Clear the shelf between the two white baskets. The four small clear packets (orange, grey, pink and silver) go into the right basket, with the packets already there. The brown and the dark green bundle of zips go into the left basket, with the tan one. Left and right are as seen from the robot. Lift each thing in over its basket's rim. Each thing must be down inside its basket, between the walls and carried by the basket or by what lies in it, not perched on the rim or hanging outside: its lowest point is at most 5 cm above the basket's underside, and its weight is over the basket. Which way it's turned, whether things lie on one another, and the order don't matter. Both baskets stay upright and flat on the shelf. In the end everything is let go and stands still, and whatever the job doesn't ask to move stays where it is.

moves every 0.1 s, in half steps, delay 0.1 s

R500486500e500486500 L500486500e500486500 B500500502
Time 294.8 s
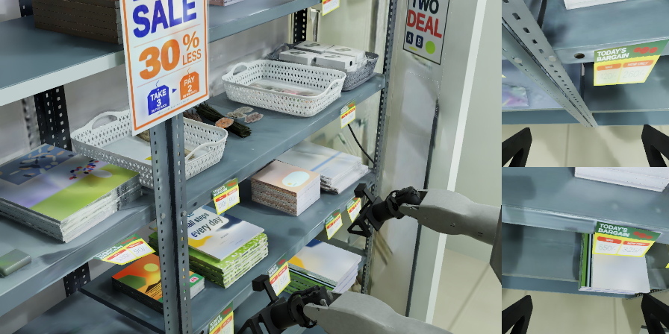C527 R579758668439563549552485584089e701725580 L497756544429562534554517582089e629725470 E500529

R497468499e500472500 L502470499e502472499
R497454499e499460498 L502458499e502460499
R498452501e500456500 L501452502e503456501
R497452499e500454500 L501452502e503454501
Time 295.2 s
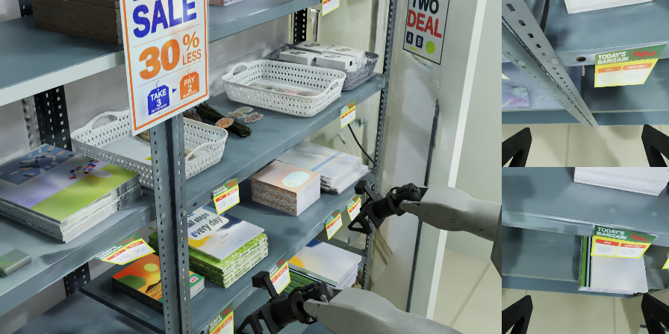C527 R579754668440563549552485584089e701722580 L497752543429562534554517582089e629721470 E500529

R500452500e500454500 L500452500e502454499
R500452500e499456498 L502454499e502454499
R497452499e499456498 L500452500e502456499
R497452499e498456501 L500454500e502456499
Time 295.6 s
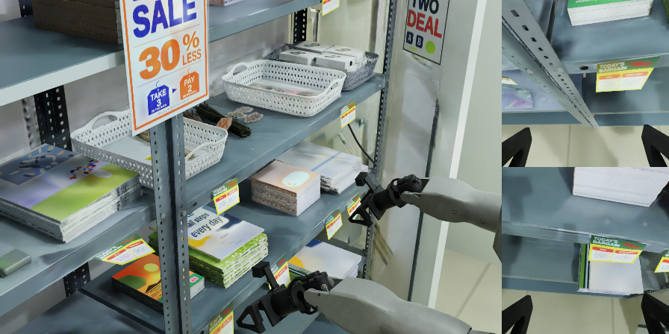C527 R579747668440563549552485584089e701714580 L497745543429562534554517582089e629714470 E500529

R497452499e500454500 L500452500e502454499
R500452500e500454500 L502452499e503454501
R498450501e500454500 L502452499e503454501
R497450499e500456500 L501454502e502456499
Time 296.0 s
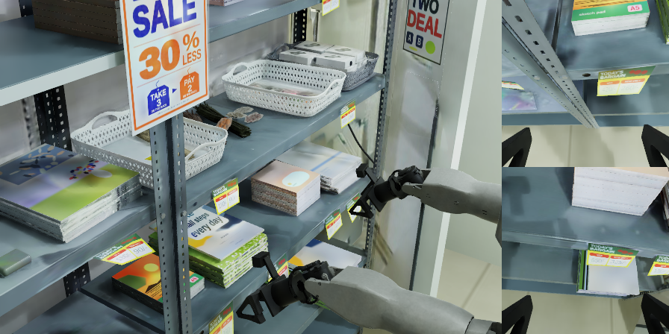C527 R579739668440563549552485584089e701707580 L497737543429562534554517582089e629707470 E500529

R497452499e500456500 L501452502e502456499
R500452500e499456498 L500452500e502456499
R500452500e499454498 L502454499e502454499
R499452498e500454500 L502452499e502454499
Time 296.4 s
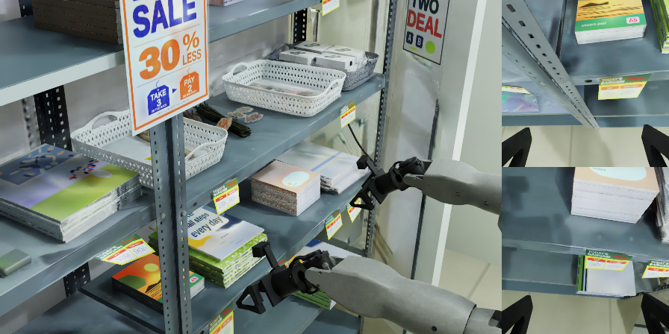C527 R579732668440563549552485584089e701700580 L497730543429562534554517582089e629700470 E500529

R497452499e498454501 L500452500e503454501
R497452499e498454501 L500452500e501456502
R498452501e498456501 L501454502e502456499
R498452501e500456500 L503454501e502456499
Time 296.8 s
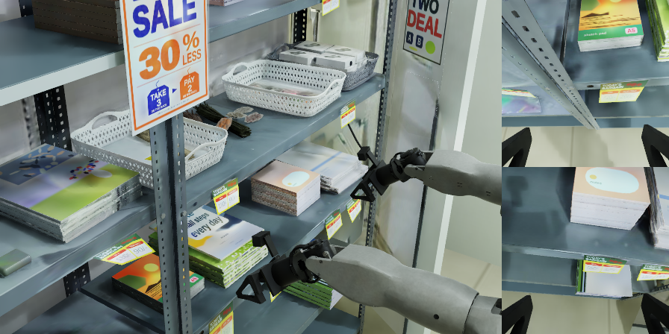C527 R579725668440563549552485584089e701693580 L497723543429562534554517582089e629693470 E500529

R497460499e499462498 L502462499e502462499
R499472498e499476498 L502476499e502476499
R500486500e500486500 L500488500e503486501
R500496500e500490500 L502496499e503490501
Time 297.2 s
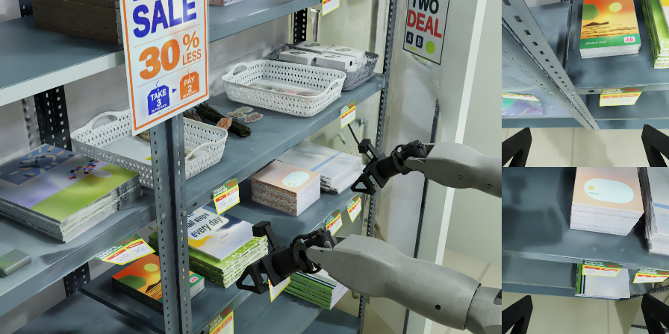C527 R579721668439563549552485584089e701689580 L497718544429562534554517582089e629689470 E500529

R500496500e499490498 Le503490501
R500496500e499490498 Le502490499
R499496498
R498496501
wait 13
R499482498507496496500 L501464504504498499500
R496464498515492490500 L501430509509498499500
R492432498528486484500 L500384519516496499500
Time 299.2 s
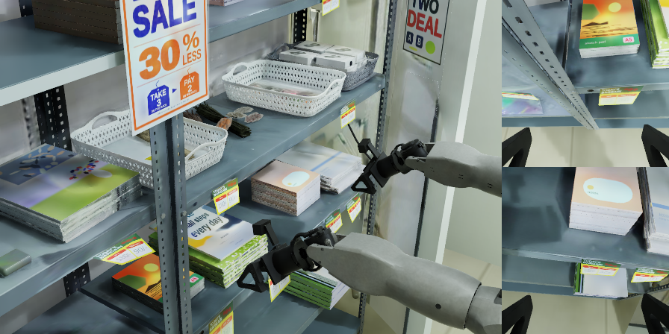C527 R579719667440563550549480585089e703689583 L498713544429562535554515583089e629689471 E500529

R488412500536482482500 L501360521518494498500
R488400503542480480500 L502344529521494499500
R491400508542480480500 L501340531522496500500
R492402505541478478500 L501346535522496500500
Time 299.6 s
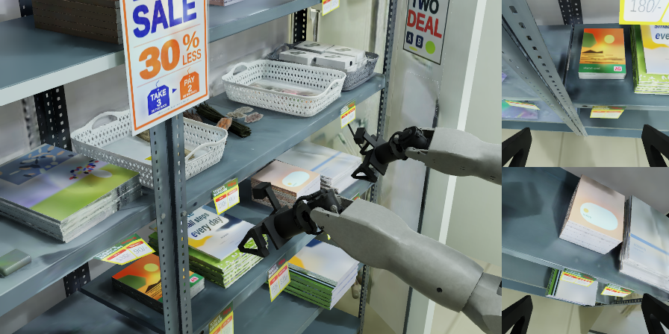C527 R576704666442558557535456582089e707686593 L498690547429559539551505586089e627689474 E500529

R493400504540478477500 L504348536518498498500
R490392507541478475500 L509344551511504498500e308432353
R487388506541478475500e477492520 L518326575509508499500e289422382
R483382492536478472500 L529320617504518502490e277412425
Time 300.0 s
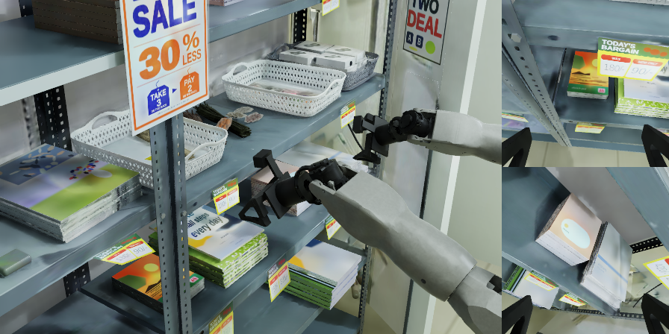C527 R575684668442551564513429569089e709679609 L499671553429555544550496587089e613683467 E500529

R476378470532472465500 L540324653499528503490e271402463
R473360473528472458500e441470574 L546350673490534507488e274394497
R471342478525472455500e429444618 L547374686485540510494e283388526
R464336488520474454494e407422644 L552394705480544510490e290378551
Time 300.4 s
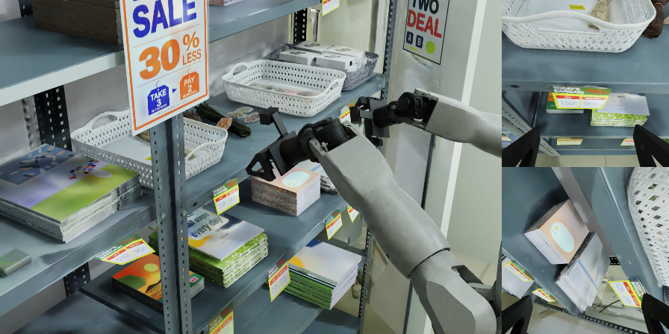C527 R571673661442555561491422562089e703678612 L503655570433553552559495581074e594677463 E500529

R453332495516474451494e383408650 L555406720477548513493e292366576
R431338504510478453482e348408625 L556410736474550515489e293350599
R410348508503482453486e318408597 L558410751473554517493e292332621
R412364515500486460486e317422564 L556416740473552517493e306330624
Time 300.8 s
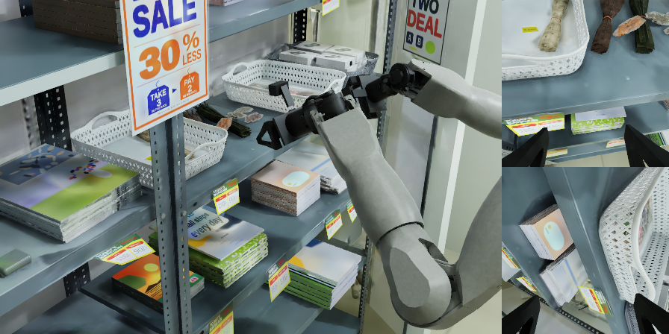C527 R565656660446561557471422555072e691671626 L509647589440554559570500571059e577668468 E500529

R415382517498490463494e325434540 L551420729473548517500e321328624
R433402510499494472500e361446524 L541430691475540516500e347346607
R450426504498496482500e399460513 L529440655479532516500e373364590
R469450501499498491500e439474506 L519448621483526514500e397386572
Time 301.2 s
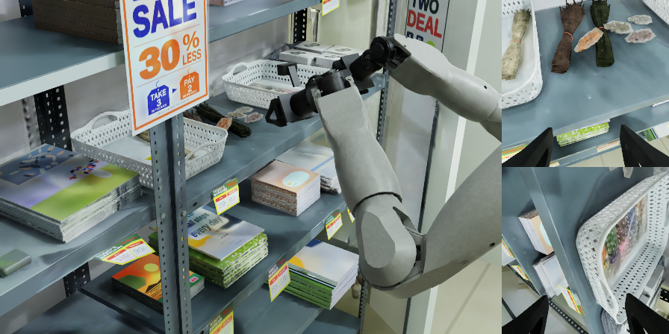C527 R556644663453570555457428555062e674664632 L514643607447556564579505561054e564658477 E500529

R487476499 L510456589486518511500e421406554
R499504496 L500462559491512508500e443430537
R501510494 L496468534495506508500e465454523
R501508497 L489476509
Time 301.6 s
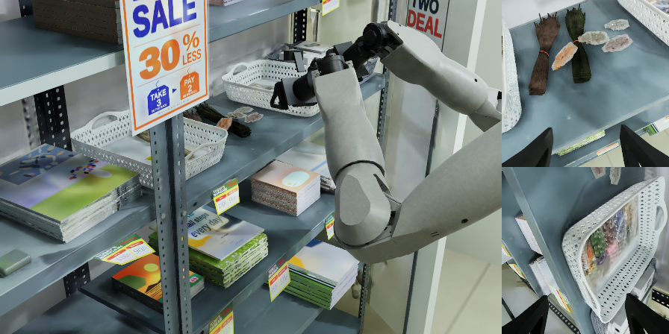C527 R553638663454570554456429554062e667661633 L517639620451558565584513552054e554648484 E500529

L493492497
hold
hold
hold
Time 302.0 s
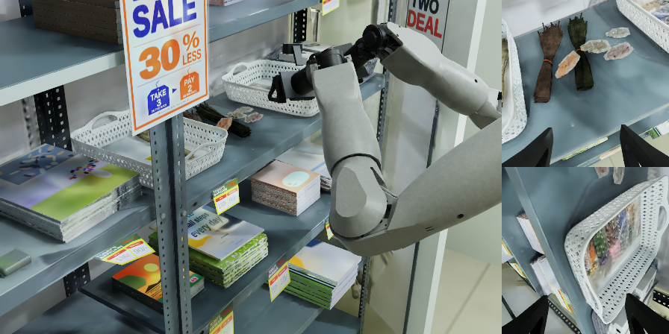C527 R553639663454570554455429554062e667662633 L515636620450557565584514553054e552645485 E500529

hold
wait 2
B502498506
B504495512
B506493516
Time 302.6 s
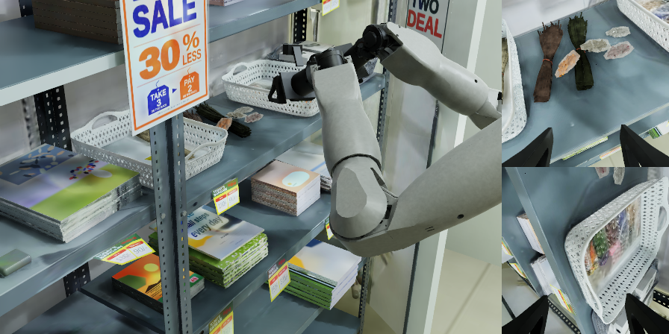C527 R552639662454571554455429554062e666662633 L515636620449557565584514553054e553645484 E500529

B508491519
B508490520
R500496500 B508490519
B508490519
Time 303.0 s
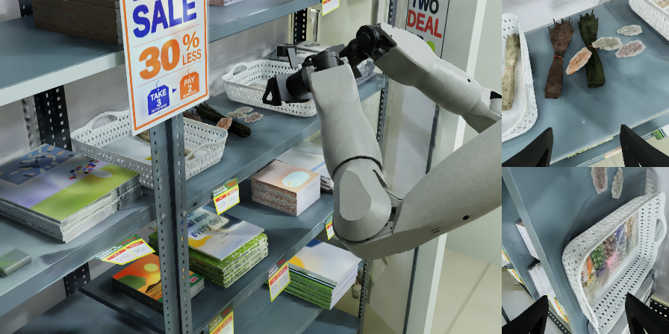C527 R547639660452571552453429552062e662662635 L511637616447557563582514556054e554645482 E500529

B508490519
B508490519
B508489519
B508489519
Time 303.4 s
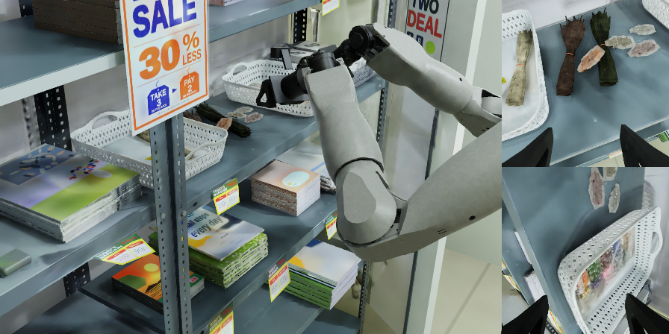C527 R541640658450571550451429551062e657662638 L507637613444557561579514559054e555645481 E500529

B508489519
B509490519
B509490520
B509490520
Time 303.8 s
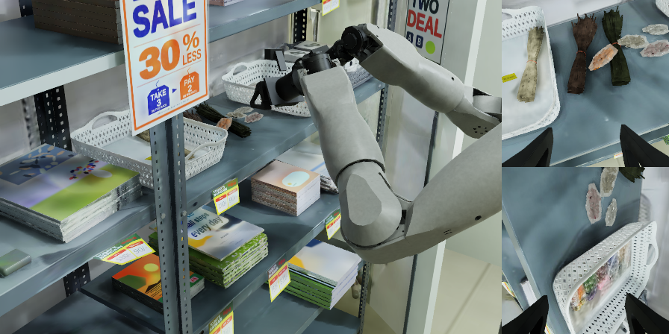C527 R535640656448571548449429548062e652662641 L503637610442557558577514563054e557645480 E500529

B508489519
B508489519
B508489519
B508490519
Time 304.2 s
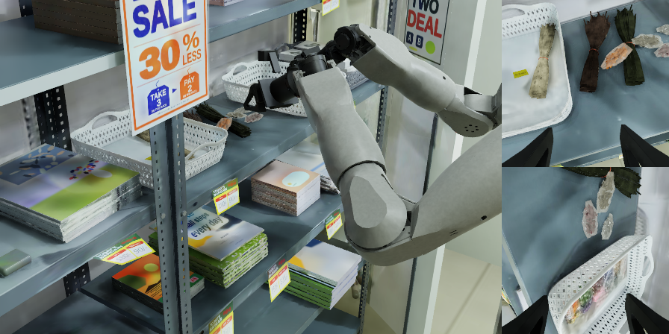C527 R529640654446571546447429546062e647662643 L499637606440557556574514566054e558645478 E500529

B508490519
B508490519
B508489519
B508489519
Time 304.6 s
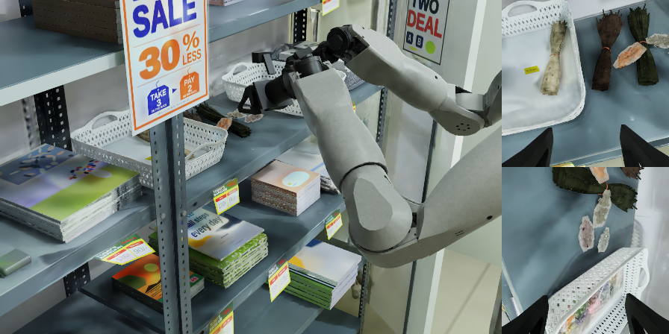C527 R524640651444571544445429544062e642662646 L496637602437557553571514569054e560645477 E500529

B508489519
B508489519
B508490520
B508490520
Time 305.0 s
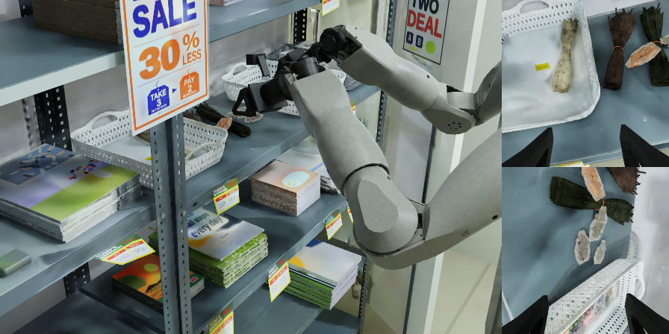C527 R518640648442571541443429542062e636662648 L492637598435557550568514572054e562645476 E500529

B508490519
B508489519
B508489519
B508489519
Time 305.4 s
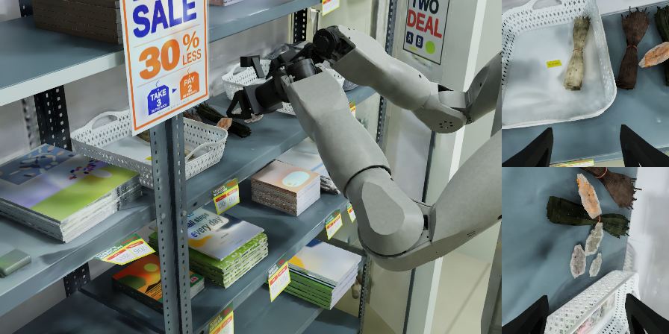C527 R513640646441571539441429539062e631662650 L489637594433557548565514574054e563645475 E500529

B508489519
B508490519
B508490519
B508490520
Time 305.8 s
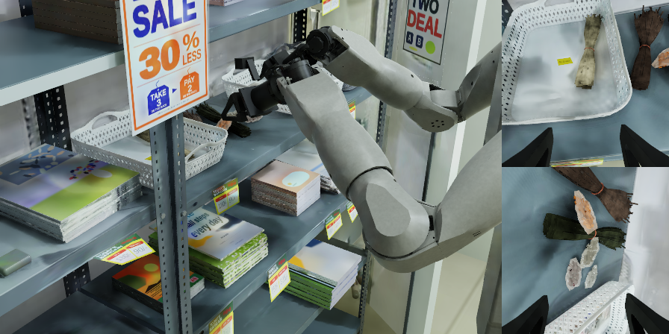C527 R508640643439571537440429537062e625662651 L486637590431557545562514577054e565645474 E500529

B507489520
B505492514
B503494508
hold
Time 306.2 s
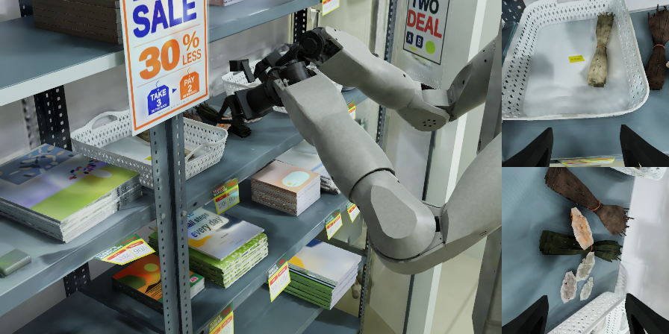C527 R503640639438571534438429534062e620662653 L483637586429557542559514579054e567645473 E500529

hold
hold
hold
E390545
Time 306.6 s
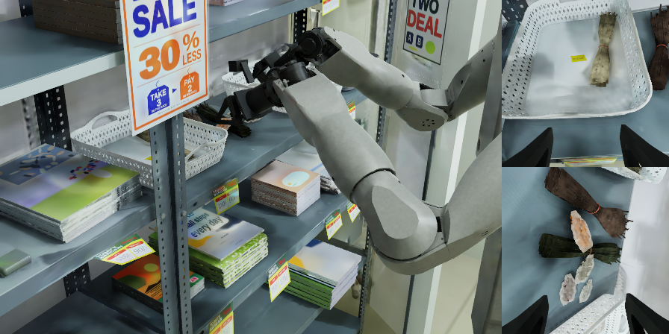C527 R503640639438571534438429534062e620662653 L483637586429557542559514580054e567645473 E497530

E390545
E424520
E480498
hold
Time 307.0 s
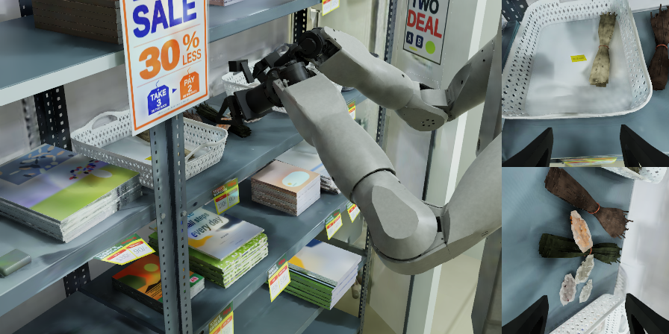C527 R503640639438571534438429534062e620661653 L483637586429557542559514580054e567645473 E478538

hold
R487508506499494491500
R475520509495486482500
R455532518491478468500
R440534526489474462500e437454499
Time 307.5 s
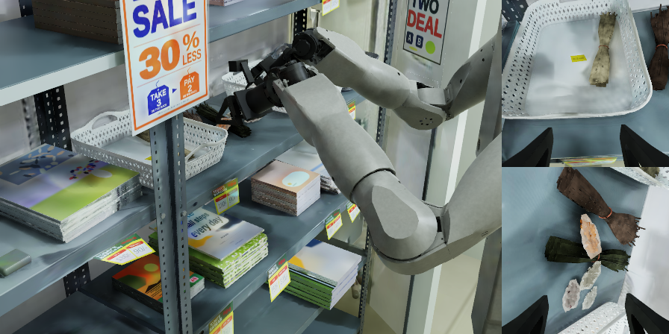C527 R499646640445580526426439529062e615658653 L483637586429557542559514580054e567645473 E478538

R432534528487472458500
R433532526487472458500
R433534523487472458500
R434534520487472458500e412408494
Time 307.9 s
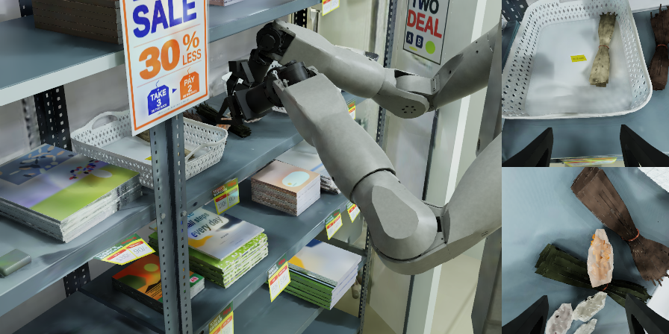C527 R487655646469595510407468517062e602648652 L483637586429557542559514580054e567645473 E478538

R447524514491478468500e428414500
R459516518492484474500e441424498
R473494518497494488500
R488486508
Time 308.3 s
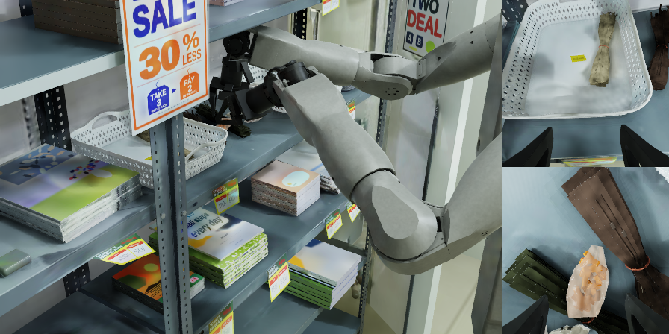C527 R479660649486599502401486508062e592637651 L483637586429557542559514580054e567645473 E478538

R498492497
R501502494
R499502496
R499500496
hold
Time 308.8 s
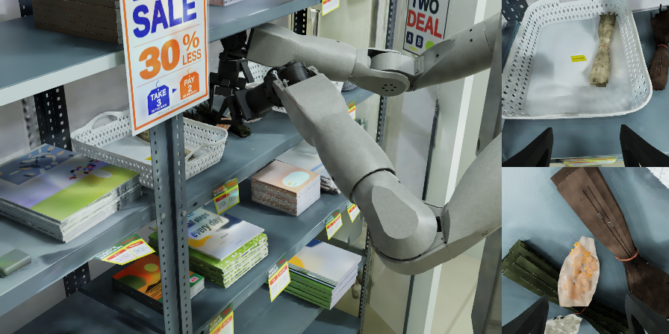C527 R479659649485599502401485507062e590635651 L483637586429557542559514580054e567645473 E478538

hold
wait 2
R502510499497506492500
R503522498496514483500
R501526497497518481500
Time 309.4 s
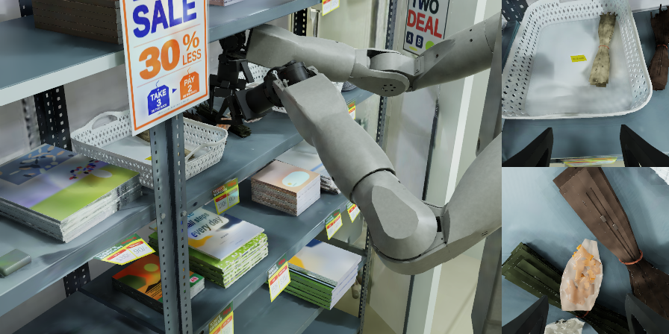C527 R479661649489599501401489510062e590635650 L483637586429557542559514580054e567645473 E478538

R496518493499516484500e477464494
R493512497499510491500e486470507
R493508504
R496502512499502503460
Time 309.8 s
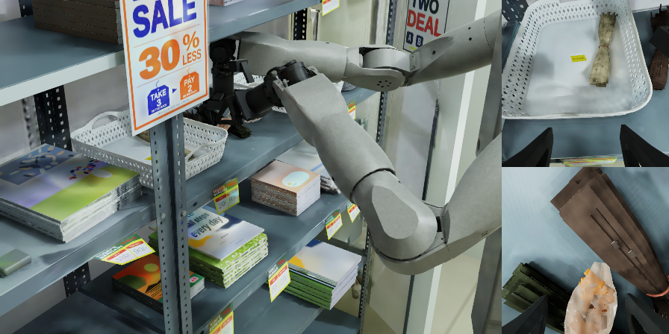C527 R479667646500600500401500517062e586631647 L483637586429557542559514580054e567645473 E478538

R502504511500502500460
R500502507500502500460
R499498506500502500471
R499498506500502500486
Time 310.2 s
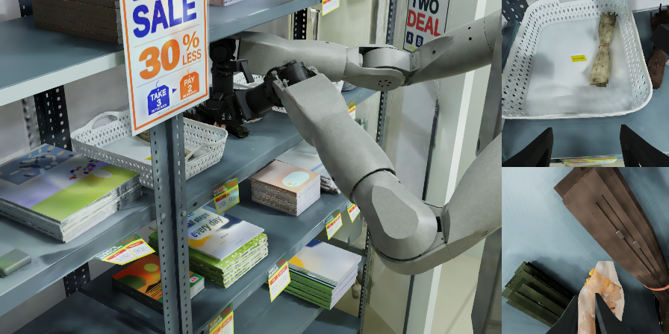C527 R479667646500600500402500517007e586631648 L483637586429557542559514580054e567645473 E478538

R499498506
R498496504
R498496501
hold
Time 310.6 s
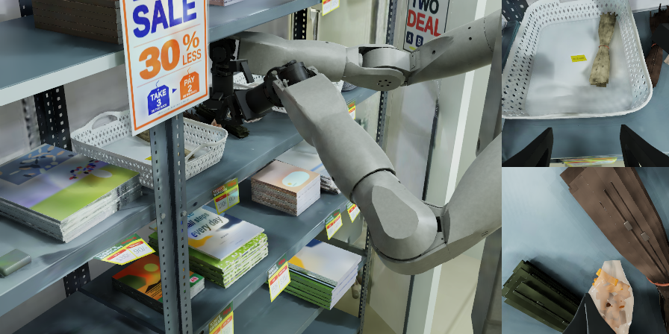C527 R479668647500600500402500518000e586631648 L483637586429557542559514580054e567645473 E478538

R498490501502502511500
R498484501506506520500
R502476503511510534500e553524561
R503474508513514544500e566528569
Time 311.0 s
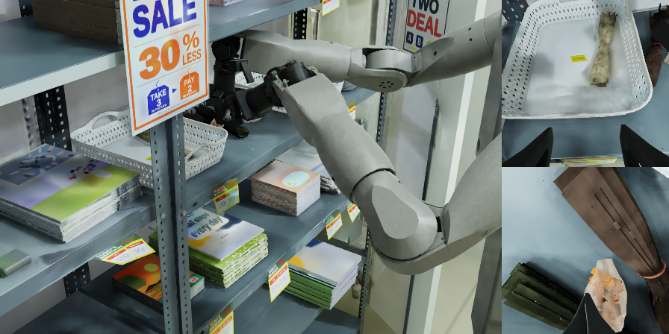C527 R478665646489599502403489521000e590633651 L483637586429557542559514580054e567645473 E478538

R507466514513516549500
R508468516514516546500
R509482506511510534500
R509492499507506522500
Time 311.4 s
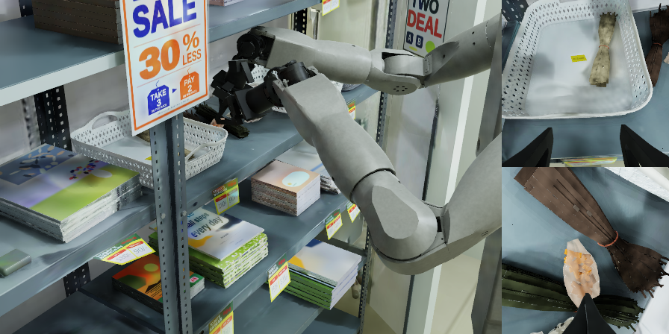C527 R477658648458590514415456529000e601640661 L483637586429557542559514580054e567645473 E478538

R506498498504504509500
hold
hold
R499496503
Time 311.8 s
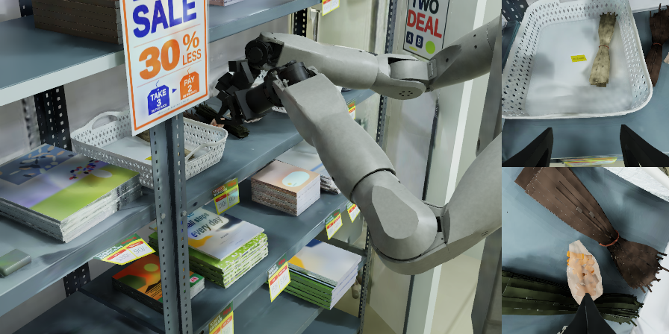C527 R478659647453587516418451529000e604643662 L483637586429557542559514580054e567645473 E478538

R499496503
R498496501
R500496500
R500496500
hold
R502498499497494488517
R502500499494490477517
R499496498490484463540
R499494496486480454534
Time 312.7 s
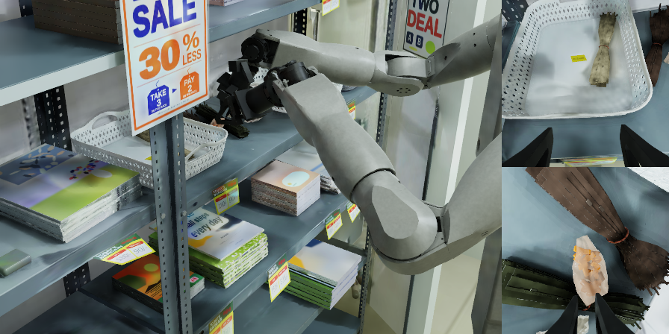C527 R480660649463592513412461527020e602639662 L483637586429557542559514580054e567645473 E478538

R496490491487482463536e445432489
R492486488491486475520e456440496
R495488496497492488510
R497488502
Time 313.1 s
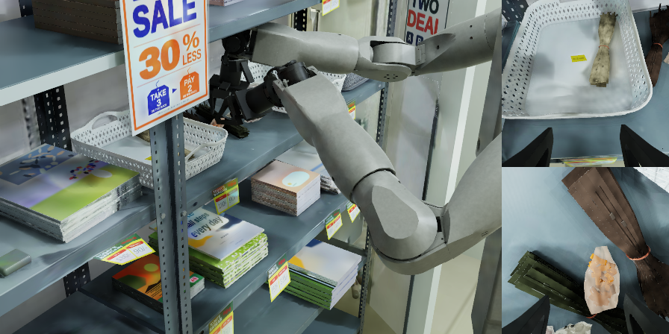C527 R479659646484599503403484518061e593630660 L483637586429557542559514580054e567645473 E478538

R502500499
R503504498
R502504499
R502504499
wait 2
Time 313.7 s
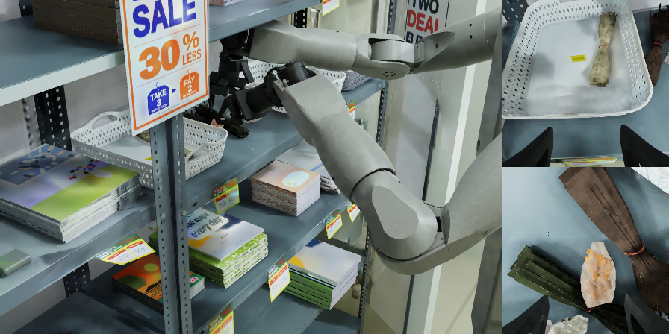C527 R479658647485599503403485518062e592628660 L483637586429557542559514580054e567645473 E478538

hold
hold
hold
R496502501494514502505
R491504504491530504505
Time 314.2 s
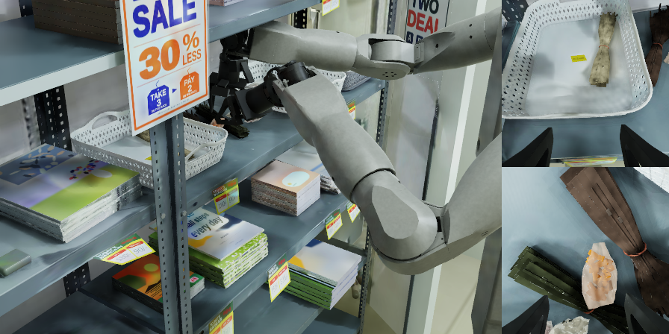C527 R479658647485599503403485519062e592628659 L483637586429557542559514580054e567645473 E478538

R485512510484548506510
R481516508481558508508e503502501
R481524503477558506511e501506494
R484530508475552502507
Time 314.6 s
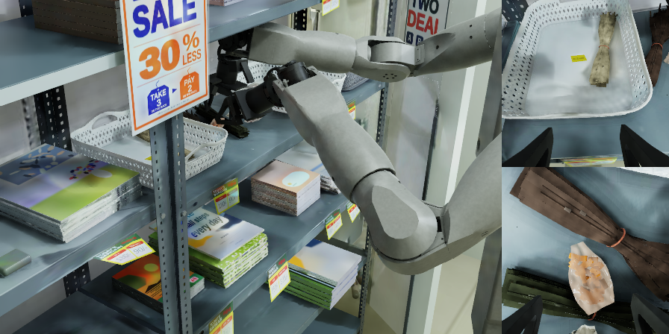C527 R476661648481598497416485552074e592630658 L483637586429557542559514580054e567645473 E478538

R486536512473532499500
R496548498470510491500
R500546493483500492500
R501536490492500496500
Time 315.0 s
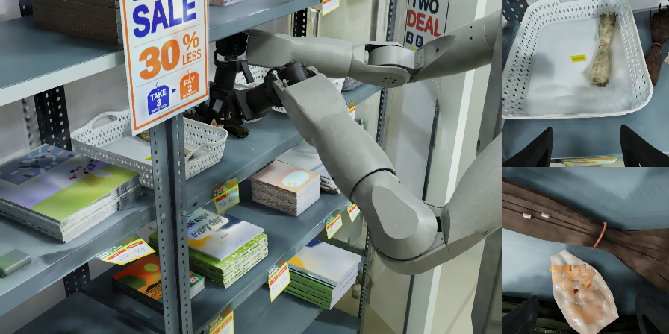C527 R474669652482597482428499569078e591632655 L483637586429557542559514580054e567645473 E478538

R499516491497498499460
R500508493499498498460
R500504500500500500460
R500498500500502500460
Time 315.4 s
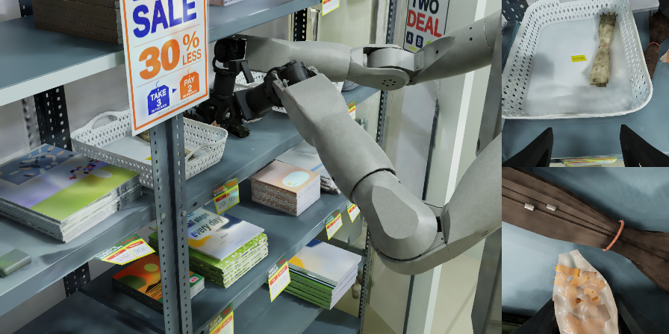C527 R474671650482597481427500568044e591633654 L483637586429557542559514580054e567645473 E478538

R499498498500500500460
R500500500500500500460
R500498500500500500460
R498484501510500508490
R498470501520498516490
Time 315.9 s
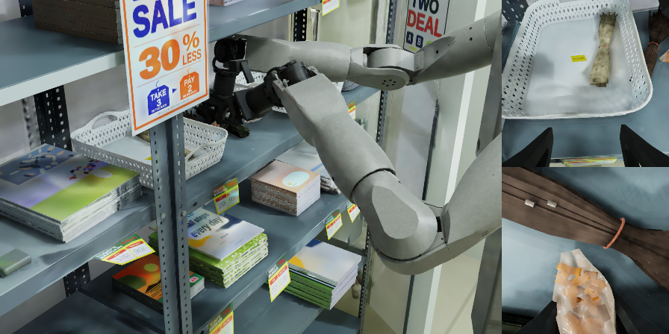C527 R474671650481597482427499568042e591633654 L483637586429557542559514580054e567645473 E478538

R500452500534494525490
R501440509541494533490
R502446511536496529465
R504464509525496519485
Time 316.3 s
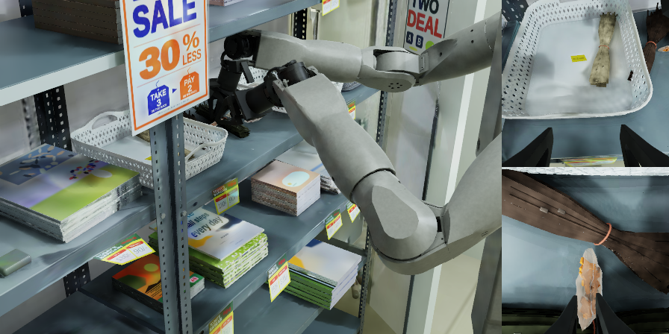C527 R473660649462592505428467561000e597636659 L483637586429557542559514580054e567645473 E478538

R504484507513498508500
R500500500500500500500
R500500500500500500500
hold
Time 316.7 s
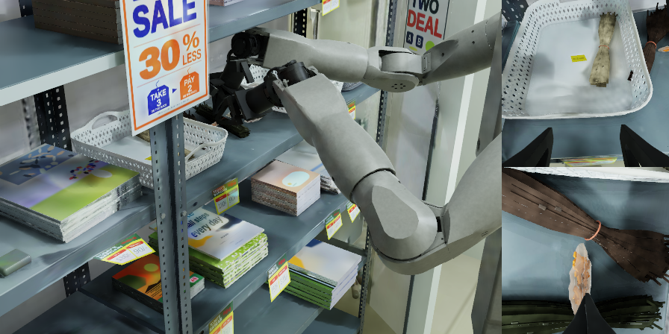C527 R473660650459591509428462558000e599637661 L483637586429557542559514580054e567645473 E478538

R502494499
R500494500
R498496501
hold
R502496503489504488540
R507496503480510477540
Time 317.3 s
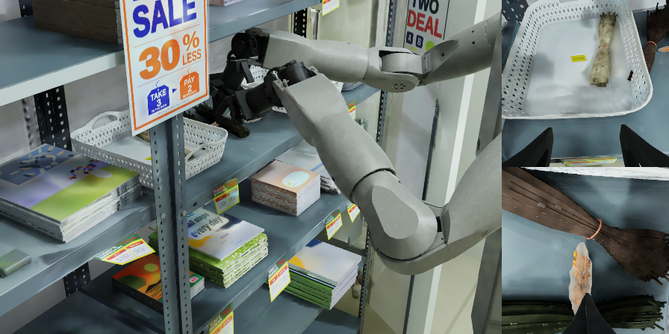C527 R474661650461592508427465559008e598636661 L483637586429557542559514580054e567645473 E478538

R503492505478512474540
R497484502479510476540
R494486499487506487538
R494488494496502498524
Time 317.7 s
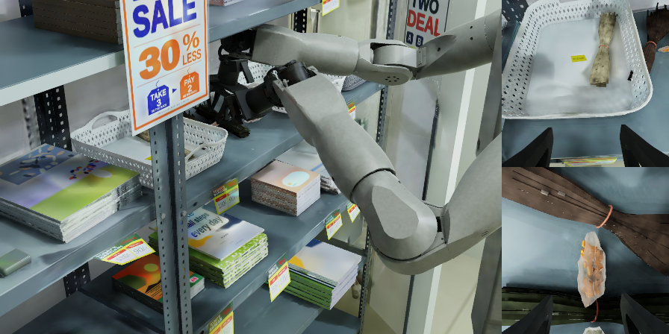C527 R475660651477597497428485568071e594631659 L483637586429557542559514580054e567645473 E478538

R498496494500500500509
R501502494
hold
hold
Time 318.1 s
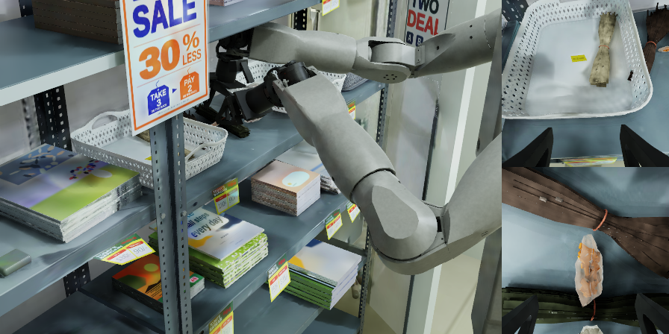C527 R475660651477597497428485568079e593631659 L483637586429557542559514580054e567645473 E478538

hold
R499502498506500508493
R497504499513498516493
R501516497524496525480
R500522500533498531485
R507524503526498524486
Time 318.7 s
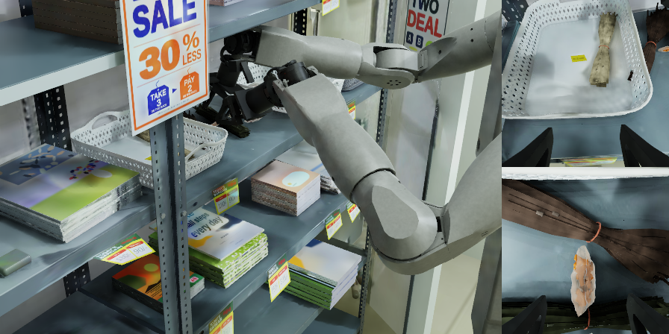C527 R472660649463592508430467564061e596635659 L483637586429557542559514580054e567645473 E478538

R509520499517498515495e530550484
R504510507510500508500e515530483
hold
R501502490
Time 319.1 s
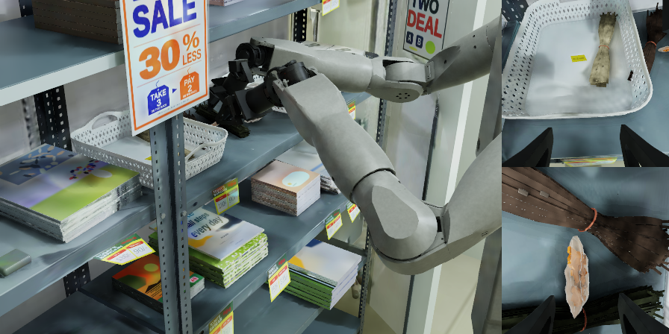C527 R474664651454587519435452559051e602643658 L483637586429557542559514580054e567645473 E478538

R500496493
R501496497
hold
hold
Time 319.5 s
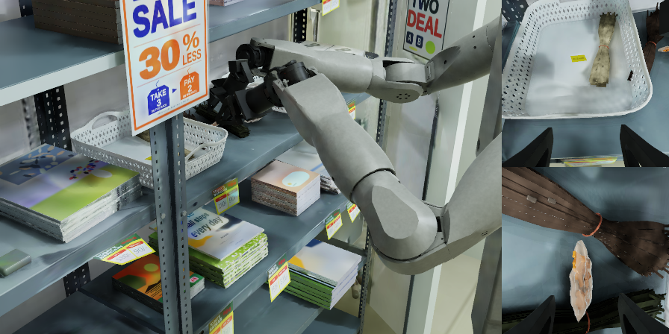C527 R474663650454587519435452559051e602644657 L483637586429557542559514580054e567645473 E478538

hold
R497502502
R492508503
R494510502
R493512500e494516470
R492510503e496520465
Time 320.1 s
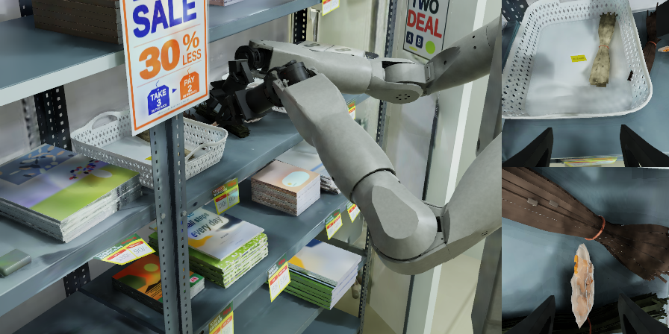C527 R473664651453587518434452558051e601644656 L483637586429557542559514580054e567645473 E478538

R492516496
R498526489498498497493
R494518499499500498493
R493512504e496512472
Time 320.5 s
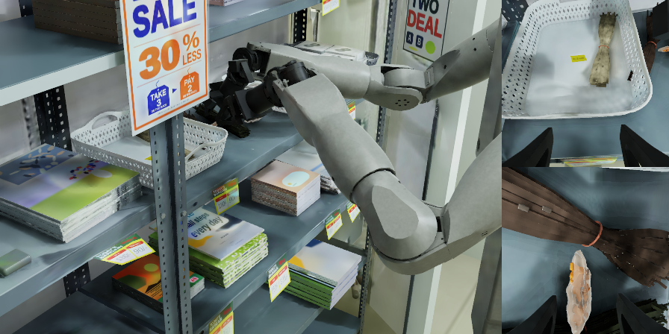C527 R471667651454587518434453558044e600647651 L483637586429557542559514580054e567645473 E478538

R492510506e495514467
R492516496
R496518491
R496512498
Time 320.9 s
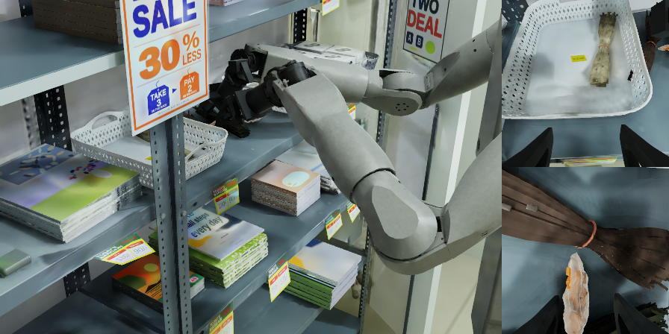C527 R470668652453587518434453559044e599648648 L483637586429557542559514580054e567645473 E478538

R495506503e497508478
R495506503e496510472
R495512496
R501516490
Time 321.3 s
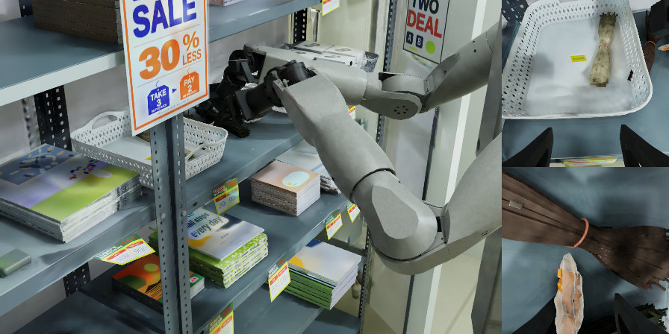C527 R468668653453586518435452559044e599649645 L483637586429557542559514580054e567645473 E478538

R502508496
hold
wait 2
R501502502500500500494
R501500502500500500494
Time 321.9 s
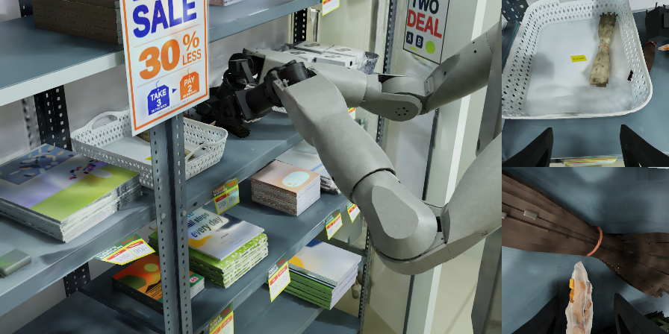C527 R468670652453587517434453559043e599650644 L483637586429557542559514580054e567645473 E478538

R500500500502500499489
R498498501500500500489
R498496501500500500489
R500498500500500500489
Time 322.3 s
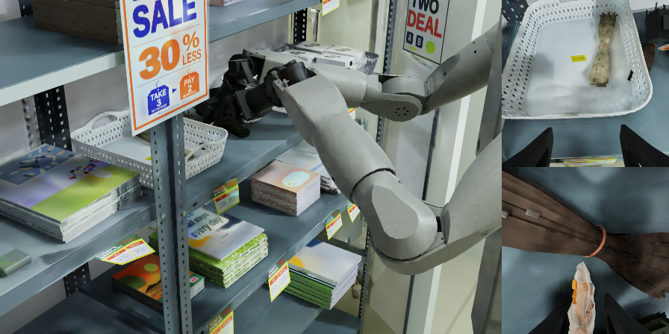C527 R469671652454587517434453559027e599650644 L483637586429557542559514580054e567645473 E478538

R500496500500500500489
R500498500500500500489
R500496500500500500491
R500498500500500500493
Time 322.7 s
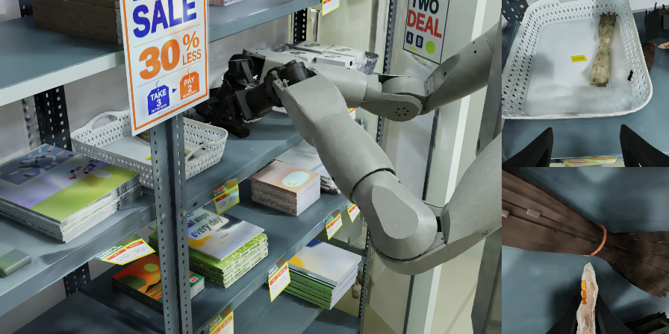C527 R469671652454587517434453559011e599650644 L483637586429557542559514580054e567645473 E478538

R500498500500500500495
R500498500500500500495
R500498500500500500495
R500498500500500500495
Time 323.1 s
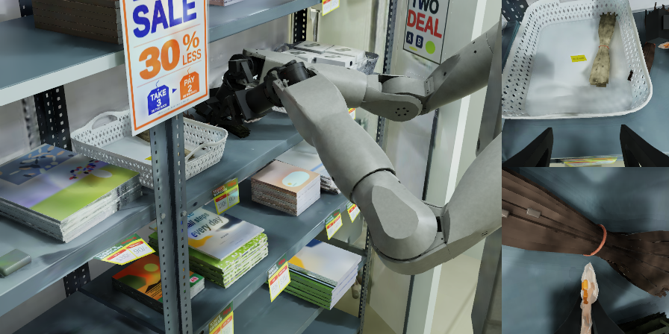C527 R469671652453587518434453559005e599650644 L483637586429557542559514580054e567645473 E478538

R500498500500500500495
R500498500500500500504
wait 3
R503472501507498503500
R507446500512498504500
R509432499515498504500
R507424510516498506500
R503446515511500505500e497494499
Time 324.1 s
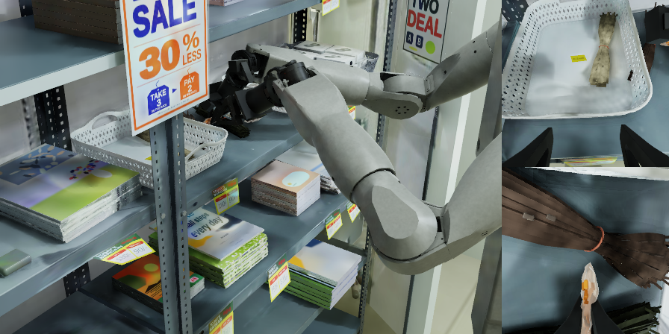C527 R470664650452585522433448553005e599649646 L483637586429557542559514580054e567645473 E478538

R501474512e498502489
hold
R502514484
R502508492
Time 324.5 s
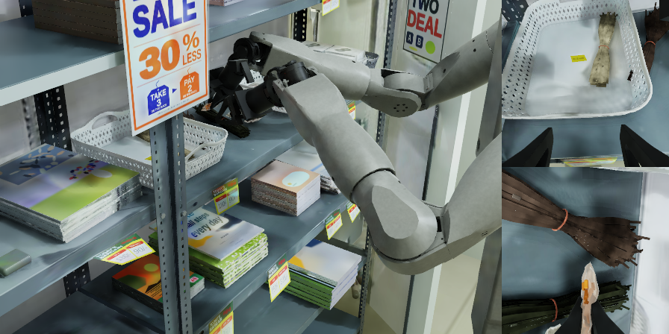C527 R470657653450582527435444552005e599648646 L483637586429557542559514580054e567645473 E478538

R501502497
hold
hold
R514482529507500507500
R531466557517498515500
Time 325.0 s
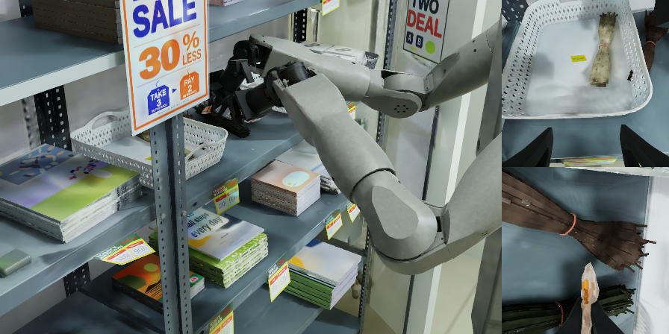C527 R470658652450582526435444551005e600649647 L483637586429557542559514580054e567645473 E478538

R552452600528498524500 L497502517499500498500e477468498
R566448634532500527500e591534564 L493506533495498496500e467460512
R576462646528500520500e595530564 L482504560491496497500
R578478635522500514500 L469486580490492499500
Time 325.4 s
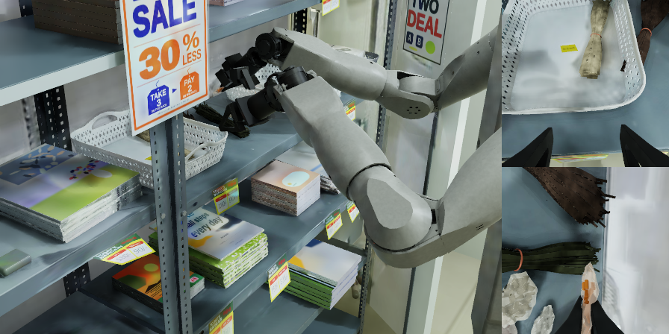C527 R481646675436566539446425538005e614654658 L482642590430561538557516580054e563642478 E478538

R577494629513500506500 L484498609489494495500
R577502634507500500500 L494512621487496492500e461458618
R576500639 L493514620487496492500e460444613
R577498641 L481508611486494493500e465438617
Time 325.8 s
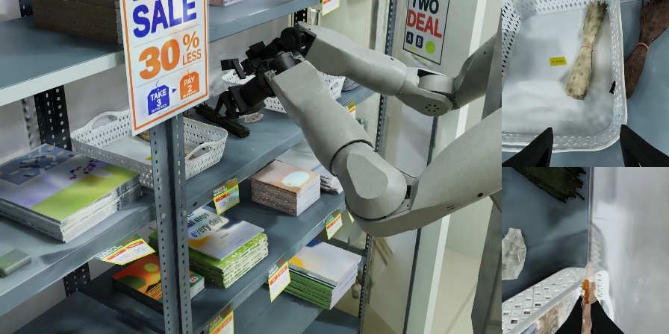C527 R493646696434562541448422534005e628656668 L480646607432567531556519581054e559639495 E478538

R570520624496502491500 L466488604489490498500
R563544605489500481500 L478492611489494498500
R541576564479500461500 L480512610491496497500e489434620
R523592535472500451500e465456523 L476530608491496497500e494426617
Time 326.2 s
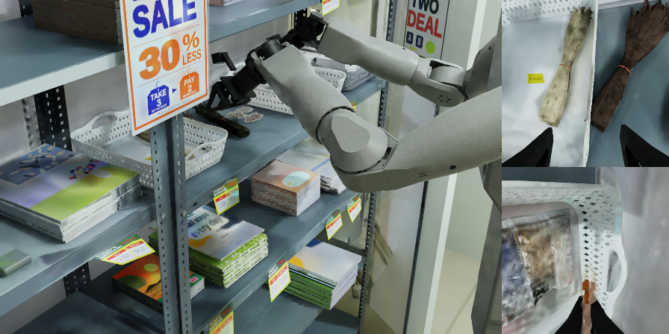C527 R508653721443574537438433540005e636651677 L474648627433571520551526582054e555628519 E478538

R503568512474500462500e455462511 L456534585496498501500
R497536514484502477500 L442524568503500508500
R495508511494502492540 L453518541503500508500
R495496503499500498540 L467518520e503468537
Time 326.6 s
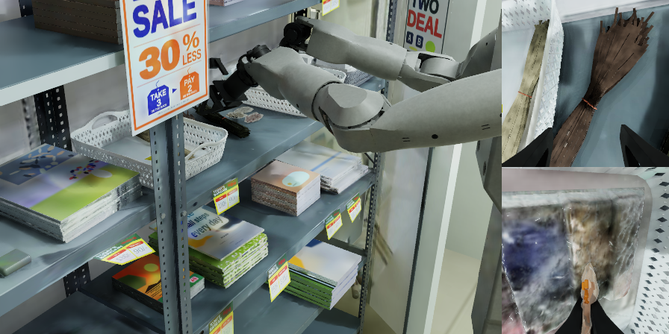C527 R510665723461588526427453549015e632647679 L466656642431570520551526582054e555620535 E478538

R498496497500500500538 L485508510e498476518
R498500497500500500518 L493492507
R499498498500500500506 L497478507
L499484506
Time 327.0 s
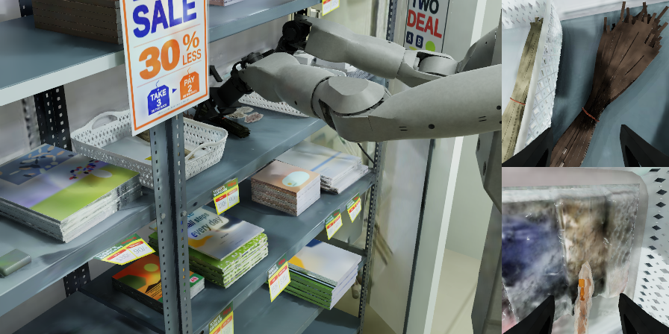C527 R509665723460588526426453548052e631646679 L464660642432571519551527582054e556618538 E478538

L499492503
L499494503
L499492503
L499494503
L501494502
L500496500
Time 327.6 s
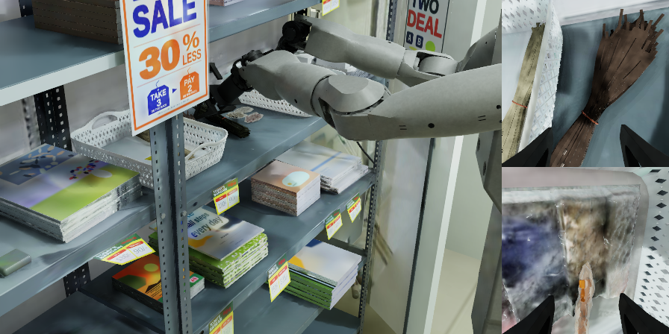C527 R509665723460588526426453548052e631646679 L464659643432570519551527582054e556617539 E478538

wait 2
R502488496502500503500 L487520506500506500500
R504476495503500505500 L477540513501514497500
R508452490509500513500 L472548512498514497500
R510434493515502522500 L472542512497512495500
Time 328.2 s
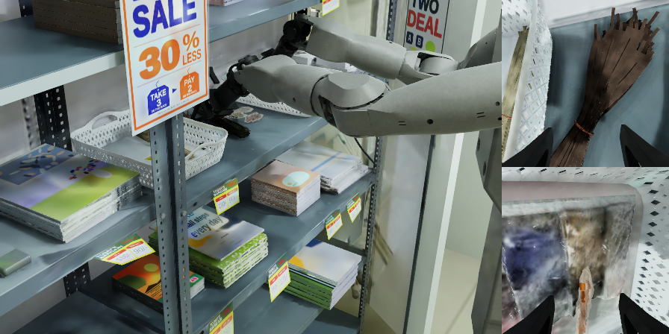C527 R509661720456586527428449547052e633647679 L461666644435572525558526578054e556616541 E478538

R505434497521500527500 L482530512502506496500
R501448502522500529500 L495520513507502496500
R497460499519502528500 L507520514514500488494
R496470498517502525500 L511518509517500486494
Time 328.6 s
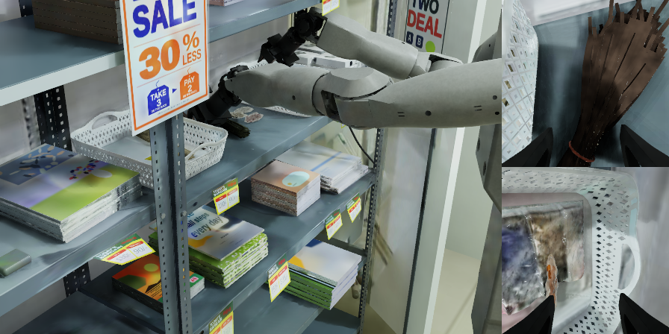C527 R508648719439570538442428538052e639650679 L458669647438573529561521577051e558615546 E478538

R497478499514500517500 L516518509519500485489
R499486498509500510500 L520520508516500484493
R500492500503500505500 L516520502509500489460
R501494502 L511518498503500493460
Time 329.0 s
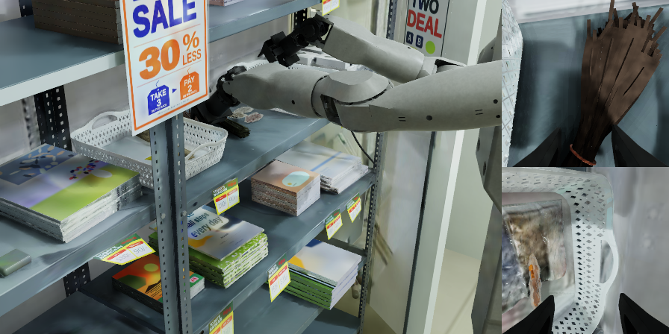C527 R507646719434562542448422533052e642652679 L459669649442573537561509579034e558616545 E478538

R502496503 L509518496499500496474
R502498503 L508516497499500496479
L508516497499500496479
L508516497499500496479
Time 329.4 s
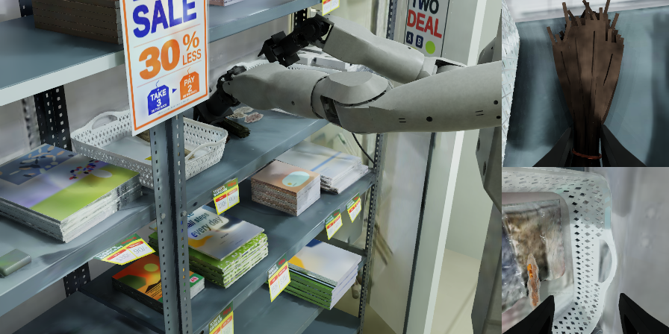C527 R507645719434562542448421534052e642652678 L460669649443573538561507579023e558616545 E478538

L508514497
L508514497
L506514498
L508514497
L505512497e498496497
L505512497
L506508498
L505508497
L505508497
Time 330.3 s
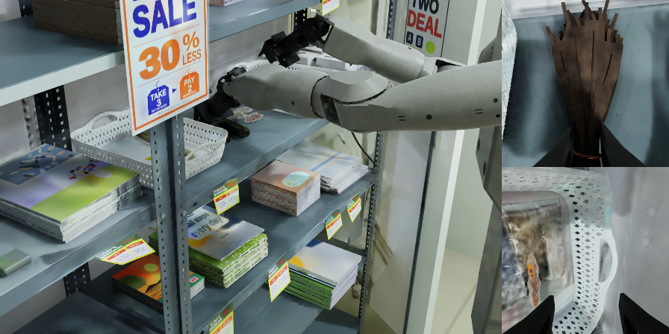C527 R508645719434562542448421534052e642653678 L460670649443573538561507579023e558616544 E478538

L507478496497500499490
L508448494495498503490
R489498476 L501408490493494507490
R478498452 L487372487493490514490
R460498411500502500500 L467372469494490516490
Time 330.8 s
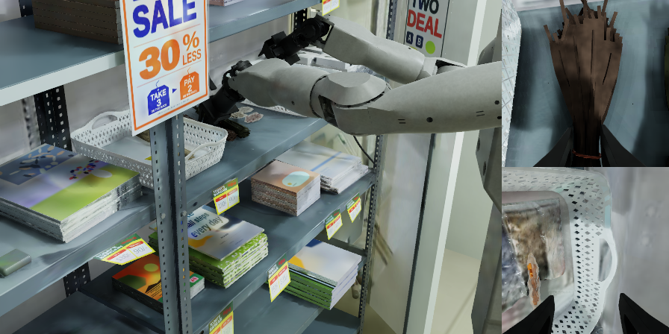C527 R507646718434562543448421534052e641653677 L464665647443576532559511580022e556615540 E478538

R447494386 L452388453494490516490
R440488374 L433434408490488514490
R440486379499502503500 L416462376488486515490
R443494384491504494500 L408480357487486513490
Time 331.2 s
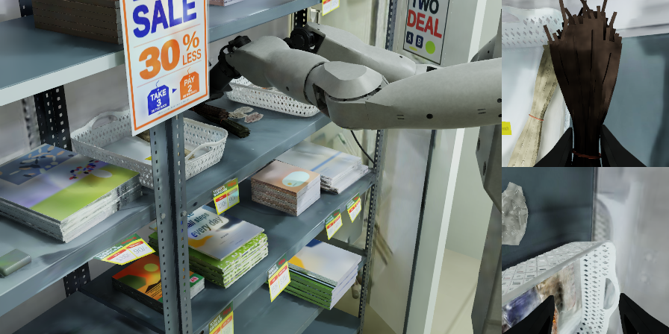C527 R498647697435562545448421534052e633655671 L457649638436573525554519582022e551610533 E478538

R445502383484502487500 L406480353487486513490
R455508412473502475500 L415494367492488513490
R469518439466504467500 L422504384492490513490
R479520468462504465507e421464469 L432544410497494509490e494498466
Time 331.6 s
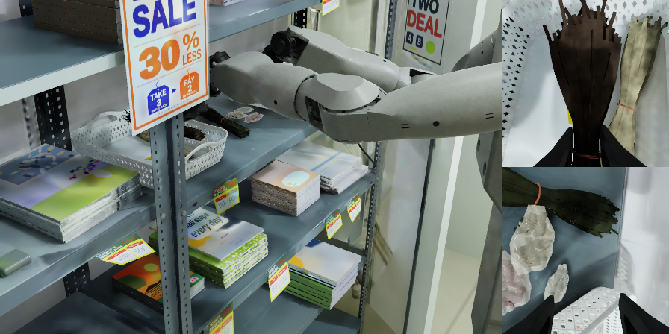C527 R490652675446576535438436544052e618653663 L442653610431571513546529584022e547611519 E478538

R485522481461504464507e430458475 L444574434500496507490e503512491
R488530479462502461507 L464562464
R489532476462500461500 L482542488
R489518483471500471500 L496508512501502504526
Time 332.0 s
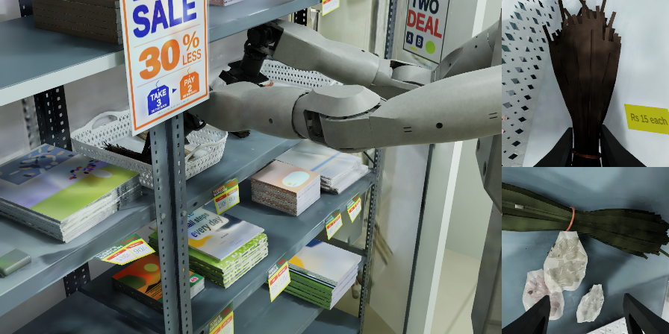C527 R488660671474596510425473561061e604645659 L432669595428569509542533585022e548614516 E478538

R489510488479500480500 L502492521501502502526
R493500493491500489500e483472507 L499488513501502502522
R494496492e495482511 L497484509
R498494501 L493480504
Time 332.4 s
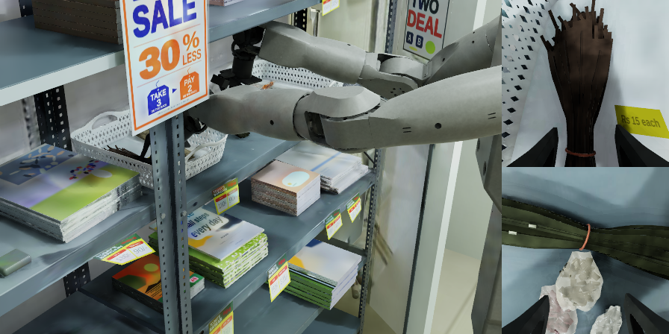C527 R487663667484599501423487562061e599641657 L433670598429569510543532584046e548614517 E478538

R501490509 L492480503
R500492507 L494484502
R501494504 L497488502
R499494503 L497490502
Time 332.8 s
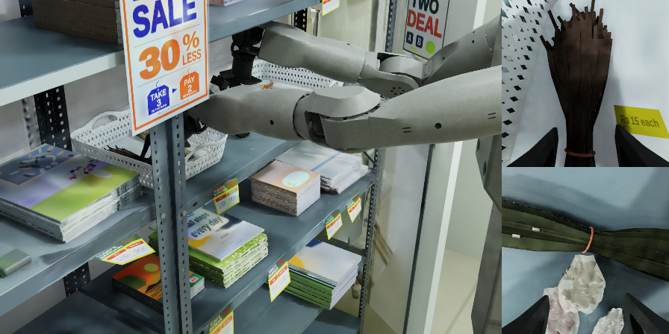C527 R487663668484599501423487562061e599640657 L433670598429569510543532584046e548614517 E478538

R501494502 L497492499
L498492501
L497496499
L500498500
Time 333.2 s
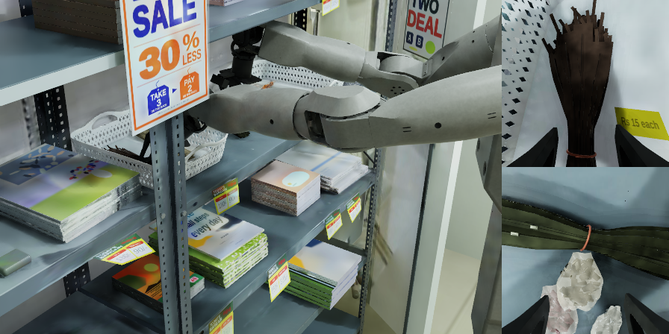C527 R487662669484599502423486563061e598640658 L433669598428569510543532584046e548614517 E478538

hold
hold
R500518500492512496500 L504484502503502501500
R501536502484522494500 L509468503504502502500
R502544503482526491500 L519438507508506504500
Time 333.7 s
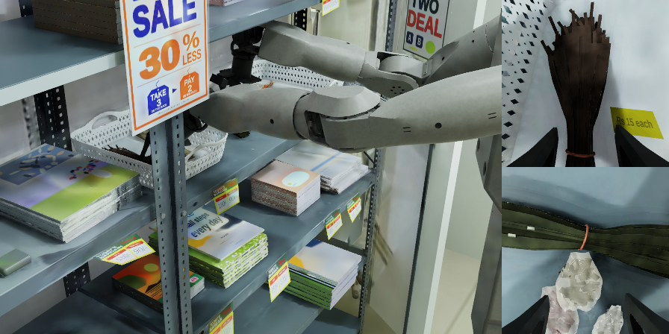C527 R487664670485599499429490569061e598640657 L435667600428568512544532584046e548613514 E478538

R502544496482522491500 L522416504511508505500
R501536490488512493500e498496501 L534414511513512501500
R498526487493502497500e501494504 L541422518512516499500
R501516497 L534450516506514498500
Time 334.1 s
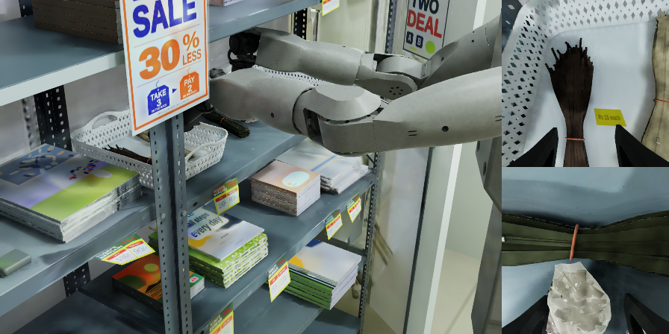C527 R487673668490599491435500576061e597640656 L441651604428565524550525583046e546610506 E478538

R499506506 L526470514504510499500
R501504502500500500460 L511488502
R502502499499500498460 L507498500e497488492
R502500499499500498460 L501504494e498488497
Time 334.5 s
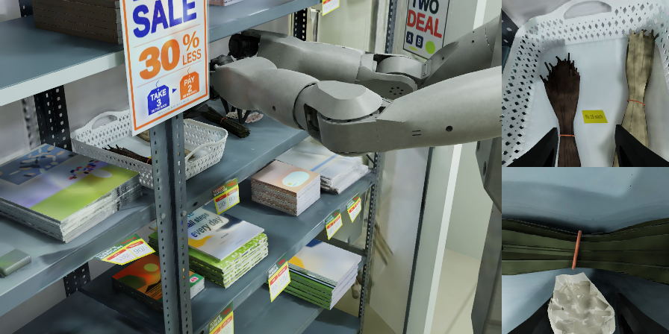C527 R487673669489599491435499576041e598640656 L445647607429564528554524581046e545608502 E478538

R500500500500500500466 L497502492
R500500500500500500466 L495492496
R502500499500500500466 L496492498
hold
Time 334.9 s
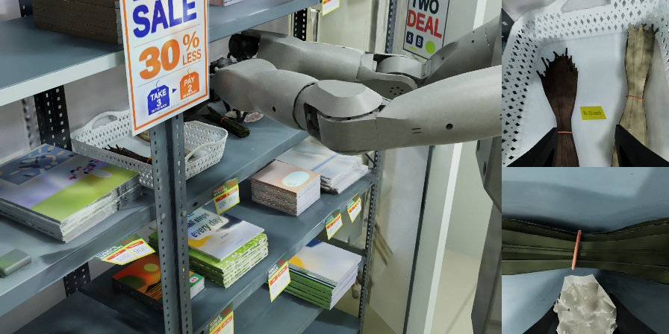C527 R487673669489599491436499576034e598640656 L445648606430565528554524580046e545608501 E478538

hold
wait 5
R498484501513496508490
R497468502524492518490
R499446503536488529490
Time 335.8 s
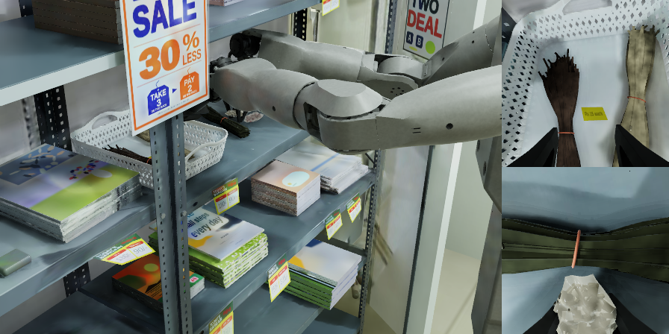C527 R487671669485599496434493575034e599641657 L445648606429565528554524581046e545607501 E478538

R501436504545486535490
R503432505550484539490 L508498512501502497500e495480503
R504436507548484540490 L514498522499504496500e496478508
R509438511547486541490 L528490546501510494505
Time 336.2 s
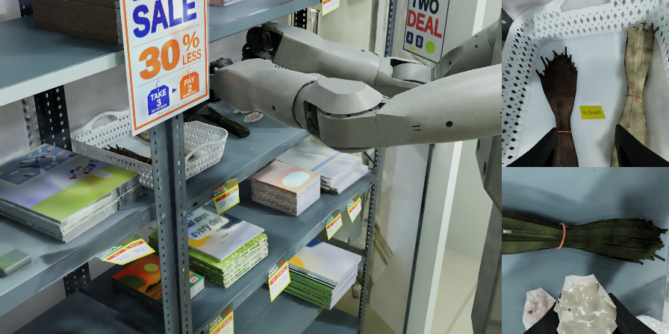C527 R485656670456586526436450558034e610647663 L446650606431567528555523580046e544606502 E478538

R514440514546486539490 L543486568503514493505
R541454543537488530490e580542516 L557494585503518491505
R564466575528490524490e595540523 L563498590502518489500
R585484606516496513490 L561498587502518489505
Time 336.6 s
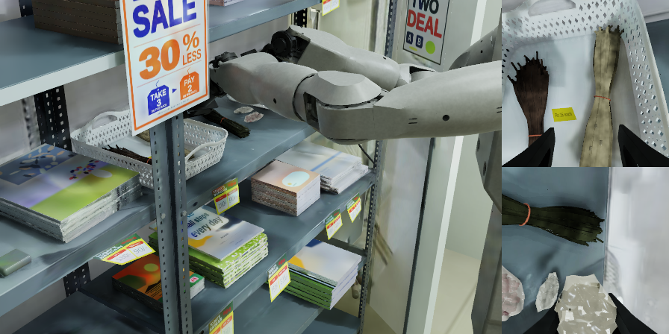C527 R489646675436566540446425538034e622653667 L452649617437569535563519576052e544604506 E478538

R603504621507498503490e614510556 L557496585501518490500
R605508629 L553494580501516490505
R599506624 L553492580501516490500
R587528598497498488490 L557500582502516489505e504482550
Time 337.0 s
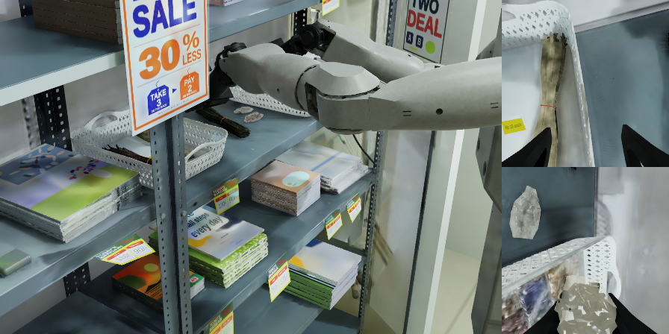C527 R509644702433561542450421535034e642655676 L464648634448573544573512567058e545603515 E478538

R576550581489498476490 L557506582503516491500e508486552
R547578548479498461490 L553514580504512495500
R524592529472500451490 L552524578504508499500
R503570512475500463490 L550538570504506502500
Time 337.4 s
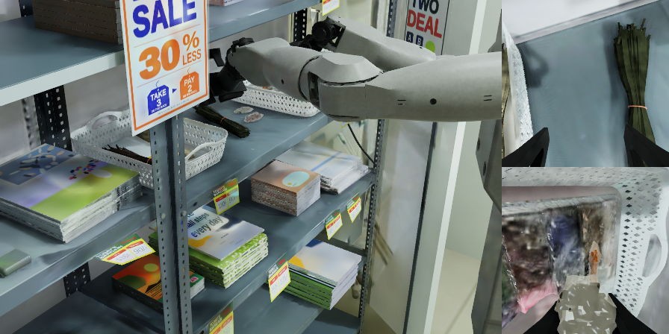C527 R521657713448578534434437542033e651651682 L472649646455574549578507562061e546602523 E478538

R493538507483502478490 L550552563504504502500
R492510503492500491521 L537548540
R492498496496498498521e493488507 L525534527
R494494494501498502519e502490506 L512514514
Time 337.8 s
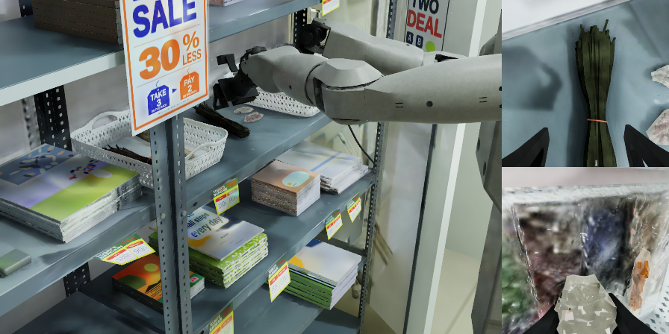C527 R522666715461589526426454549042e645649683 L480657657456573552580506560061e549607530 E478538

R499496498 L502502506
R499492503 L499496503
R498494501
L501496502
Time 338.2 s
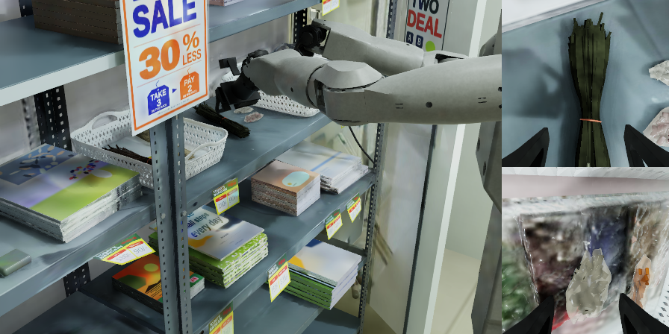C527 R521666714461588525426453548052e645648683 L480659658456573552580506560061e550608531 E478538

hold
hold
R500496500
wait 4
R499486498502500506500 L495520511
R499472498506500513500 L491544518499502498500
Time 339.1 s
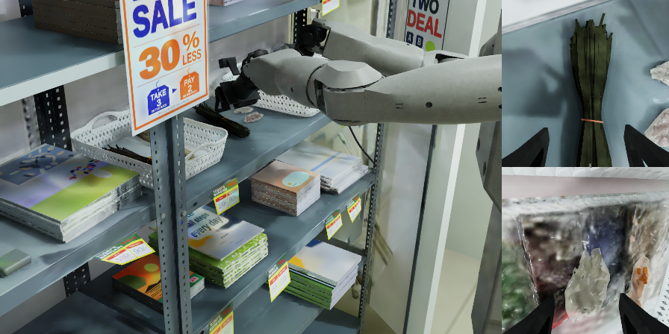C527 R521665714460588526426452548052e646648683 L480659658455573552579507560061e550608532 E478538

R498450494516500523500 L492552527498502497500
R499442488520500530500 L502558528495502496500
R502438484522500533500 L506546523498502497489
R502442484521500532500 L507532517499502498489e525528529
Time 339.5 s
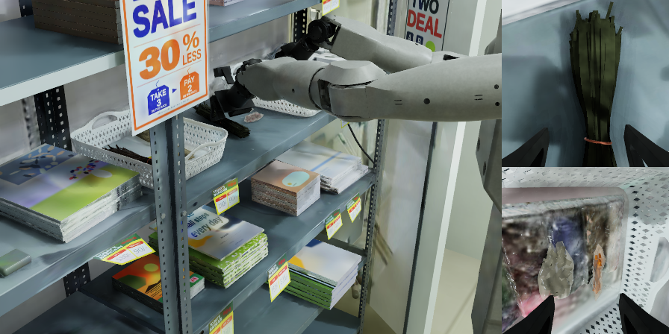C527 R519651713442573537440431540052e651650683 L477669662455574550580507560056e554610541 E478538

R503462486517500522500 L504520509501500497485e517526515
R502478489509498513500 L504522499501498497492
R502492492503498505500 L505518497499500498460
R501500494 L503510498499500498460
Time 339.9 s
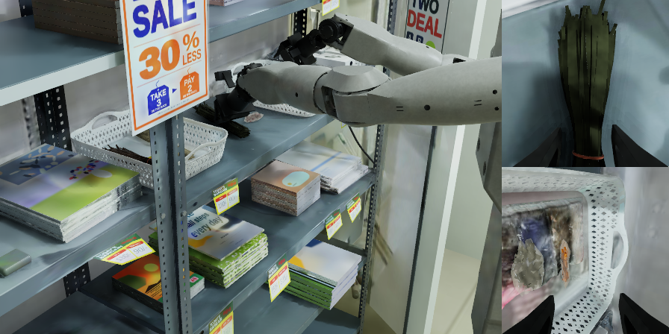C527 R519644712434562543448421534052e655652683 L477670663455574551580507560035e557613544 E478538

R501504497 L502504499501500497472
R501504497 L502506496499500498479
L502504496499500498479
L503504498499502498479
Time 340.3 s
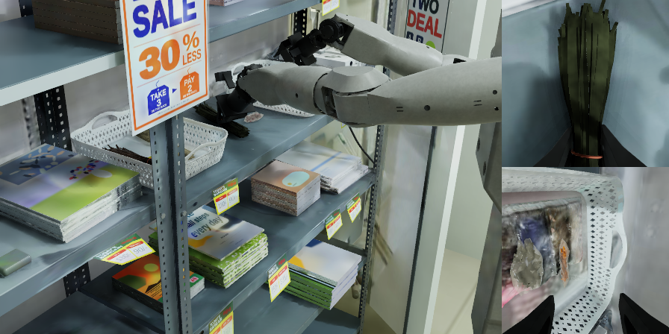C527 R519644712434561543449421534052e655652682 L477671663455573551580507560023e557614544 E478538

L503504498
L504504499
L503504498
L502502499
hold
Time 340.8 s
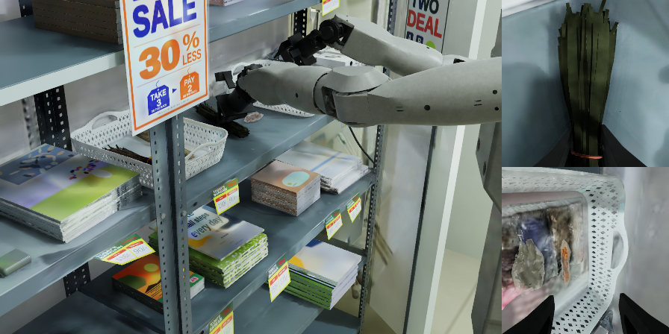C527 R519644711434561543449421534052e655652682 L477671663456573551580507559022e557614544 E478538

hold
hold
hold
L502470496498498501490
L504440495498494504490
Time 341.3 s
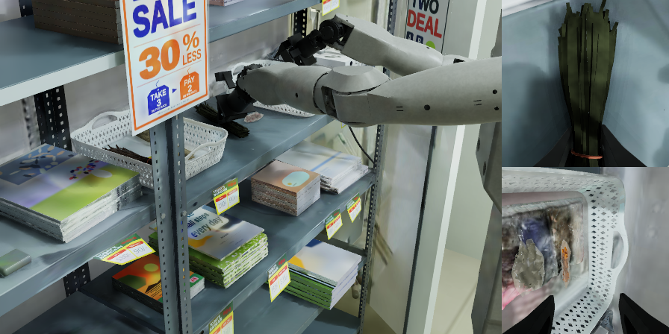C527 R519644711434561543449421534052e655652682 L478670663456574550580507559022e556613542 E478538

L488406479500490507490
L465384466502488511490
R485498474 L425382428501484512490
R469498446 L399396397499480513490
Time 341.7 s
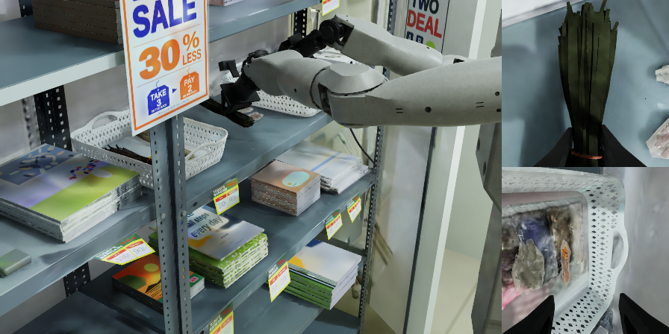C527 R519645711434561544448421533052e653653681 L477657657452575545577511563022e552610535 E478538

R445496404 L389434375499476513490
R432484384 L391458366498474511490
R423480376 L397476369497472509490
R424482377496500501500 L403478375497474509490
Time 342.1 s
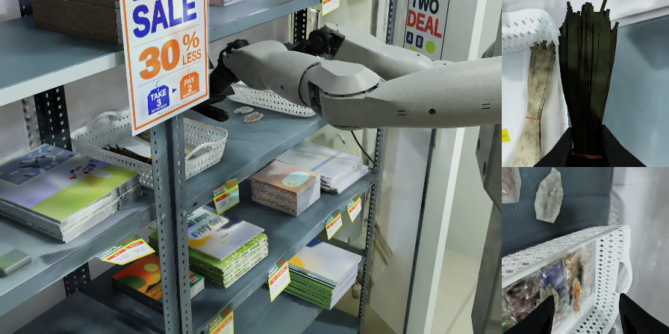C527 R510648693435563543447422533052e645654677 L459650635442573535566518573022e547606524 E478538

R438500402482500481500 L410490385498476511490
R452514426473500463500e392480457 L413502389498478511490
R470518467469500454506e402466472 L435544421501484509490
R480516492470500455506 L453578447502490506490
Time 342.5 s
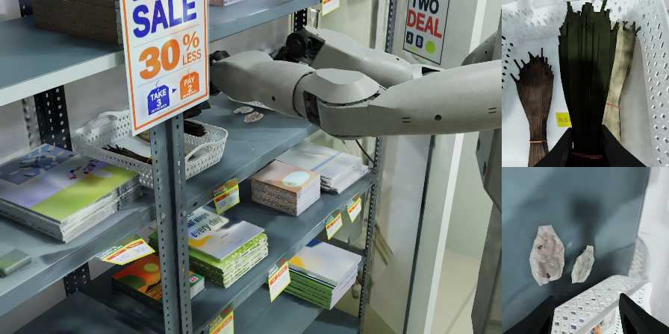C527 R501653674449579533433439542053e627653670 L444652613434571524554523581022e546608515 E478538

R492528496466498453506 L481582479
R497530507468500452500 L498564501
R497524507474500462500e452432522 L501516519504502502526
R493512500482500473500e469418547 L499494517506500501526
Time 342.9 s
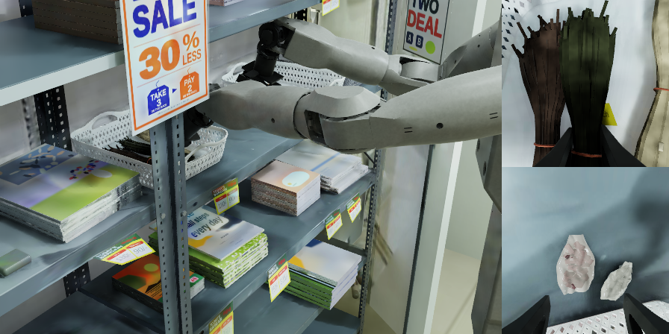C527 R500661672479597513417476551060e613645668 L439668606432571520551525582023e548613514 E478538

R498492511492502488500 L496484508504500502522
R496472534 L493482504
R498480523 L492482503
R501494504 L493482504
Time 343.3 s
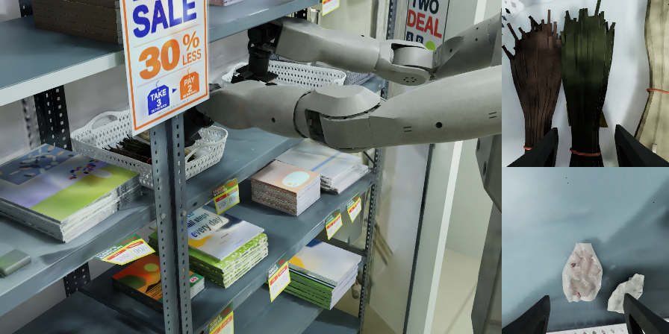C527 R499661673487599507416486552060e610637673 L440669607433571521552525582046e548614515 E478538

L495484503
L497490502
L497492502
L498494501
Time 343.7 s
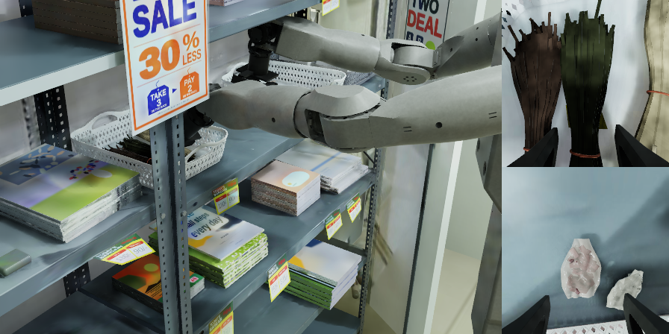C527 R499661673488599507416486552060e610636673 L440668607432571522552524582046e548614515 E478538

L500496500
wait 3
R500518500496502493500 L504484502499498503500
R498536501492506484500 L507470503499496506500
R497546499491508482500e479476497 L521442510498496508500
R496536501490508485500 L529424512499496510500
R493514504493504493500 L540418524504506507500
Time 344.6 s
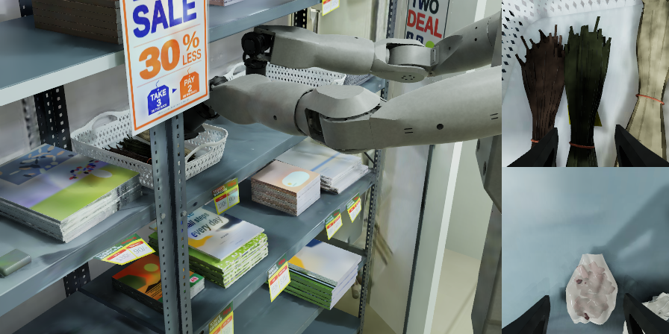C527 R500671673498600503417497556060e608635673 L443661609429568519548527584046e547613513 E478538

R493508500 L543426529507514503500
R498510497e500480514 L533452517504512499500
R498508497e502474521 L522470507503508501500
R501498504500502500460 L507488500
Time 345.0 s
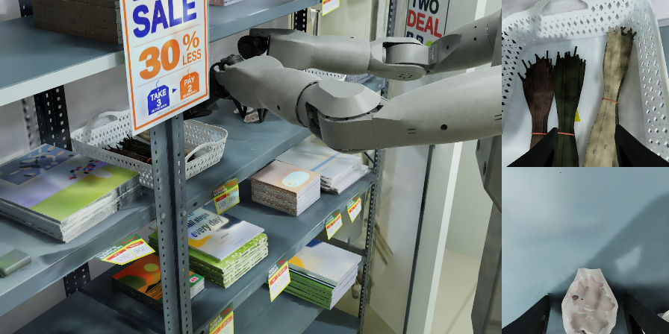C527 R499673672500600500417500556060e606633672 L450649615429565527553524581046e546610508 E478538

R502496511500502500460 L501494497e496484493
R501496509500502500460 Le496484498
R499496503500500500464 L498492497
R499498503500500500464 L495490496
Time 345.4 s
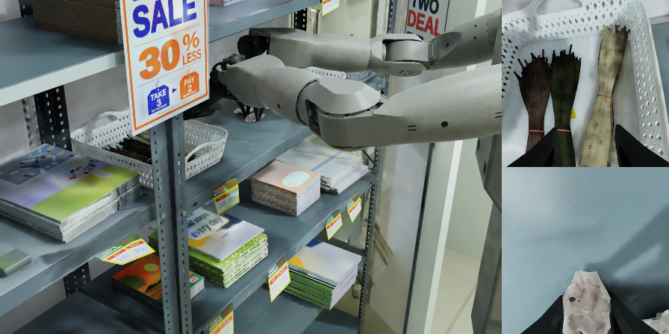C527 R499673672500600500417500557036e606631674 L452649615430566528554524580046e545608507 E478538

R499498503500500500464 L494494494
L497498495
hold
hold
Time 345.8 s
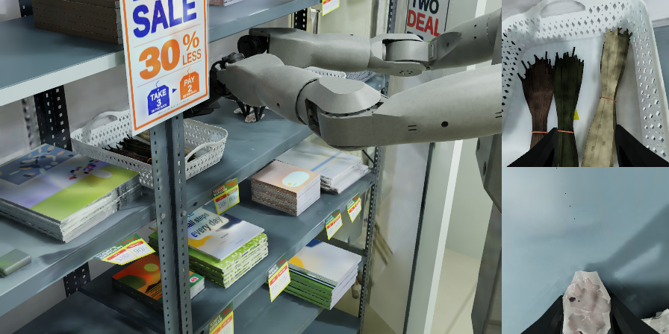C527 R499673672500600500418500557036e607631674 L451648615429565528554524581046e545608507 E478538

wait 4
R499484503508500512490 L503496498
R498468501516500523490 L508494494503500501500
R503450501526498535490 L518488483506502501510
R503440505532498544490e566502548 L527486475508502502510
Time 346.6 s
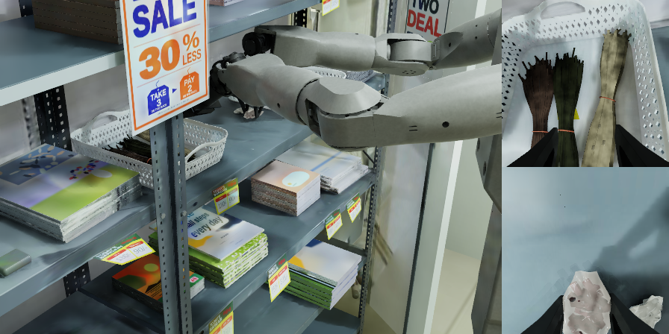C527 R498669673488599507418486556036e611632677 L452647615429564529555524580048e545608504 E478538

R507436503534498547490e569506543 L530484466509502503515
R507434507534498547490 L534490458509502503510e502498427
R508440504534498547490 L533492463508502502511e503496436
R511444498532496548490 L527490468506502501507
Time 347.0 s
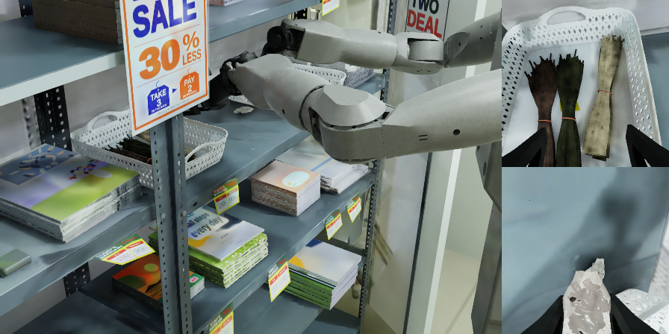C527 R497654674455585529430447547036e623634684 L459643610428560535556519581065e545608493 E478538

R533454524528496542490e580548504 L516490480506500501506
R554464548524498532490e595550506 L512492489
R580484584515500519490e614534520 L507498496
R604498609509500511490e636514534 L506504498
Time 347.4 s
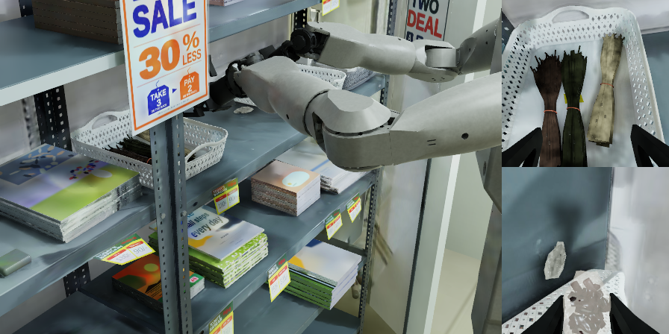C527 R500645678436565540446424537036e635640686 L461640606428558537556517581072e545608487 E478538

R622506628505500504490e650498541 L504506499
R632506640e660484545 L502506499
R628530634496498486490e640476541 L502506499
R625554626487498473490e619468538 L502506499
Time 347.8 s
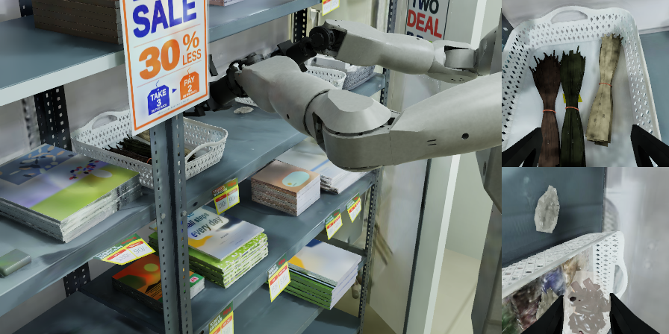C527 R513645694434562542449422536036e650641690 L461640606428558538556517581072e545608487 E478538

R602586598476498456490e569466531 L502504499
R574608568467498443490e513470520
R533586538478502457490
R495540503487500480490
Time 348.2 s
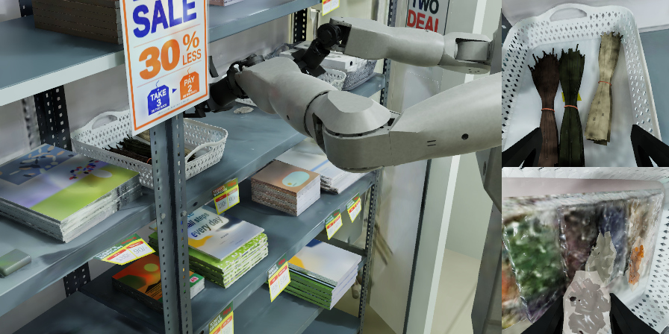C527 R531664711459586529428449548036e660637694 L462641607428559538556517581072e545608487 E478538

R489508491493498493518
R494498494496500498518
R498494497500500500517
R499494496
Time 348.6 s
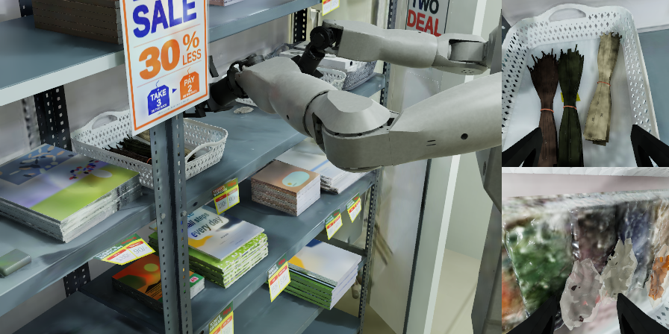C527 R529665709461588527426452548050e657637694 L462641606428559538556517581072e545608487 E478538

R498496497
R499496498
R499496498
hold
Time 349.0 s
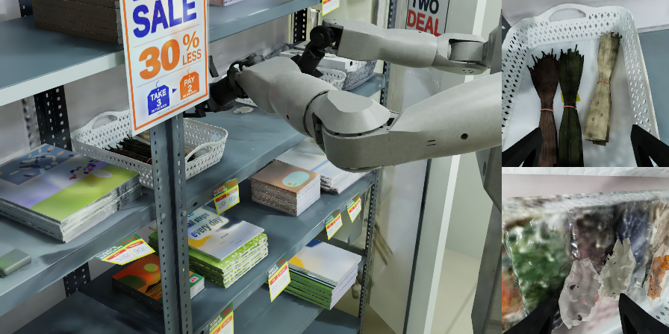C527 R529665709461588526426453548052e657637694 L462641606428559538556517581072e545608487 E478538

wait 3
R498476497506500513500
R497452492513500523500
R492426484525500537500
R488418479531500542500
R457434461525502534500
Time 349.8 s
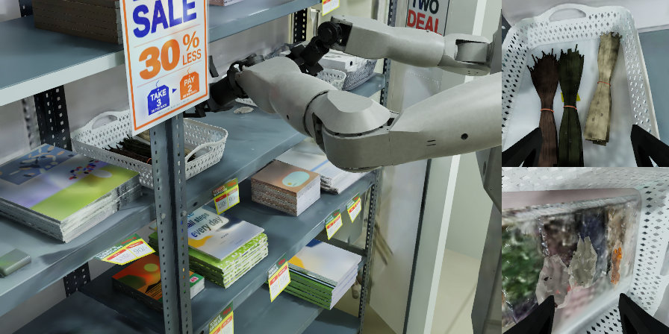C527 R525651707441571538441430540052e659639693 L462641606428559538556517581072e545608487 E478538

R427456448516506523500e433544458
R387470436507510514500e378550440
R368476425501510509500e349544426
R360486428494514499500e328526420
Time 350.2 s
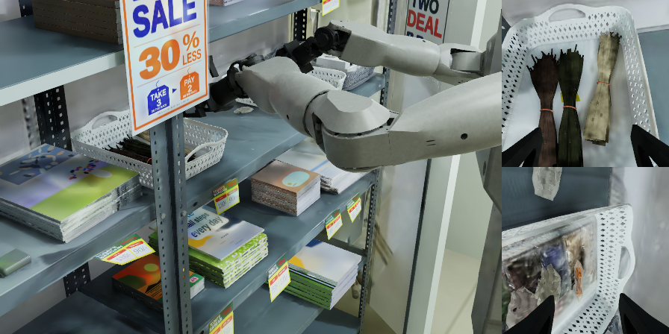C527 R515647700437563546448422535052e652645688 L462641607428559538556517581072e545608487 E478538

R352492426488518493500e312512407
R377508436473524477500e318494413
R403522445459528465500e327476419
R432530459449530457500e344458434
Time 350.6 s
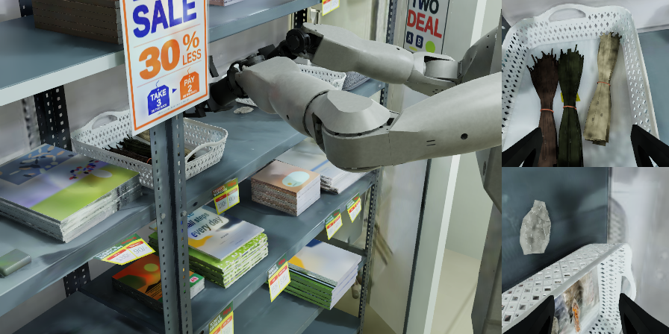C527 R498651691448573545446431548052e628646677 L462641607428559538556517581072e545608487 E478538

R455534472443530451500e363446447
R474534483442528450500e381438460
R486534493445528450500e396432467
R493524500457522461500e424436481
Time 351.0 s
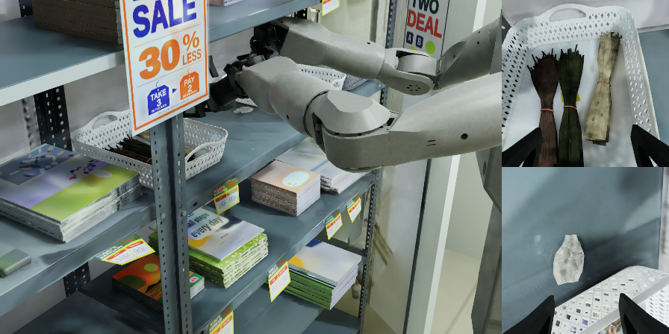C527 R494658688475593527440463571052e611641670 L462641606428559538556517581072e545608487 E478538

R494516502470516474500e455430511
R495500503486508490500
R499488513
R502488521
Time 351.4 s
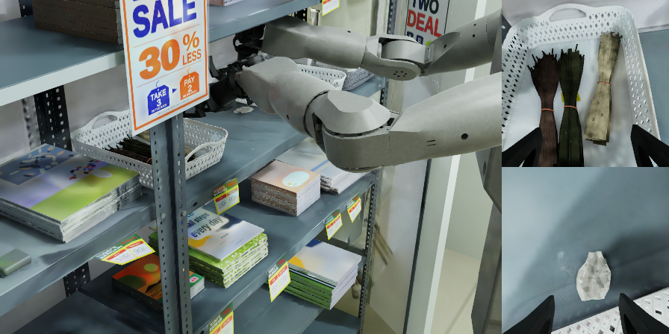C527 R493662685492599510442487580052e602631669 L462641606428559538556517581072e545608487 E478538

R503498512
R502498506
R502498506
R502498506
R502498506
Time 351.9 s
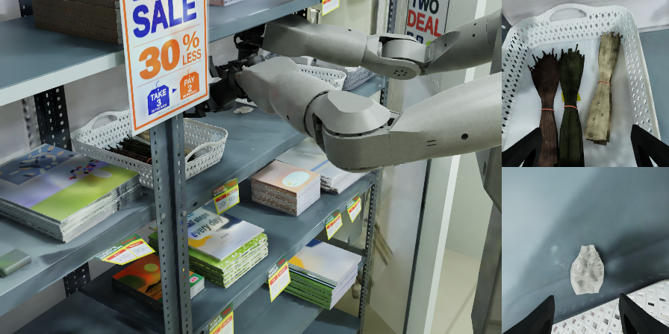C527 R493661687491599511443486581052e602631670 L462641606428559538556517581072e545608487 E478538

hold
hold
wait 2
R498516501498498487500
R495534503498496475500
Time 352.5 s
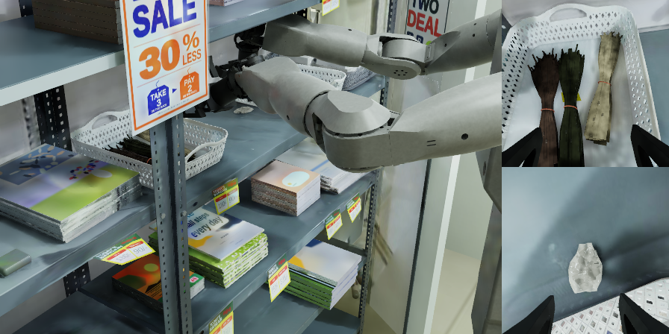C527 R493662687493599511443487581052e601630670 L462641606428559538556517581072e545608487 E478538

R492532506497496473500
R484518501494496477500
R487510495494496487500
R490508492495498496500
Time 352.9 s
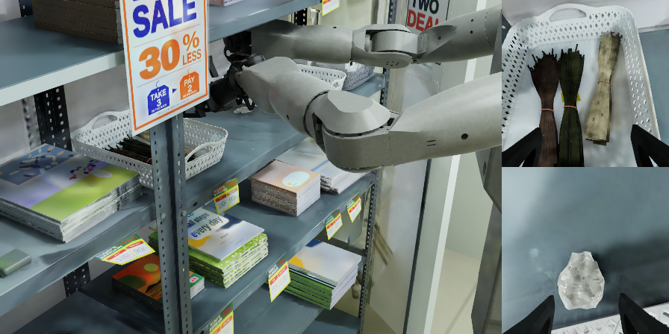C527 R493670690511599510440498580052e594623667 L462641606428559538556517581072e545608487 E478538

R496512491
R502514496
R503510493499498498460
R501504494497498499460e502492506
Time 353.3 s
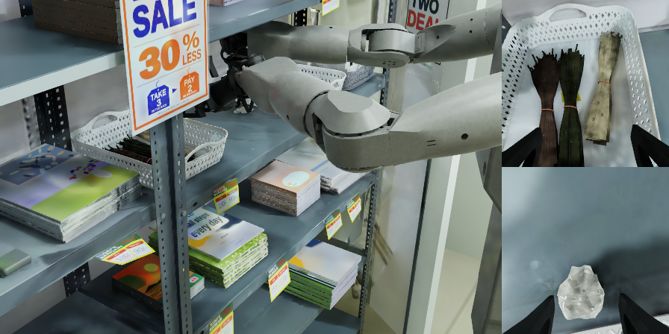C527 R492672689511599509440499580040e592622665 L462641606428559538556517581072e545608487 E478538

R499500496497498499460e502490506
R499498496497500499470
R502498499500500500470
R501500497500500500470
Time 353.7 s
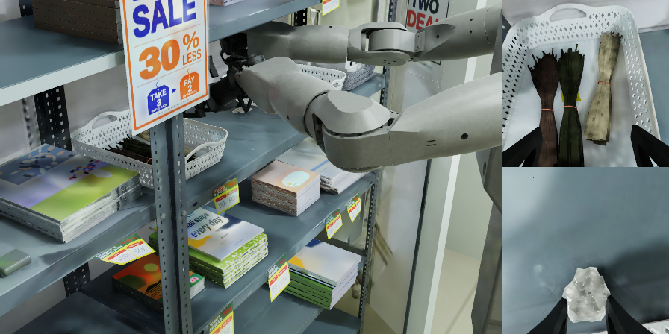C527 R492672689511599509439500579030e592621666 L462641606428559538556517581072e545608487 E478538

hold
hold
hold
hold
R496482498509494511490
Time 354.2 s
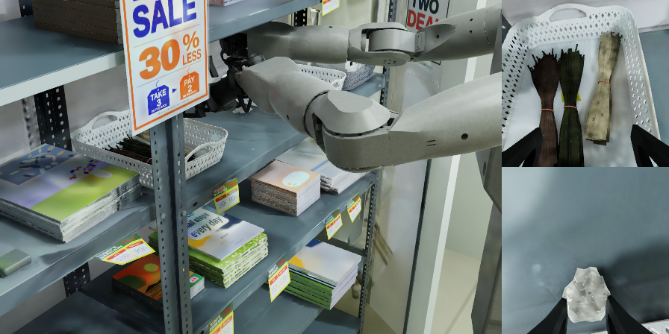C527 R492672689511599509439499579030e593622666 L462641606428559538556517581072e545608487 E478538

R494468494518490519490
R492450496530484533490
R494442499537482540490
R498438501537478545490
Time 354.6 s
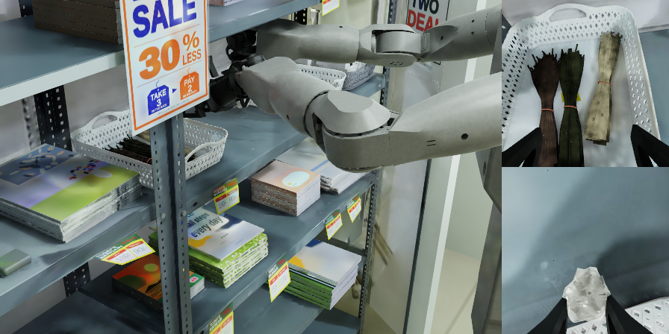C527 R490665687493597522435479573030e601625672 L462641606428559538556517581072e545608487 E478538

R501438502536476546490
R506444506533474545490
R508452504530474545490
R511458527528474542490e584556514
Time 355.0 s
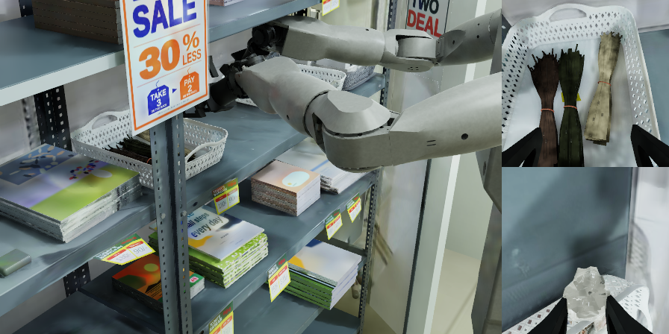C527 R488650687452577542440436549030e617633681 L462641606428559538556517581072e545608487 E478538

R513464544524474539490e583554509
R514478592518482527490e571532515
R522494632512490514490e560508525
R526506656
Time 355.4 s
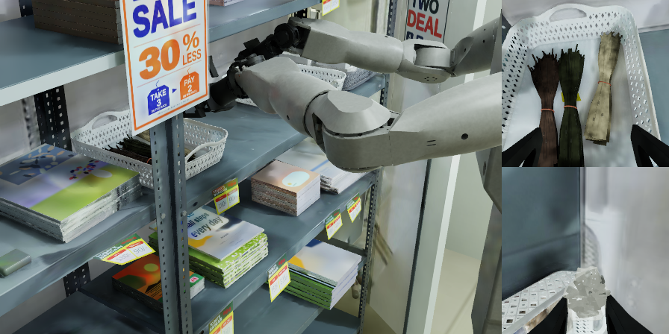C527 R489645701433562542448421534030e628638684 L462641606428559538556517581072e545608487 E478538

R519504651
R515518623492500488490
R515538601484500477490
R510560561475500463490
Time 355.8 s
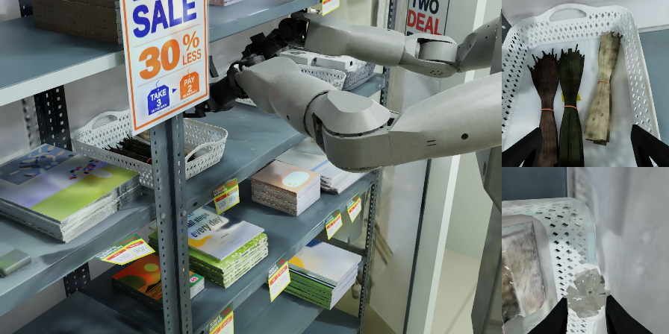C527 R493649725438567540444426536030e631636687 L462641606428559538556517581072e545608487 E478538

R506576530473500456490
R494562502478500467490
R486540493484500480490
R487512492492498491519
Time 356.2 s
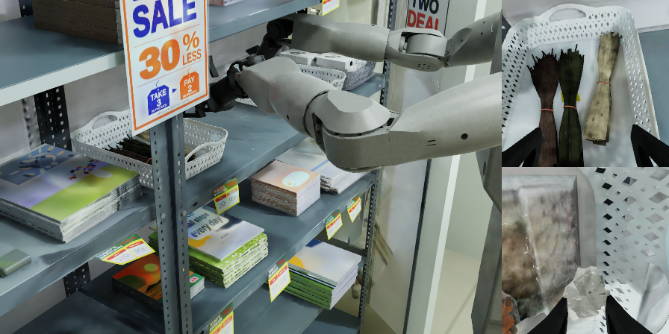C527 R496666731460587527427451548030e622631685 L462641606428559538556517581072e545608487 E478538

R491496497496498498519
R494490499499498503518
R497492499
R497494499
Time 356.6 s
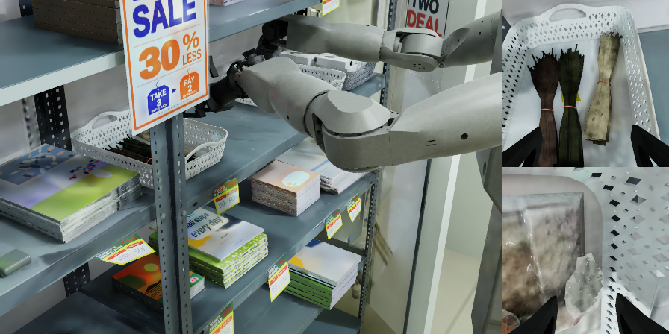C527 R495666731461588525426453549047e619630684 L462641606428559538556517581072e545608487 E478538

R497496499
R497496499
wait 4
R500476500507500510500
R502456499512500518500
R515430497523502530500
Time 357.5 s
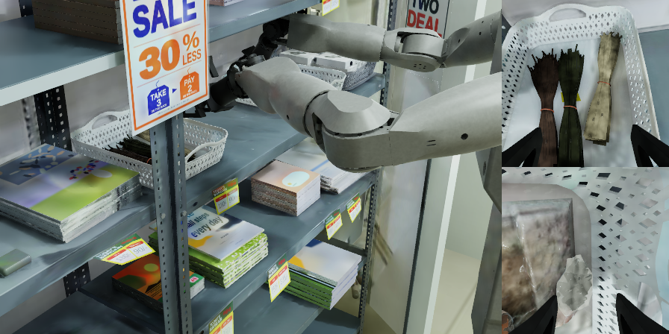C527 R493660729453584528429446545047e623631685 L462641606428559538556517581072e545608487 E478538

R525420498527502537500
R527454497518500524500
R540480485511500512510
R539490483506502508510
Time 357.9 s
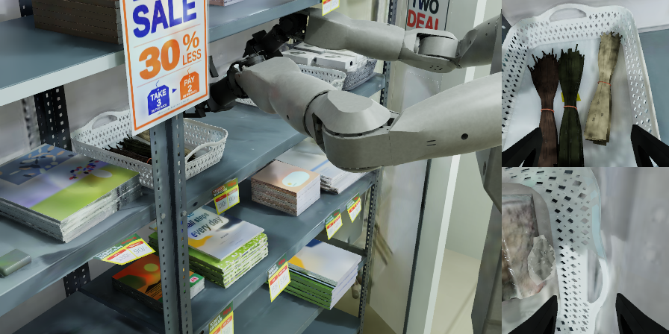C527 R496649730439569539442428538049e634633690 L462641606428559538556517581072e545608487 E478538

R547482466508500512506
R545486477507502507500
R572490464507500507510
R591488441507500510510
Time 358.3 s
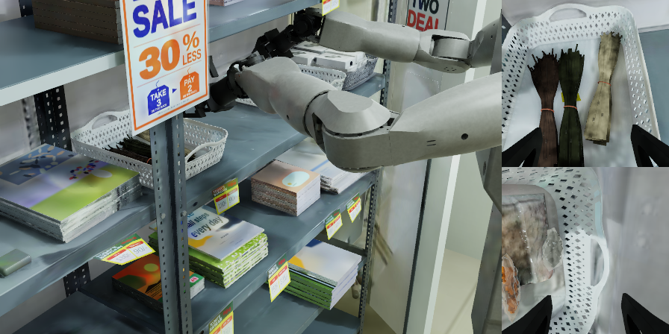C527 R505644723434562542448422534060e647635693 L462641606428559538556517581072e545608487 E478538

R593490445508500509511e609494523
R588500448506500506506e599492518
R561504462e567494510
R536506478e538494506
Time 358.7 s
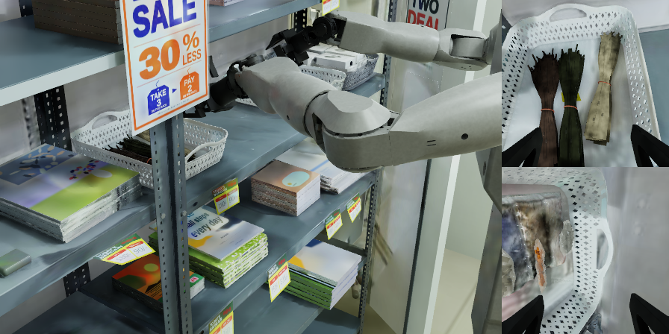C527 R517642716431557544452418532070e658635696 L462641606428559538556517581072e545608487 E478538

R514508493
R504502502
hold
hold
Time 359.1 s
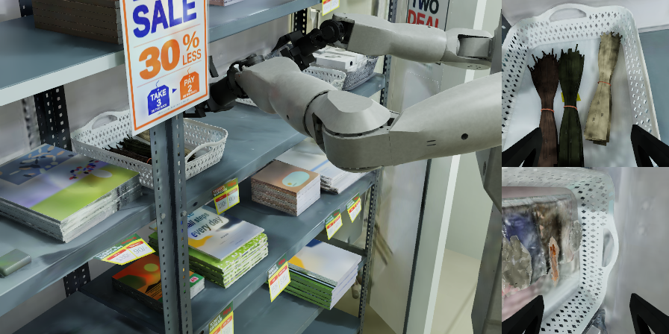C527 R518643714431557544452418531070e662634696 L462641606428559538556517581072e545608487 E478538

hold
hold
hold
hold
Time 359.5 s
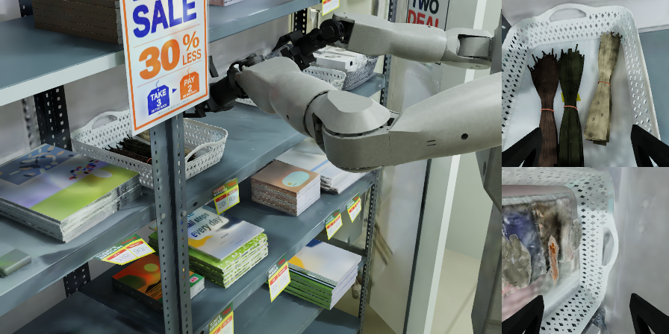C527 R519642714431557544452418531070e662634696 L462641606428559538556517581072e545608487 E478538

hold
hold
hold
hold
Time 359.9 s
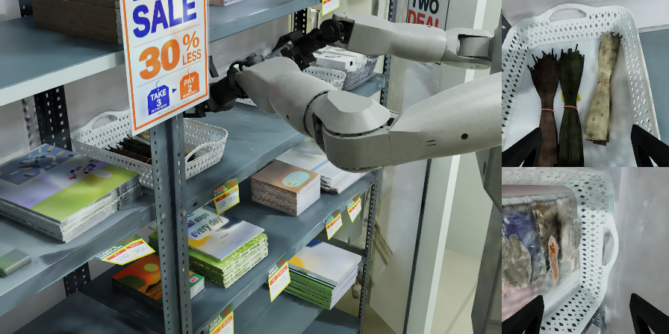C527 R519642714431557544452418531070e662634696 L462641606428559538556517581072e545608487 E478538

hold
hold
hold
hold
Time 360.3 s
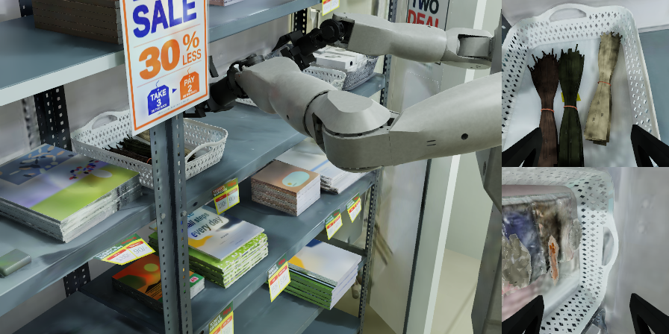C527 R519642714431557544452418531070e662634696 L462641606428559538556517581072e545608487 E478538

done
